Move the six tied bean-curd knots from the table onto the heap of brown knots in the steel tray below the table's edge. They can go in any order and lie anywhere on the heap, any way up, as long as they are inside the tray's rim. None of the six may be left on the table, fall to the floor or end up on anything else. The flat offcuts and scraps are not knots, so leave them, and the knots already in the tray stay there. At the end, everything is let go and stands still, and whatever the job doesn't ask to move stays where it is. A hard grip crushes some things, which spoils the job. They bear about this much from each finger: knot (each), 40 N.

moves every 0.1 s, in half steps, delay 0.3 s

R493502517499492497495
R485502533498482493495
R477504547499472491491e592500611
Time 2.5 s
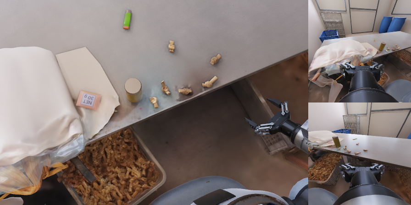C574 R584795332446557562575500566104e641757199 L408762254497559580600499504103e470730127

R476506551498466488493e602486633
R482510551498464484490
R484508547497464486493
R484506545496464488491
R486506546498464488494e558440637
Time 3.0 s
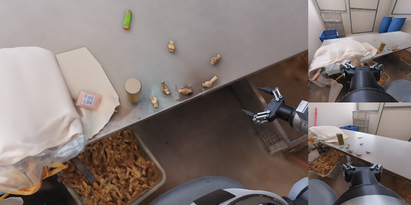C574 R578796342438563547557494582092e657755221 L408762254497559580600499504103e470730127

R487506544499464487490e550426636
R490512541498464484493
R488508541497466486490
R489506543497466486494
R489506543497466486491e494410629
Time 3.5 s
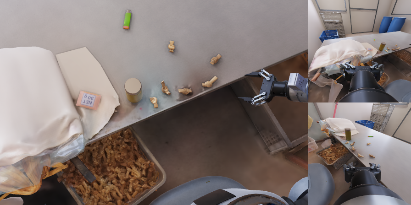C574 R573797352434571525526491596079e669742255 L408762254497559580600499504103e470730127

R495506545498466484493e476458611
R495506545498466484490
R485500550499464487493
R477496553500466489491
R481498555500466489494
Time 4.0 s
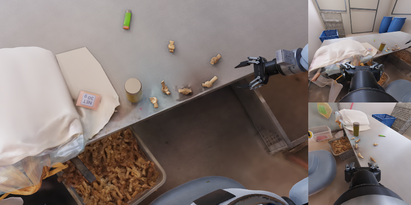C574 R570799361440580502492492599066e665731285 L408762254497559580600499504103e470730127

R481504555498466488490
R482506555498468488493e427466598
R484508552498472488495e443428591
R495510550499478487500
R492510542499482491500
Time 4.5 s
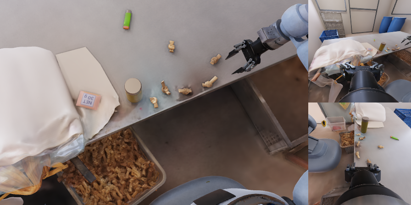C574 R564800372450585482459496591053e647741306 L408762254497559580600499504103e470730127

R498506523500490496500
R503506520500496496500
R500506517e481474521
R494504515499496497500e479472520
R499506519
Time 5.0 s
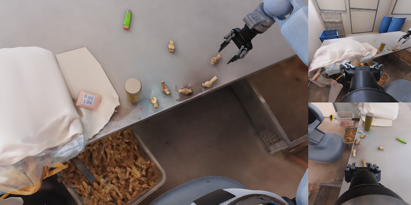C574 R563802380459588476447499585052e637730320 L408762254497559580600499504103e470730127

R495506517
R496506516
R497504514500498500500e483478515
R497504512e483472515
R499502513
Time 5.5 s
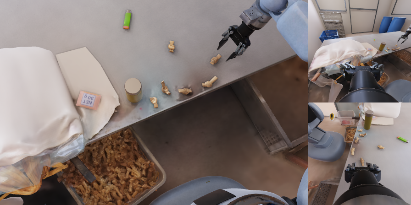C574 R561804383460588474445500584052e633726323 L408762254497559580600499504103e470730127

R500500506
hold
hold
hold
hold
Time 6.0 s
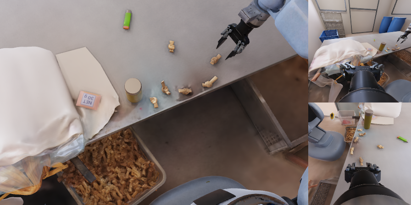C574 R561804384461588474444500583052e631723325 L408762254497559580600499504103e470730127

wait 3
R498504499
R496508499
R495512496
R492514493e495486507
R492516493498498499500e493482506
R496512494
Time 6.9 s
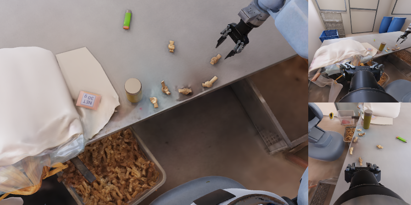C574 R560805385460588474445499583052e630723325 L408762254497559580600499504103e470730127

R494512498
R495512496501498498500
R494514493e496488505
R496510494e496484505
R495508496
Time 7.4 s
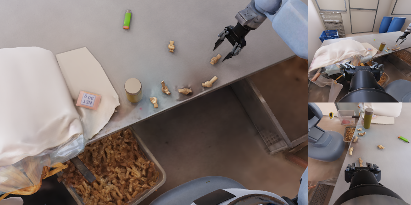C574 R558807384461588474444500583052e629721326 L408762254497559580600499504103e470730127

R493508497
R492512493
R492514493
R493514491500498500500e493488506
R492514493e493486506
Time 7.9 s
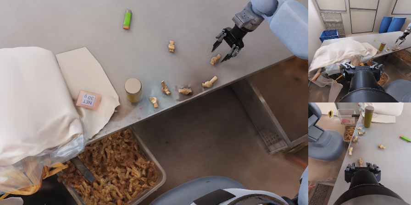C574 R557810383461589474444500583052e628719327 L408762254497559580600499504103e470730127

R496512494
R491510494
R492512493500496500500
R494510493
R498508495498498499494
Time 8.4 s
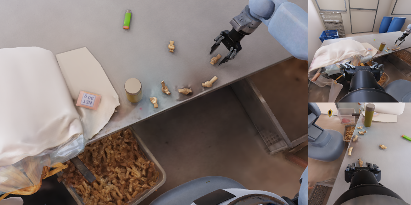C574 R556812382461589474443500582052e628718327 L408762254497559580600499504103e470730127

R503504499500500500494e497490503
R503504499500500500488e499490502
R502500501500500500488
R501500498500500500488
R503502497498500499488
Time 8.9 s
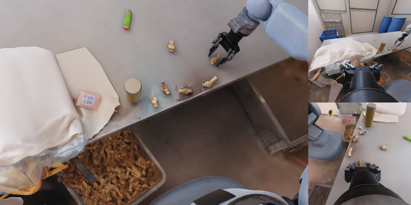C574 R555814381462588473442500582045e627718328 L408762254497559580600499504103e470730127

R503502499498500499488
R503502499500500500488
R501500498500500500488
R501500498500500500488
R500500500500500500489
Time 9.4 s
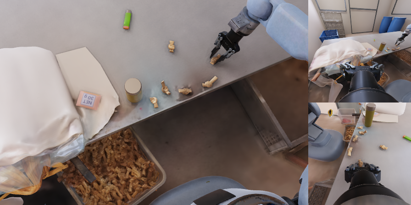C574 R555814381461588473443500582024e627718328 L408762254497559580600499504103e470730127

R499500502500500500489
R499500502500500500494
R500500500500500500494
R500500500500500500494
R500500500500500500504
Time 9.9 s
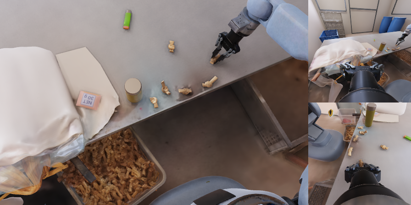C574 R555814381461588473442500582019e627717328 L408762254497559580600499504103e470730127

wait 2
R499478497
R498456495
R492440482
R488436471499502502500
R480450451
R475464438499502502500
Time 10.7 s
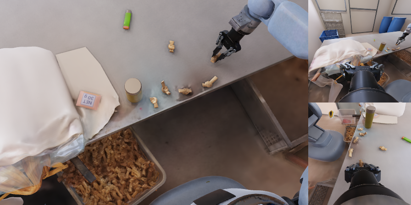C574 R555808380462589474443500582019e630715327 L408762254497559580600499504103e470730127

R470482430499504502500
R468492427500504504500
R470496428
R470498428499502504500e530490479
R468498427499504504500
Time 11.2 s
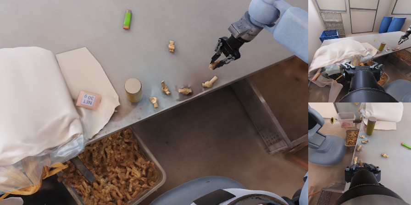C574 R550800367460588475447500585019e639711322 L408762254497559580600499504103e470730127

R473498427499506502500
R471498426499506502500
R472498424499504504500
R473500427499504504500
R472504429499506502500
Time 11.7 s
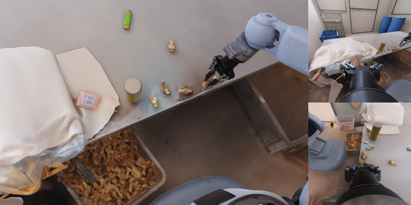C574 R543800350457587476452500587019e646710317 L408762254497559580600499504103e470730127

R467506427501506503500
R468506429500504504500e514520486
R465514435499504504500e506524491
R463522442499506504500
R457530445499506504500
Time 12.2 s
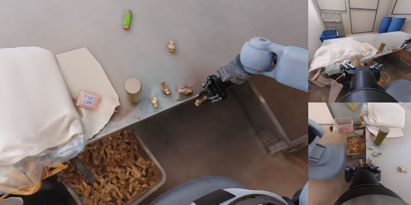C574 R536801333453586478456499590019e649712313 L408762254497559580600499504103e470730127

R456536448499506504500
R455544456497506503500
R457550462497506501500
R459550469499508502500
R458550471499508502500
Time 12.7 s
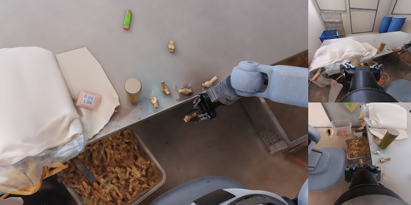C574 R525809322450584481462499593019e647718315 L408762254497559580600499504103e470730127

R457554468497506503500
R457552472497506503500
R461554478499508502500
R458554477499508502500
R460554476497508501500
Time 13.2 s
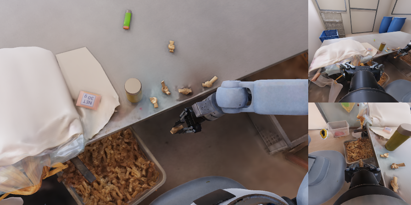C574 R514822314447583483468499595019e639727319 L408762254497559580600499504103e470730127

R459554478499508502500e456532513
R459556479499508502500e454532512
R459554478499508502500
R461554480499508502500
R458556475499508502500
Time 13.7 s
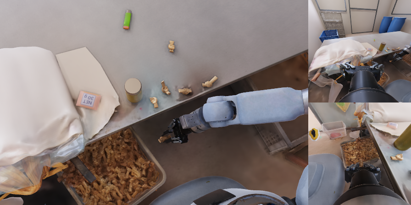C574 R503835308444582486474499597019e629737321 L408762254497559580600499504103e470730127

R459554479499508502500
R459554479497506501500e453538499
R457554483499508502500e449536497
R459554484501508503500
R465558480500506500500
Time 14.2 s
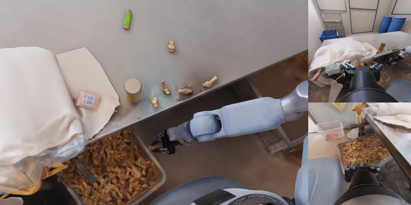C574 R492848302442580488480500598019e618748321 L408762254497559580600499504103e470730127

R466560482498506499500
R467562487499506502500
R470566488499508502500
R475564492500506500500
R481554495
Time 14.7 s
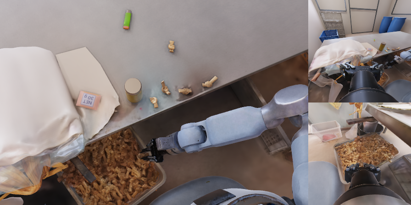C574 R482861297439579491485500599019e607758318 L408762254497559580600499504103e470730127

R485544500502504501500
R494528500
R496524499
R493522502
R494522500
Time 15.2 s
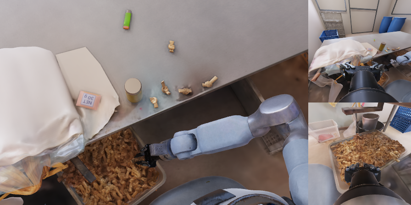C574 R477873294439579492488501599019e600765314 L408762254497559580600499504103e470730127

R496518499
R496516499
R494514498
R497514497
R497514497
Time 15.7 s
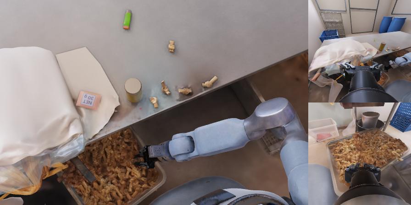C574 R475877295439579493489500599019e597767312 L408762254497559580600499504103e470730127

R498512495
R500506496498500499521
R501504498498500499521
R501502498500500500517
R501502498500500500505
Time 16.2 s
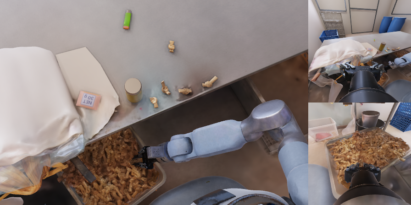C574 R474879294439579493489500599023e595768311 L408762254497559580600499504103e470730127

hold
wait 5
R506478502
R513458505
R520438514500506500500
R521430517500512500500
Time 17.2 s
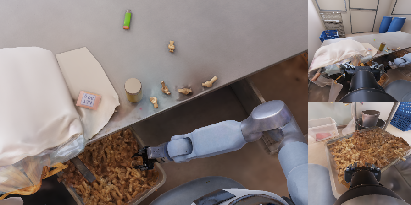C574 R475879293439579493489500599039e597768312 L408762254497559580600499504103e470730127

R524412516500522500512
R528396517500528500512
R528388517497532501509
R529390520497534501500
R523406518499530502500
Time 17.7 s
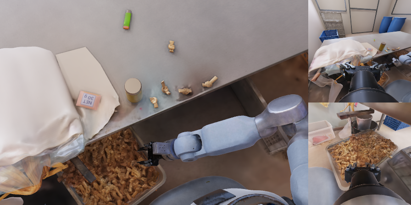C574 R482861300440580503504500600049e608764313 L408762254497559580600499504103e470730127

R520420514499526502500
R519428516498526499500e515486506
R520428521498526499500e508480514
R518426524502526501500
R522428521502528501500
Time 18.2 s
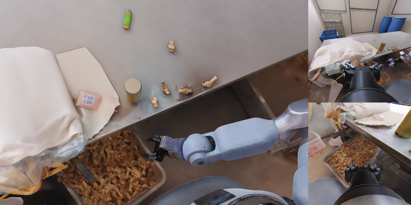C574 R489840305444581517532502595051e619762311 L408762254497559580600499504103e470730127

R521428517500528500500e497488512
R521428519498526499500e489478522
R522412530501530498500
R527402534500536500500
R520406531501530503500
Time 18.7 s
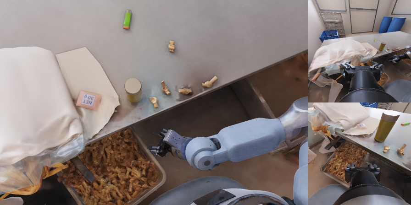C574 R495823311451581531554501584051e619760313 L408762254497559580600499504103e470730127

R517422533502524501500e477462536
R514440542502522501500e480448546
R513446555503520499500
R510478556501516498500
R503494557503512499500
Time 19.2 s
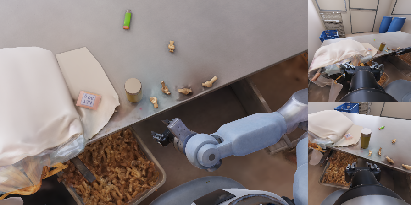C574 R501803320461582542575501567051e615755318 L408762254497559580600499504103e470730127

R503508546501510498500e498464521
R500504532500508500500e497456525
R502506529
R502510522
R505510521
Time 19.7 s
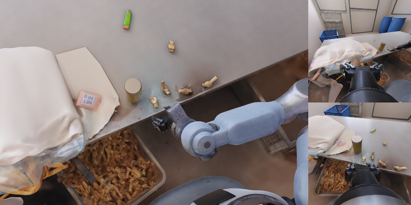C574 R502800331466582547581500558051e613748323 L408762254497559580600499504103e470730127

R502508518e502466516
R500506515e499460519
R503504519
R505506515
R503506514
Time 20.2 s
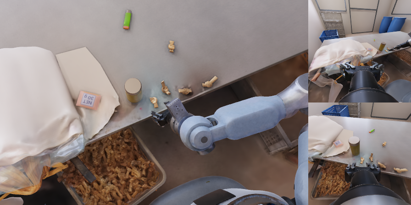C574 R502802335466582547581500558051e614743325 L408762254497559580600499504103e470730127

R501504509e496480509
R502502505e496480509
R503500503
hold
hold
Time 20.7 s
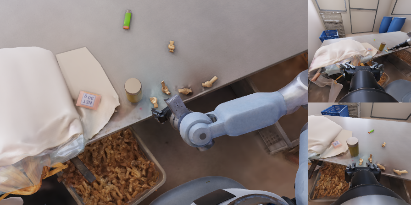C574 R502803337467582547581500558051e614739327 L408762254497559580600499504103e470730127

hold
R494518510500506500500
R487530521500510500500
R487534521498508499500
R495520513e484490509
R494516510500504500494e483486510
R491514512503504499494
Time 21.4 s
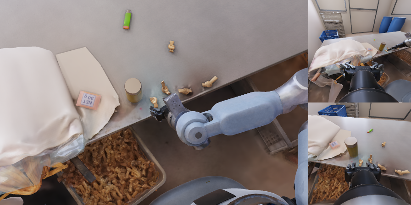C574 R500807340469582548584500554051e611739328 L408762254497559580600499504103e470730127

R491516512501504498495
R494512510
R497512507500504500500
R494512504e486484509
R494512504e483480510
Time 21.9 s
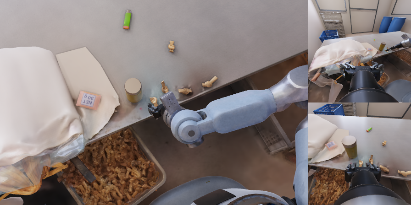C574 R499811343471582549586500551046e608738329 L408762254497559580600499504103e470730127

R494508510503502499500
R496506505
R497504501500502500494
R504502501500502500494e499490504
R504502501500500500488e499490504
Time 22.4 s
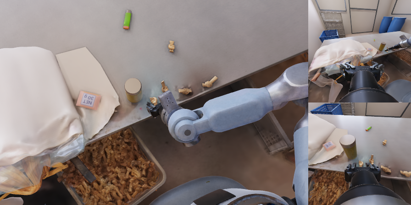C574 R497813344471582550587500550046e606736330 L408762254497559580600499504103e470730127

R500500500501498498488
R500500500500500500488
R500498500500500500488
R500500500500500500488
R500500500500500500488
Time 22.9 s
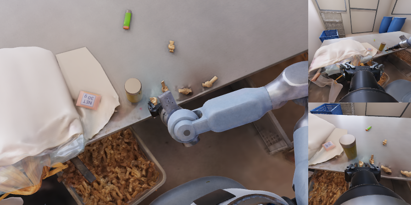C574 R498813344471582550587500549030e605736330 L408762254497559580600499504103e470730127

R500500500500500500488
R500500500500500500489
R500500500500500500494
R500500500500500500494
R500500500500500500494
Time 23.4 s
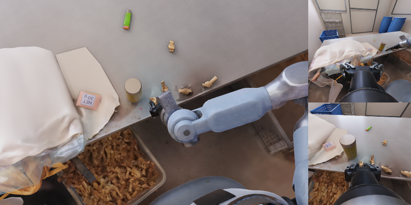C574 R498813344471582550587500549020e605736330 L408762254497559580600499504103e470730127

R500500500500500500504
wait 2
R501478496
R503456493
R507438483502496501500
R510434474502492501500
R518450453500490500500e517460507
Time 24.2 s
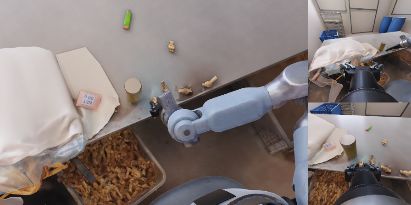C574 R498810344472582549587500549020e606734331 L408762254497559580600499504103e470730127

R523464442502488501500e517464507
R525488432502486501500
R522504427500486500500
R512520427500486500500
R501532432500486500500e484506502
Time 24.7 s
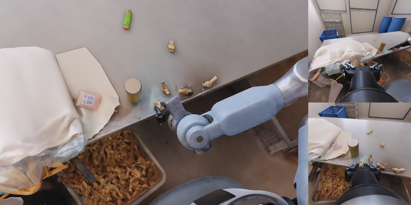C574 R502800333467581548583501556020e608728332 L408762254497559580600499504103e470730127

R490544438500484500500e470506505
R476548446502482501500
R468554455500482500500
R464560460498484499500
R465558469500484500500
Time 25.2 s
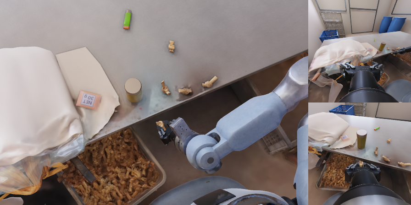C574 R501807317461581544575500566020e606730332 L408762254497559580600499504103e470730127

R464558466500482500500
R463560468500482500500
R462560470500484500500
R464560471500484500500
R463560468502482501500
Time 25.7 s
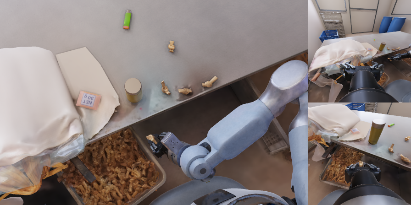C574 R492821308454580537564501577020e597736331 L408762254497559580600499504103e470730127

R463560468502482501500
R463560468500482500500
R464560471500484500500e478542480
R464560471500484500500e481546477
R463560468500484500500
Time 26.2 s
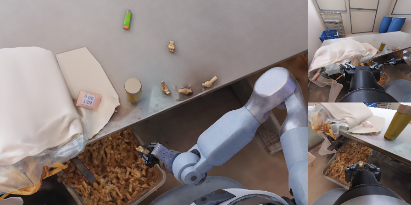C574 R482835300448580530551501586020e589743329 L408762254497559580600499504103e470730127

R462558472502484501500
R465560469501486498500
R466562472501486498500e483548467
R463562473502486501500e491554464
R471566476500488500500
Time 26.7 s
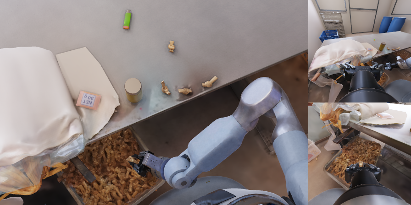C574 R473849292444580523539501592020e582752324 L408762254497559580600499504103e470730127

R468564477500488500500
R470566484500488500500
R484544492500494500500e504538469
R488540497501496498500e512542468
R487544490498496499500
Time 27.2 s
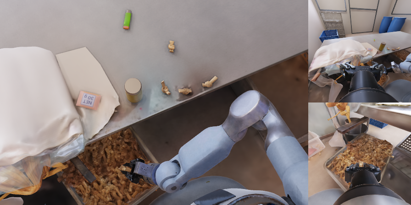C574 R464864286441579516527501596020e577761317 L408762254497559580600499504103e470730127

R484542492500494500500
R491526496
R494524498e509526478
R493522495e511530472
R497524492
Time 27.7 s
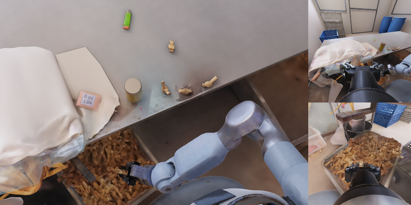C574 R461872285440579514523500597020e575767311 L408762254497559580600499504103e470730127

R496520499
R493514497
R493514495e507518481
R493514495e511522478
R498516493498498499500
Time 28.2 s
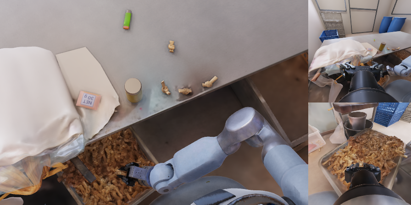C574 R459877284440579514523500597020e576771307 L408762254497559580600499504103e470730127

R498510499
R498504499500498500521
R497502497500500500521e510514487
R499502497500500500516e511514487
R502504494
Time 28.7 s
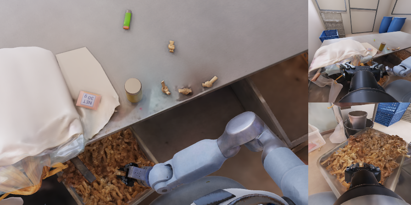C574 R458879284440579514522500598024e576774304 L408762254497559580600499504103e470730127

R504504500
hold
hold
hold
hold
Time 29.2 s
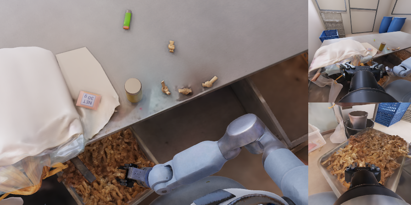C574 R458879283440579513522500598040e577775302 L408762254497559580600499504103e470730127

hold
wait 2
R507480503
R515458506
R519436512500504500500
R519426512499508502500e549496511
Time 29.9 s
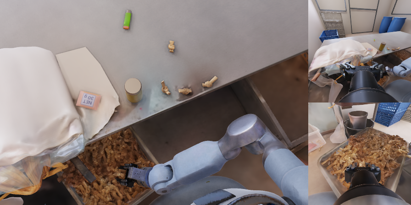C574 R459879283440579513522500598040e579775303 L408762254497559580600499504103e470730127

R528412517499514502512e561500505
R537402521499518502512
R540396524499520502509
R542398529499522502500
R544402535499524502500
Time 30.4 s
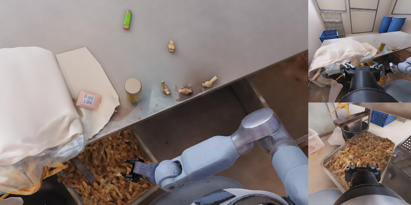C574 R468862289443580519531500595049e591773306 L408762254497559580600499504103e470730127

R546404535497526501500
R547406538497526501500
R547404540499526502500
R548406541500528500500e525480514
R549406539500528500500e519478516
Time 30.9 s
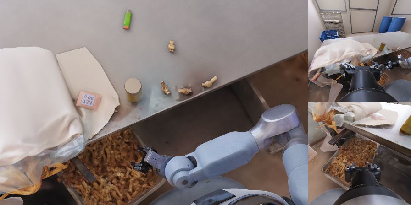C574 R480839299449580530552500586051e603770308 L408762254497559580600499504103e470730127

R547402544499526502500
R549406545499528502500
R549406550502528501500
R549410550500526500500
R541424555502522501500
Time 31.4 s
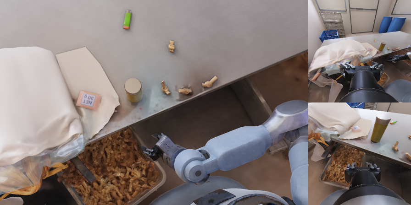C574 R494818311459581541572501570051e608762314 L408762254497559580600499504103e470730127

R536432568509516499500e498362577
R536460557503514497500
R531466564503514499500
R526484566500514500500
R519494572500514500500e519450512
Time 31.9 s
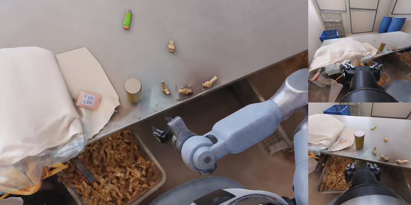C574 R504802324468582548583500555051e609740328 L408762254497559580600499504103e470730127

R512500546501510498500e504448517
R509502542503508499500
R509512536498506499500
R514512540498506499500
R510506530e502468507
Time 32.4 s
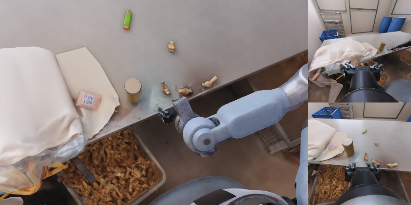C574 R508800337472581551588500547051e613730330 L408762254497559580600499504103e470730127

R506506522501502498500e496462511
R506506522
R504510517
R504508512
R506508513e498476506
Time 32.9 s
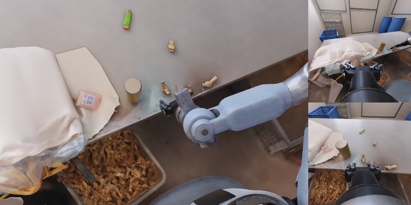C574 R510802344475582551590500544051e615725331 L408762254497559580600499504103e470730127

R504508512e497472507
R505504515500502500500
R505506510
R504504506
Re497490503
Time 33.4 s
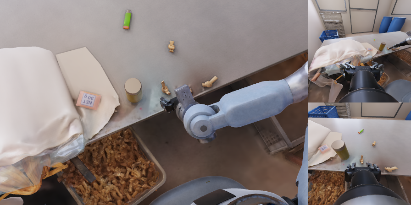C574 R511804347475582551590500544051e615722332 L408762254497559580600499504103e470730127

Re495490502
hold
hold
hold
R494514510
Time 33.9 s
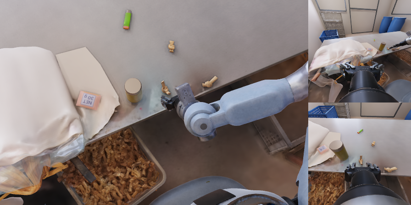C574 R512805348475582551590500544051e615721332 L408762254497559580600499504103e470730127

R490526520
R493528523
R497518512
R496514511501500498494
R494516510500500500494e488494504
R496516511500500500494e490492505
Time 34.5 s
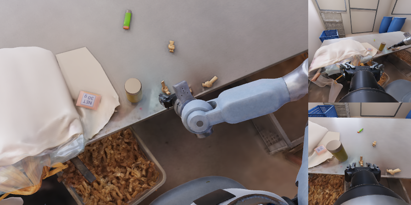C574 R510809352475582551590500543051e614722332 L408762254497559580600499504103e470730127

R498510510
R496508509
R496510509
R496512509
R498510506
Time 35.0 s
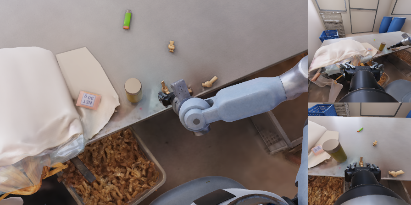C574 R509812354475582551590500544045e612722333 L408762254497559580600499504103e470730127

R499506502500500500494
R500504500500500500494
R501502498500498500488
R500502500500498500488
R500502500501500498488
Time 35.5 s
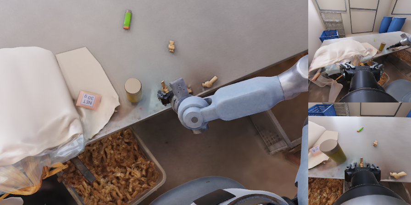C574 R508813355475582551590500543040e611722333 L408762254497559580600499504103e470730127

R500500500501500498488
R502500501500500500488
R504500501500500500488
R502500501500500500489
R499500497500500500490
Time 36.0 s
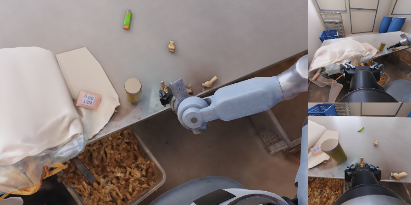C574 R508813355475582551590501544021e611722333 L408762254497559580600499504103e470730127

R501500498500500500494
R501500498500500500494
R499500497500500500494
R500500500500500500504
hold
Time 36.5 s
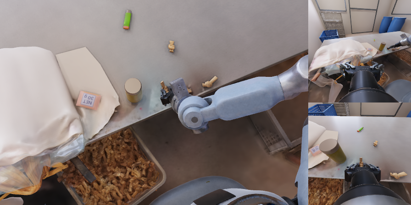C574 R508813355475582551590500544019e611722333 L408762254497559580600499504103e470730127

hold
R499478497
R500458494
R496438483502496501500
R495436474
R492450454502492501500
R490462442501490503500
R491482430499488502500
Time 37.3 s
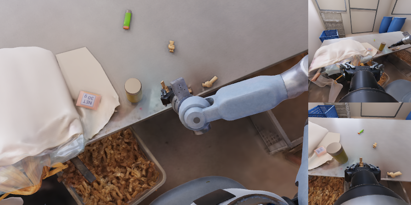C574 R508804352475582551589500545019e612719333 L408762254497559580600499504103e470730127

R490490427500488500500
R492496428500488500500
R490502427500488500500
R492504428500488500500e467488508
R486512426499488502500e458488509
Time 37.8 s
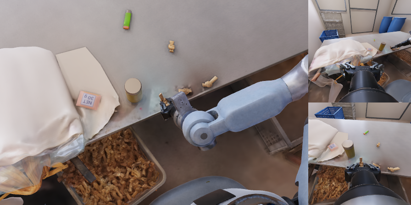C574 R506799336469581549585500553019e609717334 L408762254497559580600499504103e470730127

R483516433502486501500
R479530440500486500500
R476540446500486500500
R472550461500486500500e452512502
R469558470500486500500e452510501
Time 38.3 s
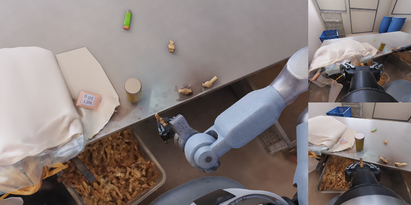C574 R502803319463581546579501562019e600718335 L408762254497559580600499504103e470730127

R464560488502486501500
R464566492500486500500
R467566496500488500500
R467564496500488500500
R465566495500486500500
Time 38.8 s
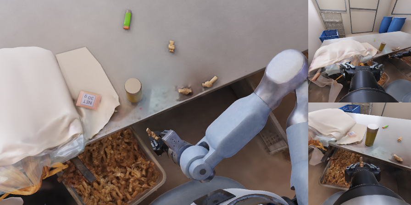C574 R494816311457580541570501572019e591723335 L408762254497559580600499504103e470730127

R467564498500486500500
R467566498500488500500e488546487
R465566497502486501500e491552484
R467566496500488500500
R467564498500488500500
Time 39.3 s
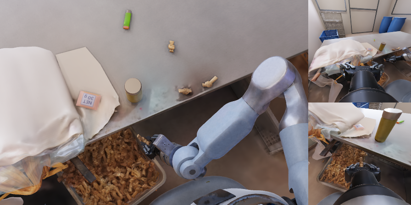C574 R485832310452580536560501580019e585731333 L408762254497559580600499504103e470730127

R464566499500488500500
R468564498500488500500e492550477
R468564498502488501500e497558475
R469568496500490500500
R467566498500490500500
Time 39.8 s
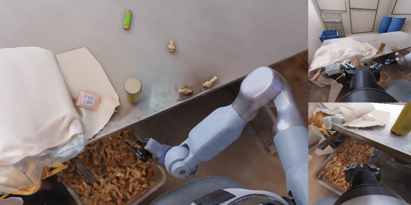C574 R476847307447579530550500587019e580741329 L408762254497559580600499504103e470730127

R468564500500490500500e486548471
R472566500501490498500e494554467
R474568496500492500500
R470564495500492500500
R485542500
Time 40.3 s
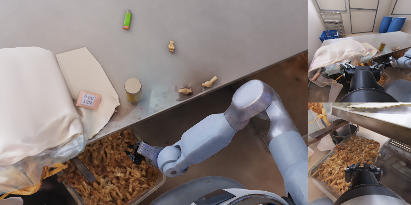C574 R468863306444579525541500591019e577752323 L408762254497559580600499504103e470730127

R488536504500498500500e504536474
R486538499500496500500e508542469
R491544496498498499500
R489528500
R488520502
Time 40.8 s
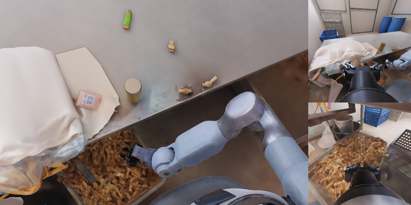C574 R463874304443579522536500593019e574761316 L408762254497559580600499504103e470730127

R492520499e506524479
R494518500e511528477
R496518499
R497516503500500500500
R496514500
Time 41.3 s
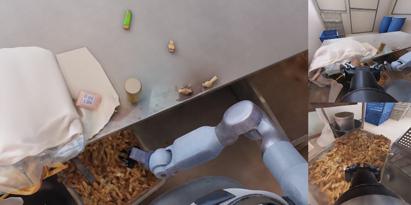C574 R460880303442579522535500594019e573766311 L408762254497559580600499504103e470730127

R494512498
R496512499e509518482
R496506499500498500522e513520484
R501506498498500499522
R502504505498500499517
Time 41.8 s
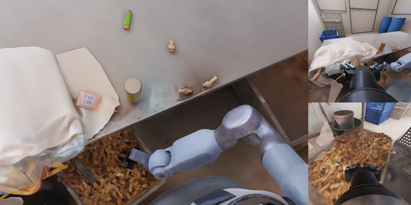C574 R459882303442578522535499594019e574769308 L408762254497559580600499504103e470730127

R502502505498500499505
R503502503
R503502503
hold
hold
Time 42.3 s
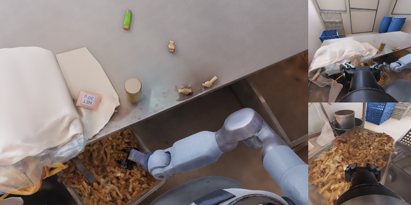C574 R460883303442579522535500594039e575771307 L408762254497559580600499504103e470730127

R509482506
R516460508
R521438513
R523430507501496503500e557484525
R534416507499494502512e573478527
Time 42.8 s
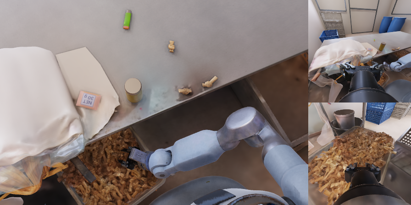C574 R462881304443579521535500594039e579770309 L408762254497559580600499504103e470730127

R546406509500494500512
R549398506500490500509
R552398505499488502500
R558404506499488502500e584446527
R560408500499488502500e584444520
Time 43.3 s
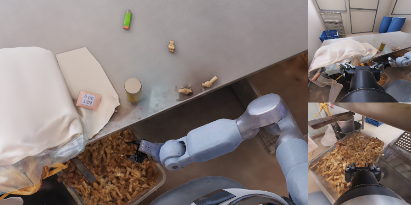C574 R473861307443580518530500595050e595761317 L408762254497559580600499504103e470730127

R561408498499488502500
R562406501500486500500
R565408500500486500500
R562408501500486500500
R565410500500486500500
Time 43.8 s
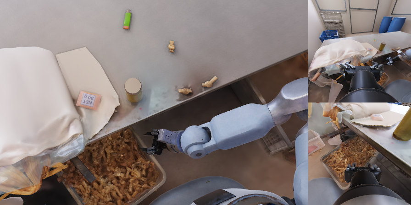C574 R490840311442580513521499598051e616746323 L408762254497559580600499504103e470730127

R563410503500486500500
R565412504500486500500e572406486
R564412506502486501500e572406477
R556424511502488501500
R549438513500490500500
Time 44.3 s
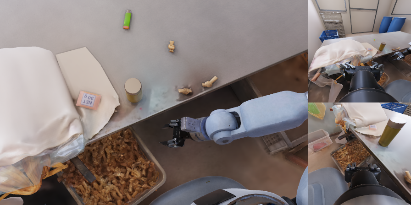C574 R507818312442581505510500600051e635727321 L408762254497559580600499504103e470730127

R544450526500492500500
R541456538503494499500
R539466550503494499500e528460477
R534474561501494498500e520462482
R531486574503494499500
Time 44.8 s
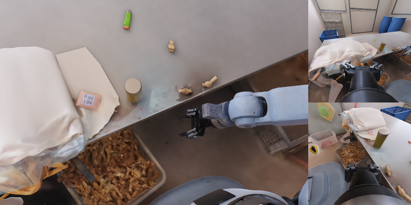C574 R520803317442581500501500600051e649712314 L408762254497559580600499504103e470730127

R526492577502496501500
R526500577500496500500
R523502578501496498500
R514504551
R509508542
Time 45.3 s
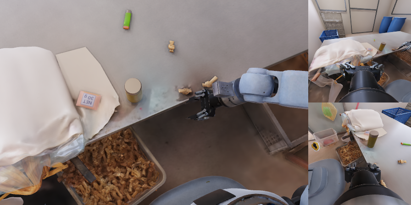C574 R527799332442581496494501600051e652706311 L408762254497559580600499504103e470730127

R509512538500496500500
R512512546e486488514
R509508527e489488511
R505508519
R504512517
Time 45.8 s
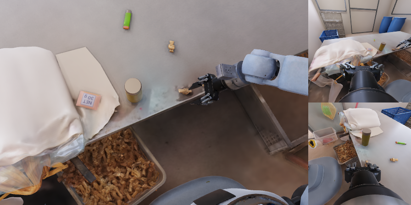C574 R530801344442582495492500600051e651705312 L408762254497559580600499504103e470730127

R505512519
R505512515501498498500
R505510510
R503510510
R505510510
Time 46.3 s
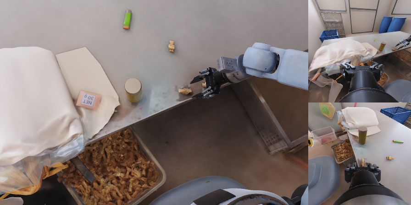C574 R531803349443582496492500600051e649704314 L408762254497559580600499504103e470730127

R503510510
R503510508
R502508501
R501504498
R500502496
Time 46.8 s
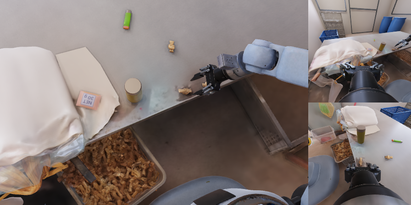C574 R532804352443582496492500600051e648705315 L408762254497559580600499504103e470730127

R500502496
R499502497
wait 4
R490516498
R482526497
R483528500
R491516505
R491514505500502500494
R491514507502502501494
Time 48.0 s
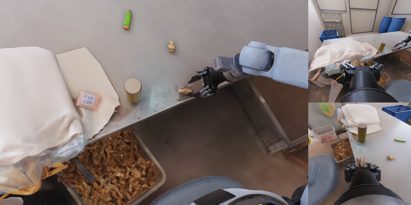C574 R530808350443582494491500600051e645706317 L408762254497559580600499504103e470730127

R489514506502502501495
R493512506
R493510506
R493510508
R491510507
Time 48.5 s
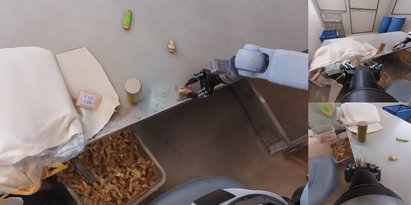C574 R527811350443582494491500600046e643707319 L408762254497559580600499504103e470730127

R495508507
R497504507502502501494
R499500508502502501494
R499500508500502500488
R500500506500502500488
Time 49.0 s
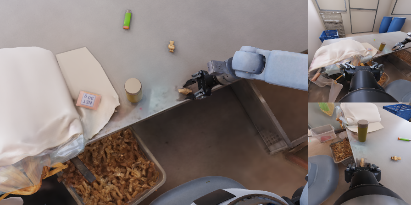C574 R526813350443582494491500600044e641708320 L408762254497559580600499504103e470730127

R500500506500502500488
R500498504500500500488
R500498504502500501488
R499500502500500500488
R500500500500500500488
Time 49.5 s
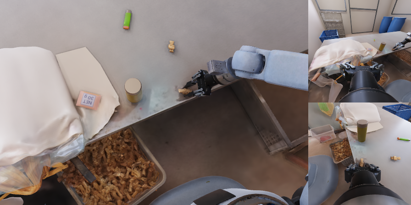C574 R526814351443582495491500600026e641708320 L408762254497559580600499504103e470730127

R500500500500500500490
R500500500500500500494
R500500500500500500494
R500500500500500500494
R500500500500500500504
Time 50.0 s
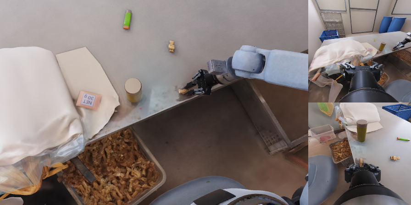C574 R526814351443582495491500600019e641708320 L408762254497559580600499504103e470730127

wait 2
R499478497
R498458493
R491438479
R487434467
R479448449
R477464437
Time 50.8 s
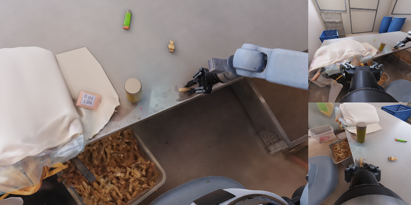C574 R526807350443582496492500600019e643706319 L408762254497559580600499504103e470730127

R475486428
R471498426
R474504425
R471514426499498502500
R467522431
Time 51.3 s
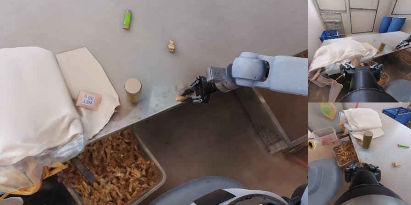C574 R521800337443582496492500600019e645705317 L408762254497559580600499504103e470730127

R467528431
R467532437e464508525
R464540443499498502500e457508528
R469544447
R470548450
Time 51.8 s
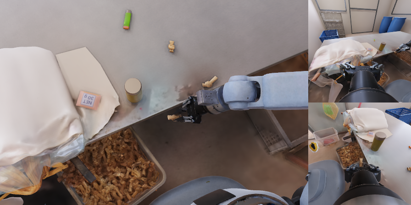C574 R513806322442581496492499600019e640709321 L408762254497559580600499504103e470730127

R465550452
R466550454497500501500
R469550460
R469554460e444532521
R467552459e443532518
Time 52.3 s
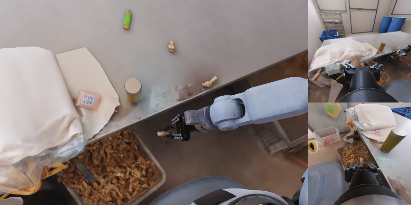C574 R504817310441581495491499600019e629715327 L408762254497559580600499504103e470730127

R468552462500500500500
R468554462
R468552462
R468552462499500502500
R466552461
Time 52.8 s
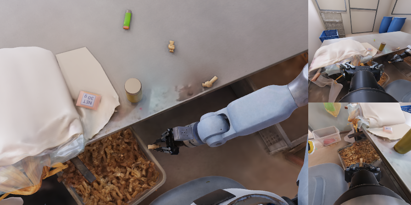C574 R496829300441580495492500600019e616725331 L408762254497559580600499504103e470730127

R470552462
R467552463
R466554465
R467552463
R466552465
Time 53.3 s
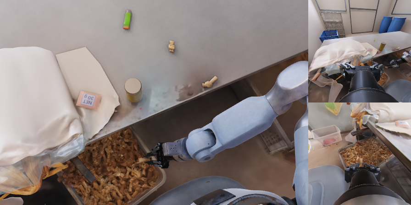C574 R487842290440580495491500600019e603737330 L408762254497559580600499504103e470730127

R466554465
R468554466499500502500e469556470
R471556471e474558468
R470560473
R468560472
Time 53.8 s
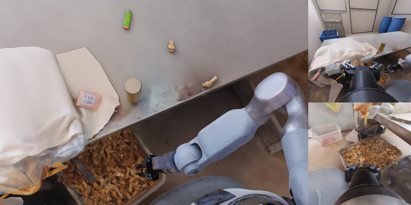C574 R478854280439579495491500600019e592749326 L408762254497559580600499504103e470730127

R471562476
R485542488e492538471
R488536491e501536470
R488538493
R487540490
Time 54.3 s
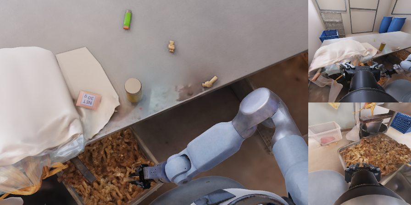C574 R471867274439579495491500600019e585760318 L408762254497559580600499504103e470730127

R490528494
R493524495e502522479
R494522493e506524479
R497520492
R495514496
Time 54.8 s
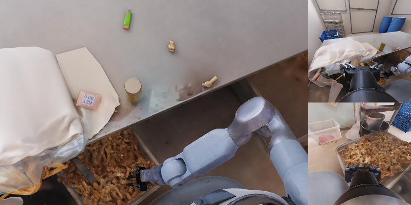C574 R468874274439579495491499600019e583766313 L408762254497559580600499504103e470730127

R493512495
R493512495
R496514494e507518481
R496510494e512518481
R500508496497500501522
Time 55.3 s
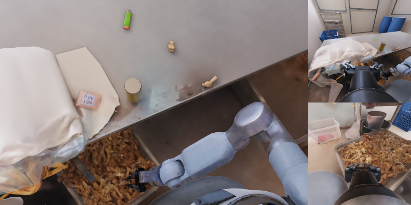C574 R467878273439579495492500600019e583769310 L408762254497559580600499504103e470730127

R502504501500500500522
R504504501500500500517
R503502499500500500505
hold
hold
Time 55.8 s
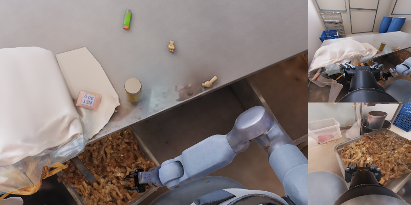C574 R467880272439579495491500600039e584771308 L408762254497559580600499504103e470730127

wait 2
R507480503
R515460506
R521438513
R521428513499498502500e548474525
R534418522499494502512e560462534
R543408528499494502512
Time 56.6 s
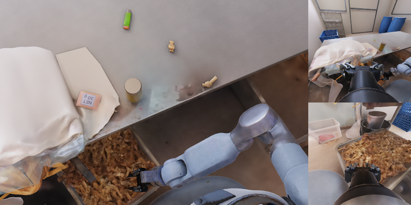C574 R470874274439579495491500600039e589768311 L408762254497559580600499504103e470730127

R551410539500492500509
R554414538498490499500
R560422549500492500500
R563428553500492500500
R566432552500490500500
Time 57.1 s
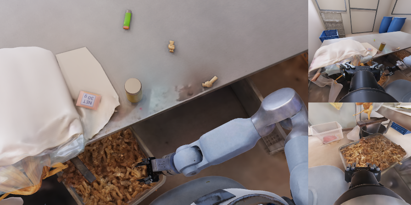C574 R483855284440580492486500599051e605756320 L408762254497559580600499504103e470730127

R565430554500490500500
R565430554500490500500
R562432555500490500500
R563432557500490500500
R563432557500490500500
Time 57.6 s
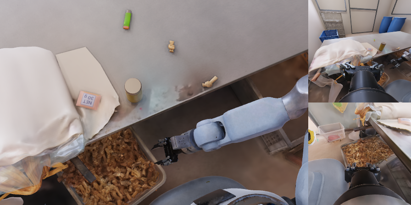C574 R500838298441580487479500598051e623736324 L408762254497559580600499504103e470730127

R565434558503490499500
R563434557503490499500
R563432557500490500500
R565434560500490500500
R566436567503492499500
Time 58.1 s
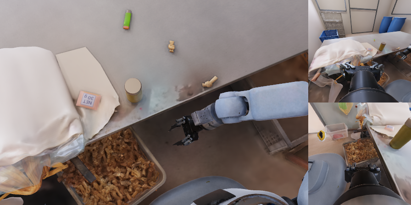C574 R517822313444581483470500596051e639719320 L408762254497559580600499504103e470730127

R566438567503494499500
R555448562501494498500
R547460560501496498500
R542464557502496501500e518500481
R543472560502496501500e515506484
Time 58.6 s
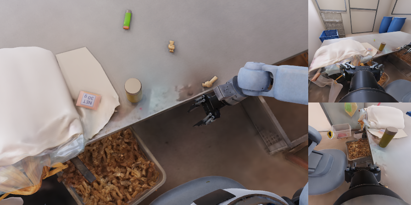C574 R533807326446581478463501593051e651710313 L408762254497559580600499504103e470730127

R540480561500496500500
R540486563
R539490569501498498500
R537496570501496498500
R519498544
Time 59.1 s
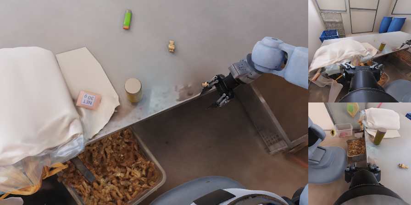C574 R543800340447581476459500591051e653708310 L408762254497559580600499504103e470730127

R517504539
R518508535500496500500
R523510541
R514508525e494514504
R510510517e496514505
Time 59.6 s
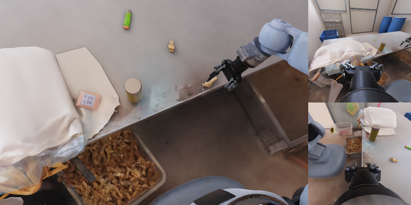C574 R549800352448582475456500590051e651709312 L408762254497559580600499504103e470730127

R507510516
R509510516
R508510512
R507508509
R505508509
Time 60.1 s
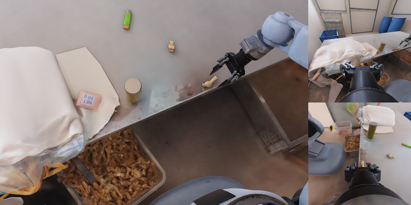C574 R552803358448582475456500590051e649710314 L408762254497559580600499504103e470730127

R503508508
R506508507
R505506504
R502504501
hold
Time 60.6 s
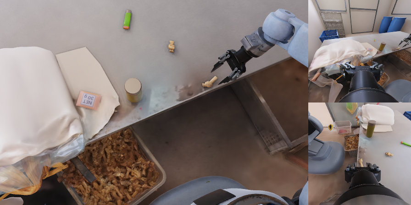C574 R554804361448582475456499590051e648711315 L408762254497559580600499504103e470730127

R500502496
R500500496
hold
hold
hold
hold
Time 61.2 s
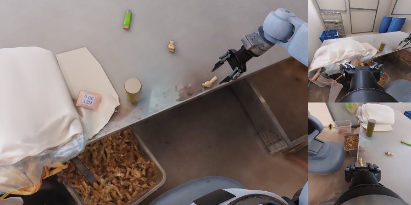C574 R554805361448582475456500590051e647711316 L408762254497559580600499504103e470730127

hold
R490514494500496500500
R483526489500492500500
R481530488500492500500
R492518499
R493516502503498499494
R491516501503498499494
R489516496502498501495
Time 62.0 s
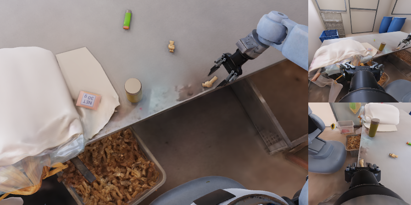C574 R551809358450581471452501587051e645713317 L408762254497559580600499504103e470730127

R492514499
R494512500502498501500
R492512499
R491512501
R493512502502498501500
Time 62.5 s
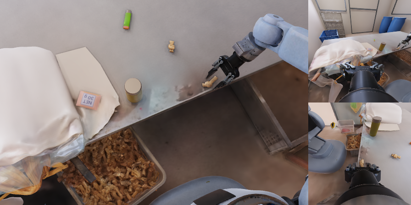C574 R549812357450582470450501586045e643714319 L408762254497559580600499504103e470730127

R497506503502498501494
R500504504503500499494
R500502504501502498488
R500500504500502500488
R499500502502500501488
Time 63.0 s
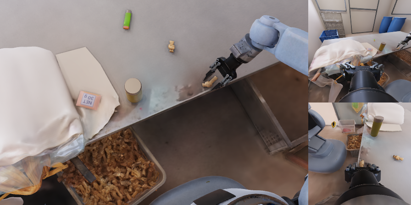C574 R548814356451582470448500586041e642714319 L408762254497559580600499504103e470730127

R499500502502500501488
R499500502500500500488
R499500502500500500488
R500500500500500500488
R500500500500500500490
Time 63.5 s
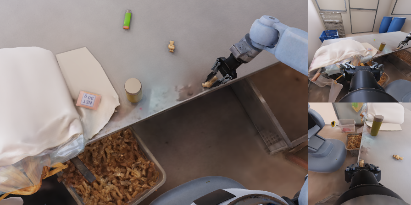C574 R548814357451582470449500586022e642714319 L408762254497559580600499504103e470730127

R500500500500500500494
R500500500500500500494
R500500500500500500494
R500500500500500500504
hold
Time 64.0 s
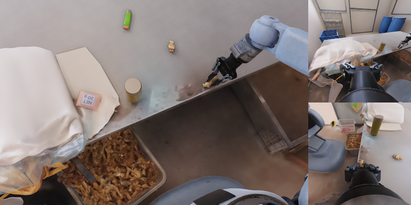C574 R548814357451582470449500586019e642714319 L408762254497559580600499504103e470730127

hold
R499478497
R498456495
R493438480
R486434469499502502500
R480450447
R476466435500502500500
R471484426500504500500
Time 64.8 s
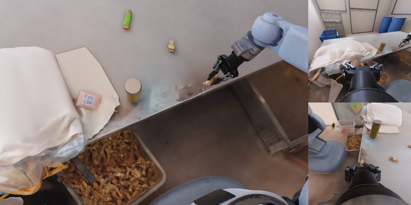C574 R547804355450582472450500587019e645712317 L408762254497559580600499504103e470730127

R471492426e527512474
R472496424499502502500e524514477
R472500424499504502500
R472498423499504502500
R474498423499504502500
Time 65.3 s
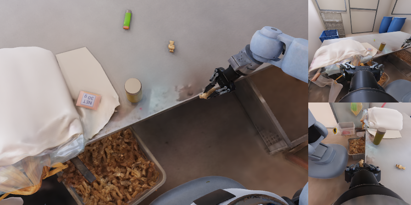C574 R541800339449582473453500588019e652711311 L408762254497559580600499504103e470730127

R474498423499504502500
R475500421499504502500
R475500421497504501500
R474502423497504501500
R472504424500506500500
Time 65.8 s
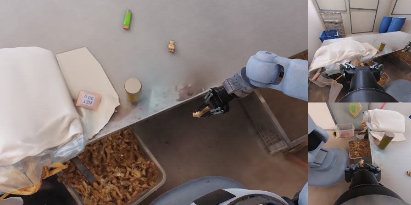C574 R535800322447581477458499591019e655712308 L408762254497559580600499504103e470730127

R472504424500506500500
R464510428497504501500
R459520434497504501500
R454530448497504501500
R451536455497504501500
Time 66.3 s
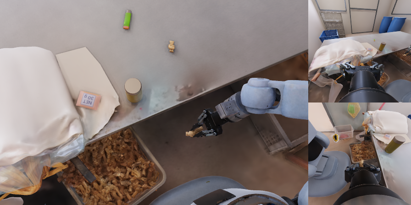C574 R527801305445581480464499593019e654714308 L408762254497559580600499504103e470730127

R446544472500506500500
R448550484498506499500
R449550493498506499500
R450552502500508500500
R448552501500508500500
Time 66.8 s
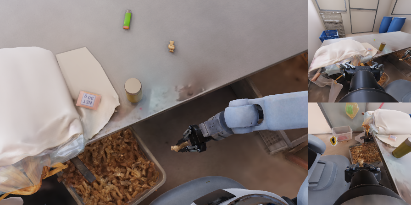C574 R514810296443580481468499595019e644723316 L408762254497559580600499504103e470730127

R450554502498508499500
R447552503500508500500e435526528
R447554505500508500500e433520527
R450552506500506500500
R450554508500508500500
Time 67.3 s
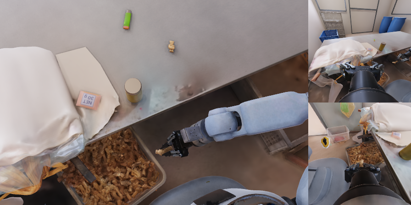C574 R501822296442580485475500597019e630734322 L408762254497559580600499504103e470730127

R449556504500508500500
R447552503500508500500e433526512
R448552507500508500500e431518512
R450554508501506498500
R450554508501508498500
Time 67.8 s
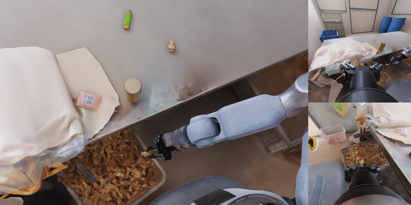C574 R487835296440579488481500598019e615742325 L408762254497559580600499504103e470730127

R448554505500508500500
R447552505500508500500
R450552508500508500500e436524492
R448552507500506500500e435522491
R451556511503506499500
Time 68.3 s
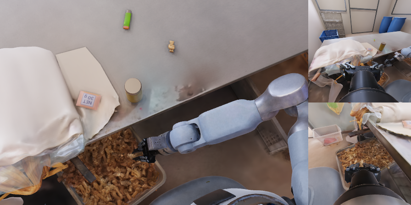C574 R474847296440579491486500599019e599749325 L408762254497559580600499504103e470730127

R450556508502508501500
R454558503500506500500
R455560504501506498500
R459562501501506498500
R463564496
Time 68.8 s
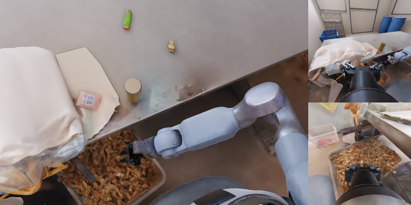C574 R460860296439579494491500600019e585757321 L408762254497559580600499504103e470730127

R481542499500502500500
R488540502500504500500e488532470
R484542496e486536464
R483542489
R489526496
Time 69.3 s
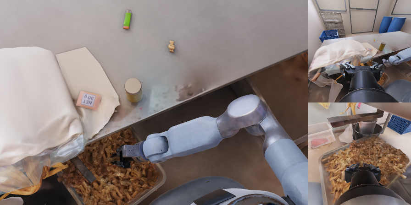C574 R452871297438579497494499600019e575764314 L408762254497559580600499504103e470730127

R494522500
R493522495
R493522491498500499500e492522476
R496520494e499522476
R498518495
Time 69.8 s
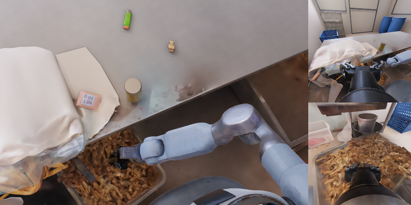C574 R449878295438578497495500600019e571769308 L408762254497559580600499504103e470730127

R495514496
R493512495
R495512496
R497510497
R500506496500500500522e503512486
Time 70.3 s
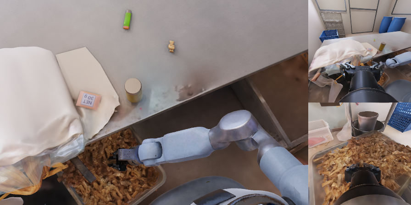C574 R448882294438579497496500600019e570772304 L408762254497559580600499504103e470730127

R501504496500500500522e507512488
R503502493498500499517
R503502497498500499505
hold
hold
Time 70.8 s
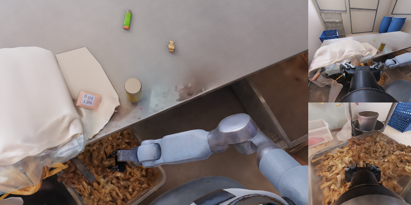C574 R447883294438579498496500600039e569773302 L408762254497559580600499504103e470730127

hold
hold
hold
R507480503
R515460506
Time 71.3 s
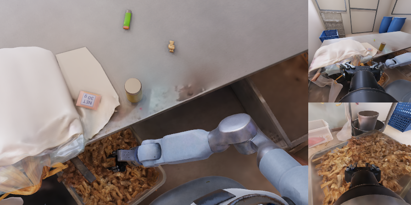C574 R447883294438579497496500600039e571773303 L408762254497559580600499504103e470730127

R516438513502504501500
R516428513502510501500
R526412510499516502512
R534398511499520502512
R542394512501522503509
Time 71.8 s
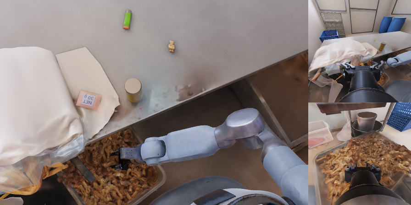C574 R452875296439580499499500600039e579772307 L408762254497559580600499504103e470730127

R543394506499522504500
R549400506499524502500
R551400513499526502500
R552400510499528502500e553490502
R555402513499530502500e545486505
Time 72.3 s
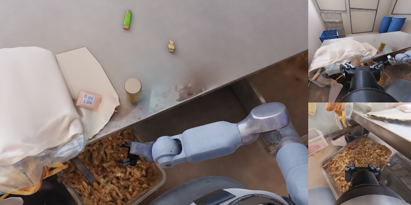C574 R465851302441580512521500598051e596770309 L408762254497559580600499504103e470730127

R552398514501530503500
R554400517501532503500
R555404513499532502500
R557404514500532500500e513486510
R557404520500532500500e504476523
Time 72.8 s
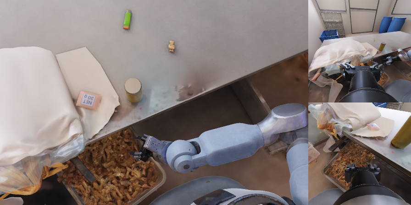C574 R480828306447580528547501588051e607769308 L408762254497559580600499504103e470730127

R554402528502532501500
R546422535501530503500
R538440541501524503500e493398588
R536456555503522499500e491362610
R533456575508522497500
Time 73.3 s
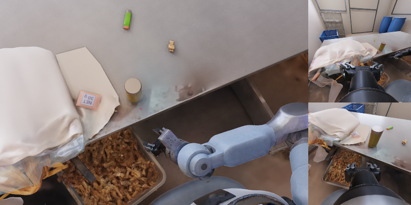C574 R494807311457581540570502571051e610764312 L408762254497559580600499504103e470730127

R526478570503522497500
R523488578503522497500
R525496579501524498500
R522494580501524498500
R522498580501524498500e502458518
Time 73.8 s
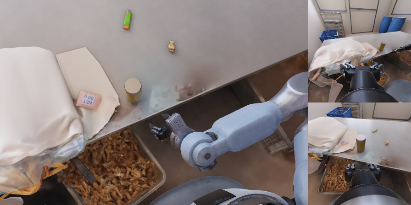C574 R501801326466581547582502557051e609744326 L408762254497559580600499504103e470730127

R522498582503524499500e496454520
R520498581503522499500
R519500578501522498500
R517498578501522498500e493468512
R517498578500522500500e492460514
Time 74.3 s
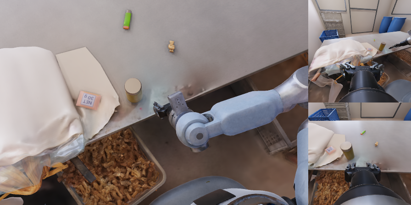C574 R506800344476581553592501539051e610737329 L408762254497559580600499504103e470730127

R516496579501520498500
R519500578501520498500
R517500578500518500500
R514498574500516500500e491466512
R516498575501516498500e487460512
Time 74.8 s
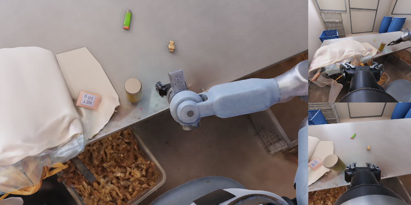C574 R510800363487582556598500522051e609731331 L408762254497559580600499504103e470730127

R517498578503516499500
R511502547500510500500
R511506539500508500500
R506508539500508500500e486474508
R507510542501508498500e484470509
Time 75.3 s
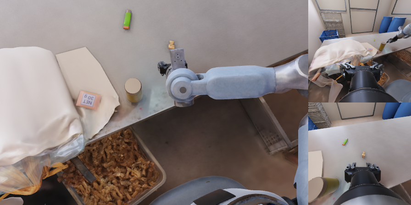C574 R514801379494582557600500510051e607726333 L408762254497559580600499504103e470730127

R506504533501506498500
R506508524
R505508521
R504508517e494480504
R504508512e491476505
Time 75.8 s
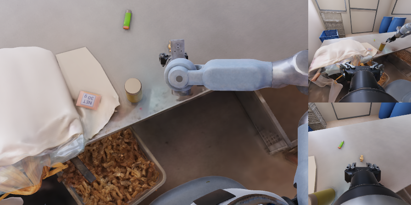C574 R515802386497582557600501505051e606722334 L408762254497559580600499504103e470730127

R503504514
R501504513
R501506513
R500506511e492484503
R500504504e492484503
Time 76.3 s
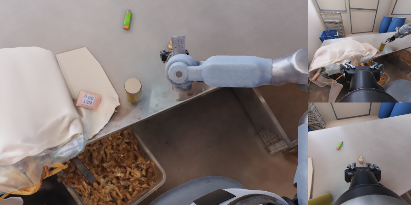C574 R516804390497582557600501505051e605720334 L408762254497559580600499504103e470730127

R500498504
hold
hold
hold
R497514512500502500500
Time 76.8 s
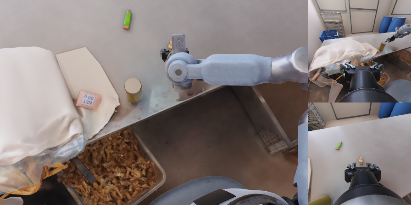C574 R517805391497582557600500505051e604719335 L408762254497559580600499504103e470730127

R498524521
R502530522501504498500
R505518515
R500514511500502500494
R501514513500500500494
R500516511500500500495
R501514509
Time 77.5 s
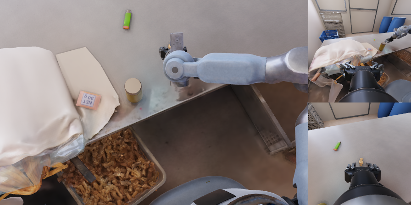C574 R516809395498582557600500503050e602720335 L408762254497559580600499504103e470730127

R502514507e490494503
R501512509e488494502
R502508512501502498500
R501506509
R501506503500502500494
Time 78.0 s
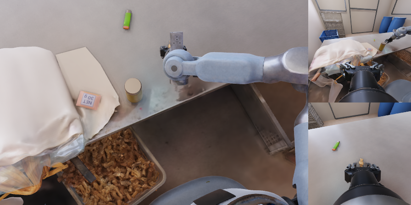C574 R516813397498582557600500503045e600721335 L408762254497559580600499504103e470730127

R502504501500500500494
R500502500500500500488
R501502498500500500488
R503502499500500500488
R503502499500500500488
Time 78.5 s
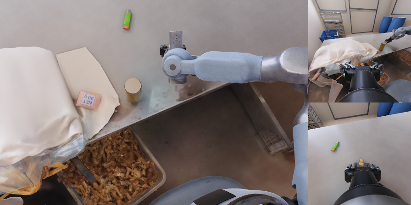C574 R516813398499582557600500502038e599721335 L408762254497559580600499504103e470730127

R500502500500500500488
R500500500500500500488
R500500500500500500488
R500500500500500500489
R500500500500500500494
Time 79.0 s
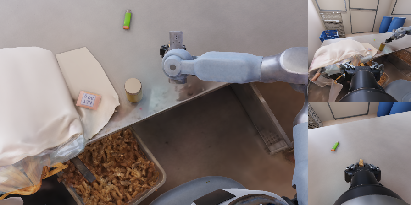C574 R516814398499582557600500502020e599721335 L408762254497559580600499504103e470730127

R500500500500500500494
R500500500500500500494
R500500500500500500504
hold
hold
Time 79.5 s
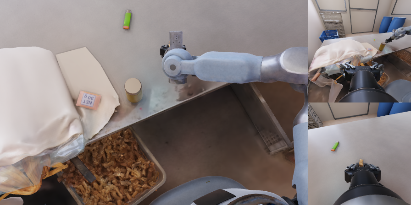C574 R516814398499582557600500502020e600720335 L408762254497559580600499504103e470730127

R499478497
R498456493
R497436481500496500500
R492432471500492500500
R487450450500490500500
R484466436500488500500
R484486425501486498500
R484492425501484498500
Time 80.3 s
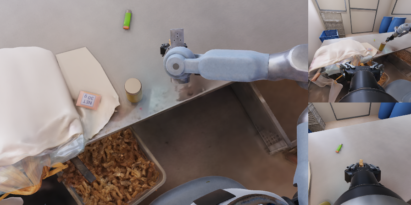C574 R514801393496582557600501506020e603716335 L408762254497559580600499504103e470730127

R485498423500484500500
R486498426500486500500
R487498424501484498500
R487500424501484498500e497484501
R488500422500484500500e495482502
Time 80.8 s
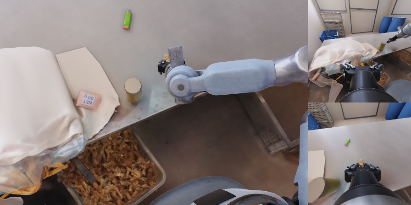C574 R510800375488582556598501518020e606714335 L408762254497559580600499504103e470730127

R485498423500482500500
R481498422500480500500
R481498424502480501500
R483498424502480501500
R486500421501480498500e481484503
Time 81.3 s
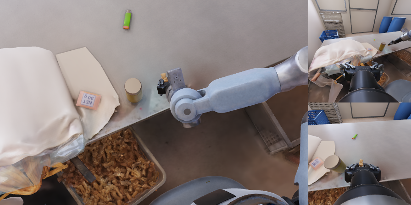C574 R506800357480582554595501532020e605712335 L408762254497559580600499504103e470730127

R488500422501480498500e477482504
R484498425501480498500
R484498425500480500500
R482502426500480500500
R484510425500480500500
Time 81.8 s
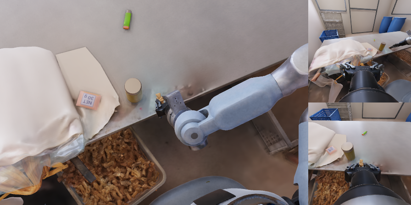C574 R502800338471581551588501548020e601710336 L408762254497559580600499504103e470730127

R484514425501480498500e460492504
R483522429501480498500e454494503
R476526435502478501500
R476532437500478500500
R477542437498480499500
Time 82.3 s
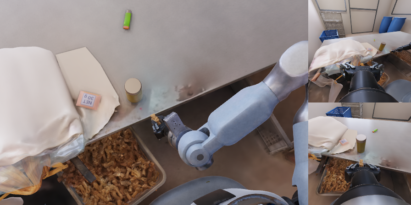C574 R497802321462581546578501562020e594711336 L408762254497559580600499504103e470730127

R474546445500480500500
R477552450500480500500
R475552454500480500500
R475554456501480498500
R474556457501480498500
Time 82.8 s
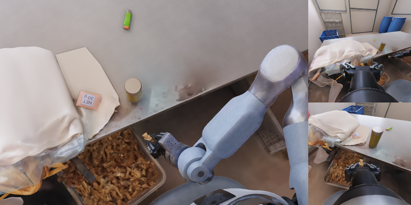C574 R490812306453580538565502576020e584716336 L408762254497559580600499504103e470730127

R474556457503480499500e481554488
R476556458503482499500e489564485
R477556454498484499500
R472554457500482500500
R473556459500482500500e490556481
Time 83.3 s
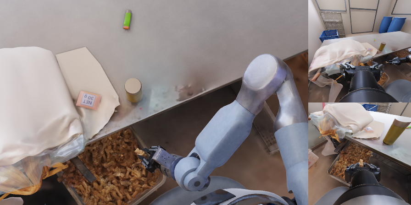C574 R483825295448580530551500586020e577726333 L408762254497559580600499504103e470730127

R473556459500482500500e500566478
R477556461500484500500
R473554459501484498500
R474556457501484498500e494560472
R472556461502484501500e507570466
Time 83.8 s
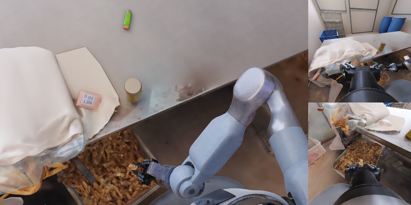C574 R476838283442579521536501593020e574740328 L408762254497559580600499504103e470730127

R477560461500488500500
R472556461500486500500
R472558461500486500500e498556463
R477562472503486499500e510564459
R481568473501490498500
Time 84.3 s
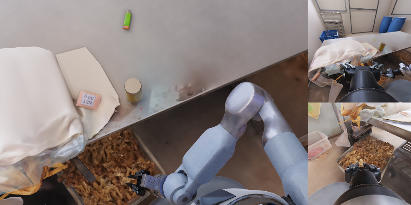C574 R469851271439579512522501598020e571753321 L408762254497559580600499504103e470730127

R475564482501490498500
R483540489500494500500e510538469
R487538499502496501500e523544468
R491544494498496499500
R489542496501494498500
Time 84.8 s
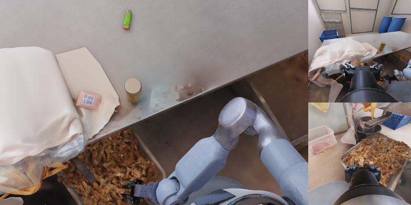C574 R463865265438578507511500599020e569763313 L408762254497559580600499504103e470730127

R489526500e510526476
R493524497e520534471
R497524497
R497522503
R493516502
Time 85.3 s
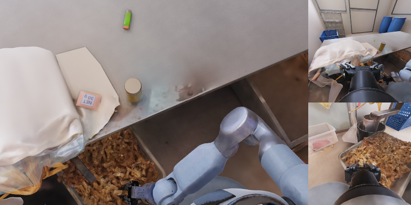C574 R461873263438579504507500600020e572770307 L408762254497559580600499504103e470730127

R494512500e515522478
R494512498e520526476
R498516499
R497516503
R497508503
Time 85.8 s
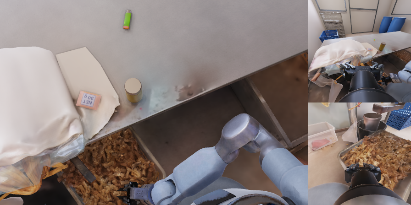C574 R459877262438579504507500600020e574774302 L408762254497559580600499504103e470730127

Re511510489
Re513510490
hold
hold
hold
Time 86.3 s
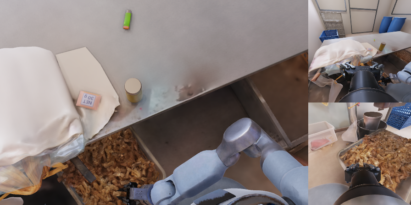C574 R459879262438579505507500600020e575777300 L408762254497559580600499504103e470730127

R499500502500498500521
R499500502500498500521
R500502504500500500516
R501502503500500500505
hold
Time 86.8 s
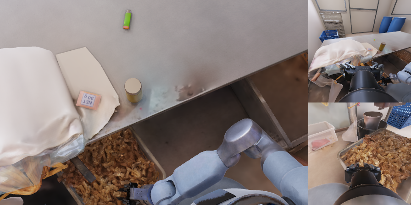C574 R459878262438579504507500600036e576777299 L408762254497559580600499504103e470730127

hold
hold
R506478502
R511456504
R513436511
R515426512e545492518
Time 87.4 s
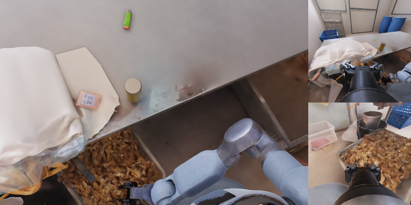C574 R460878262439579504506500600040e578777301 L408762254497559580600499504103e470730127

R529418529500500500512e560484528
R540410540499502502512
R545412554501500503508
R549418560
R545432554
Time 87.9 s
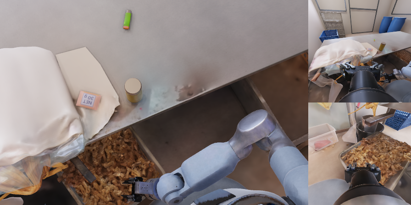C574 R468862269439579504507500600049e588772307 L408762254497559580600499504103e470730127

R537442543
R534448535e534444539
R534450539e534438539
R536450540
R537452538
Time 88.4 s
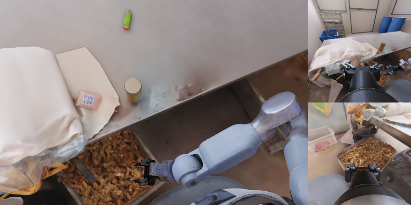C574 R479847283439579504507500600051e603760317 L408762254497559580600499504103e470730127

R537452538
R534450539e539438522
R519468523e519456518
R505486504
R500498489
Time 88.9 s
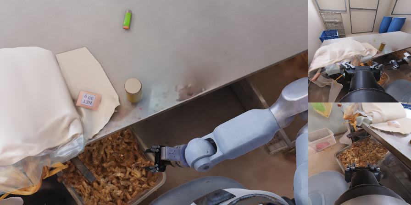C574 R489835294439579504507500600051e613748323 L408762254497559580600499504103e470730127

R498498493
R498498495
R498498495
R498498495
hold
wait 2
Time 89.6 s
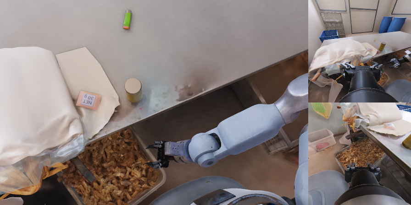C574 R489834295439579504507499600051e615744325 L408762254497559580600499504103e470730127

hold
hold
hold
hold
hold
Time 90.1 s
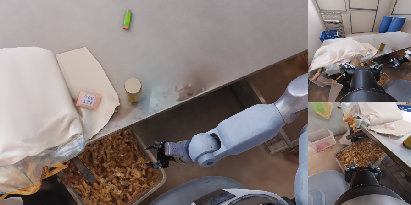C574 R489834294439579504506500600051e614744325 L408762254497559580600499504103e470730127

hold
hold
hold
hold
hold
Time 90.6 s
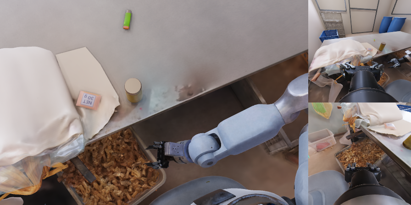C574 R489834294439579504506500600051e614744325 L408762254497559580600499504103e470730127

hold
hold
hold
hold
hold
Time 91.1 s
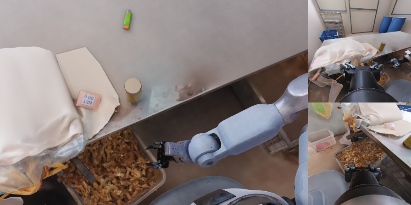C574 R489834294439579504506500600051e614744325 L408762254497559580600499504103e470730127

done
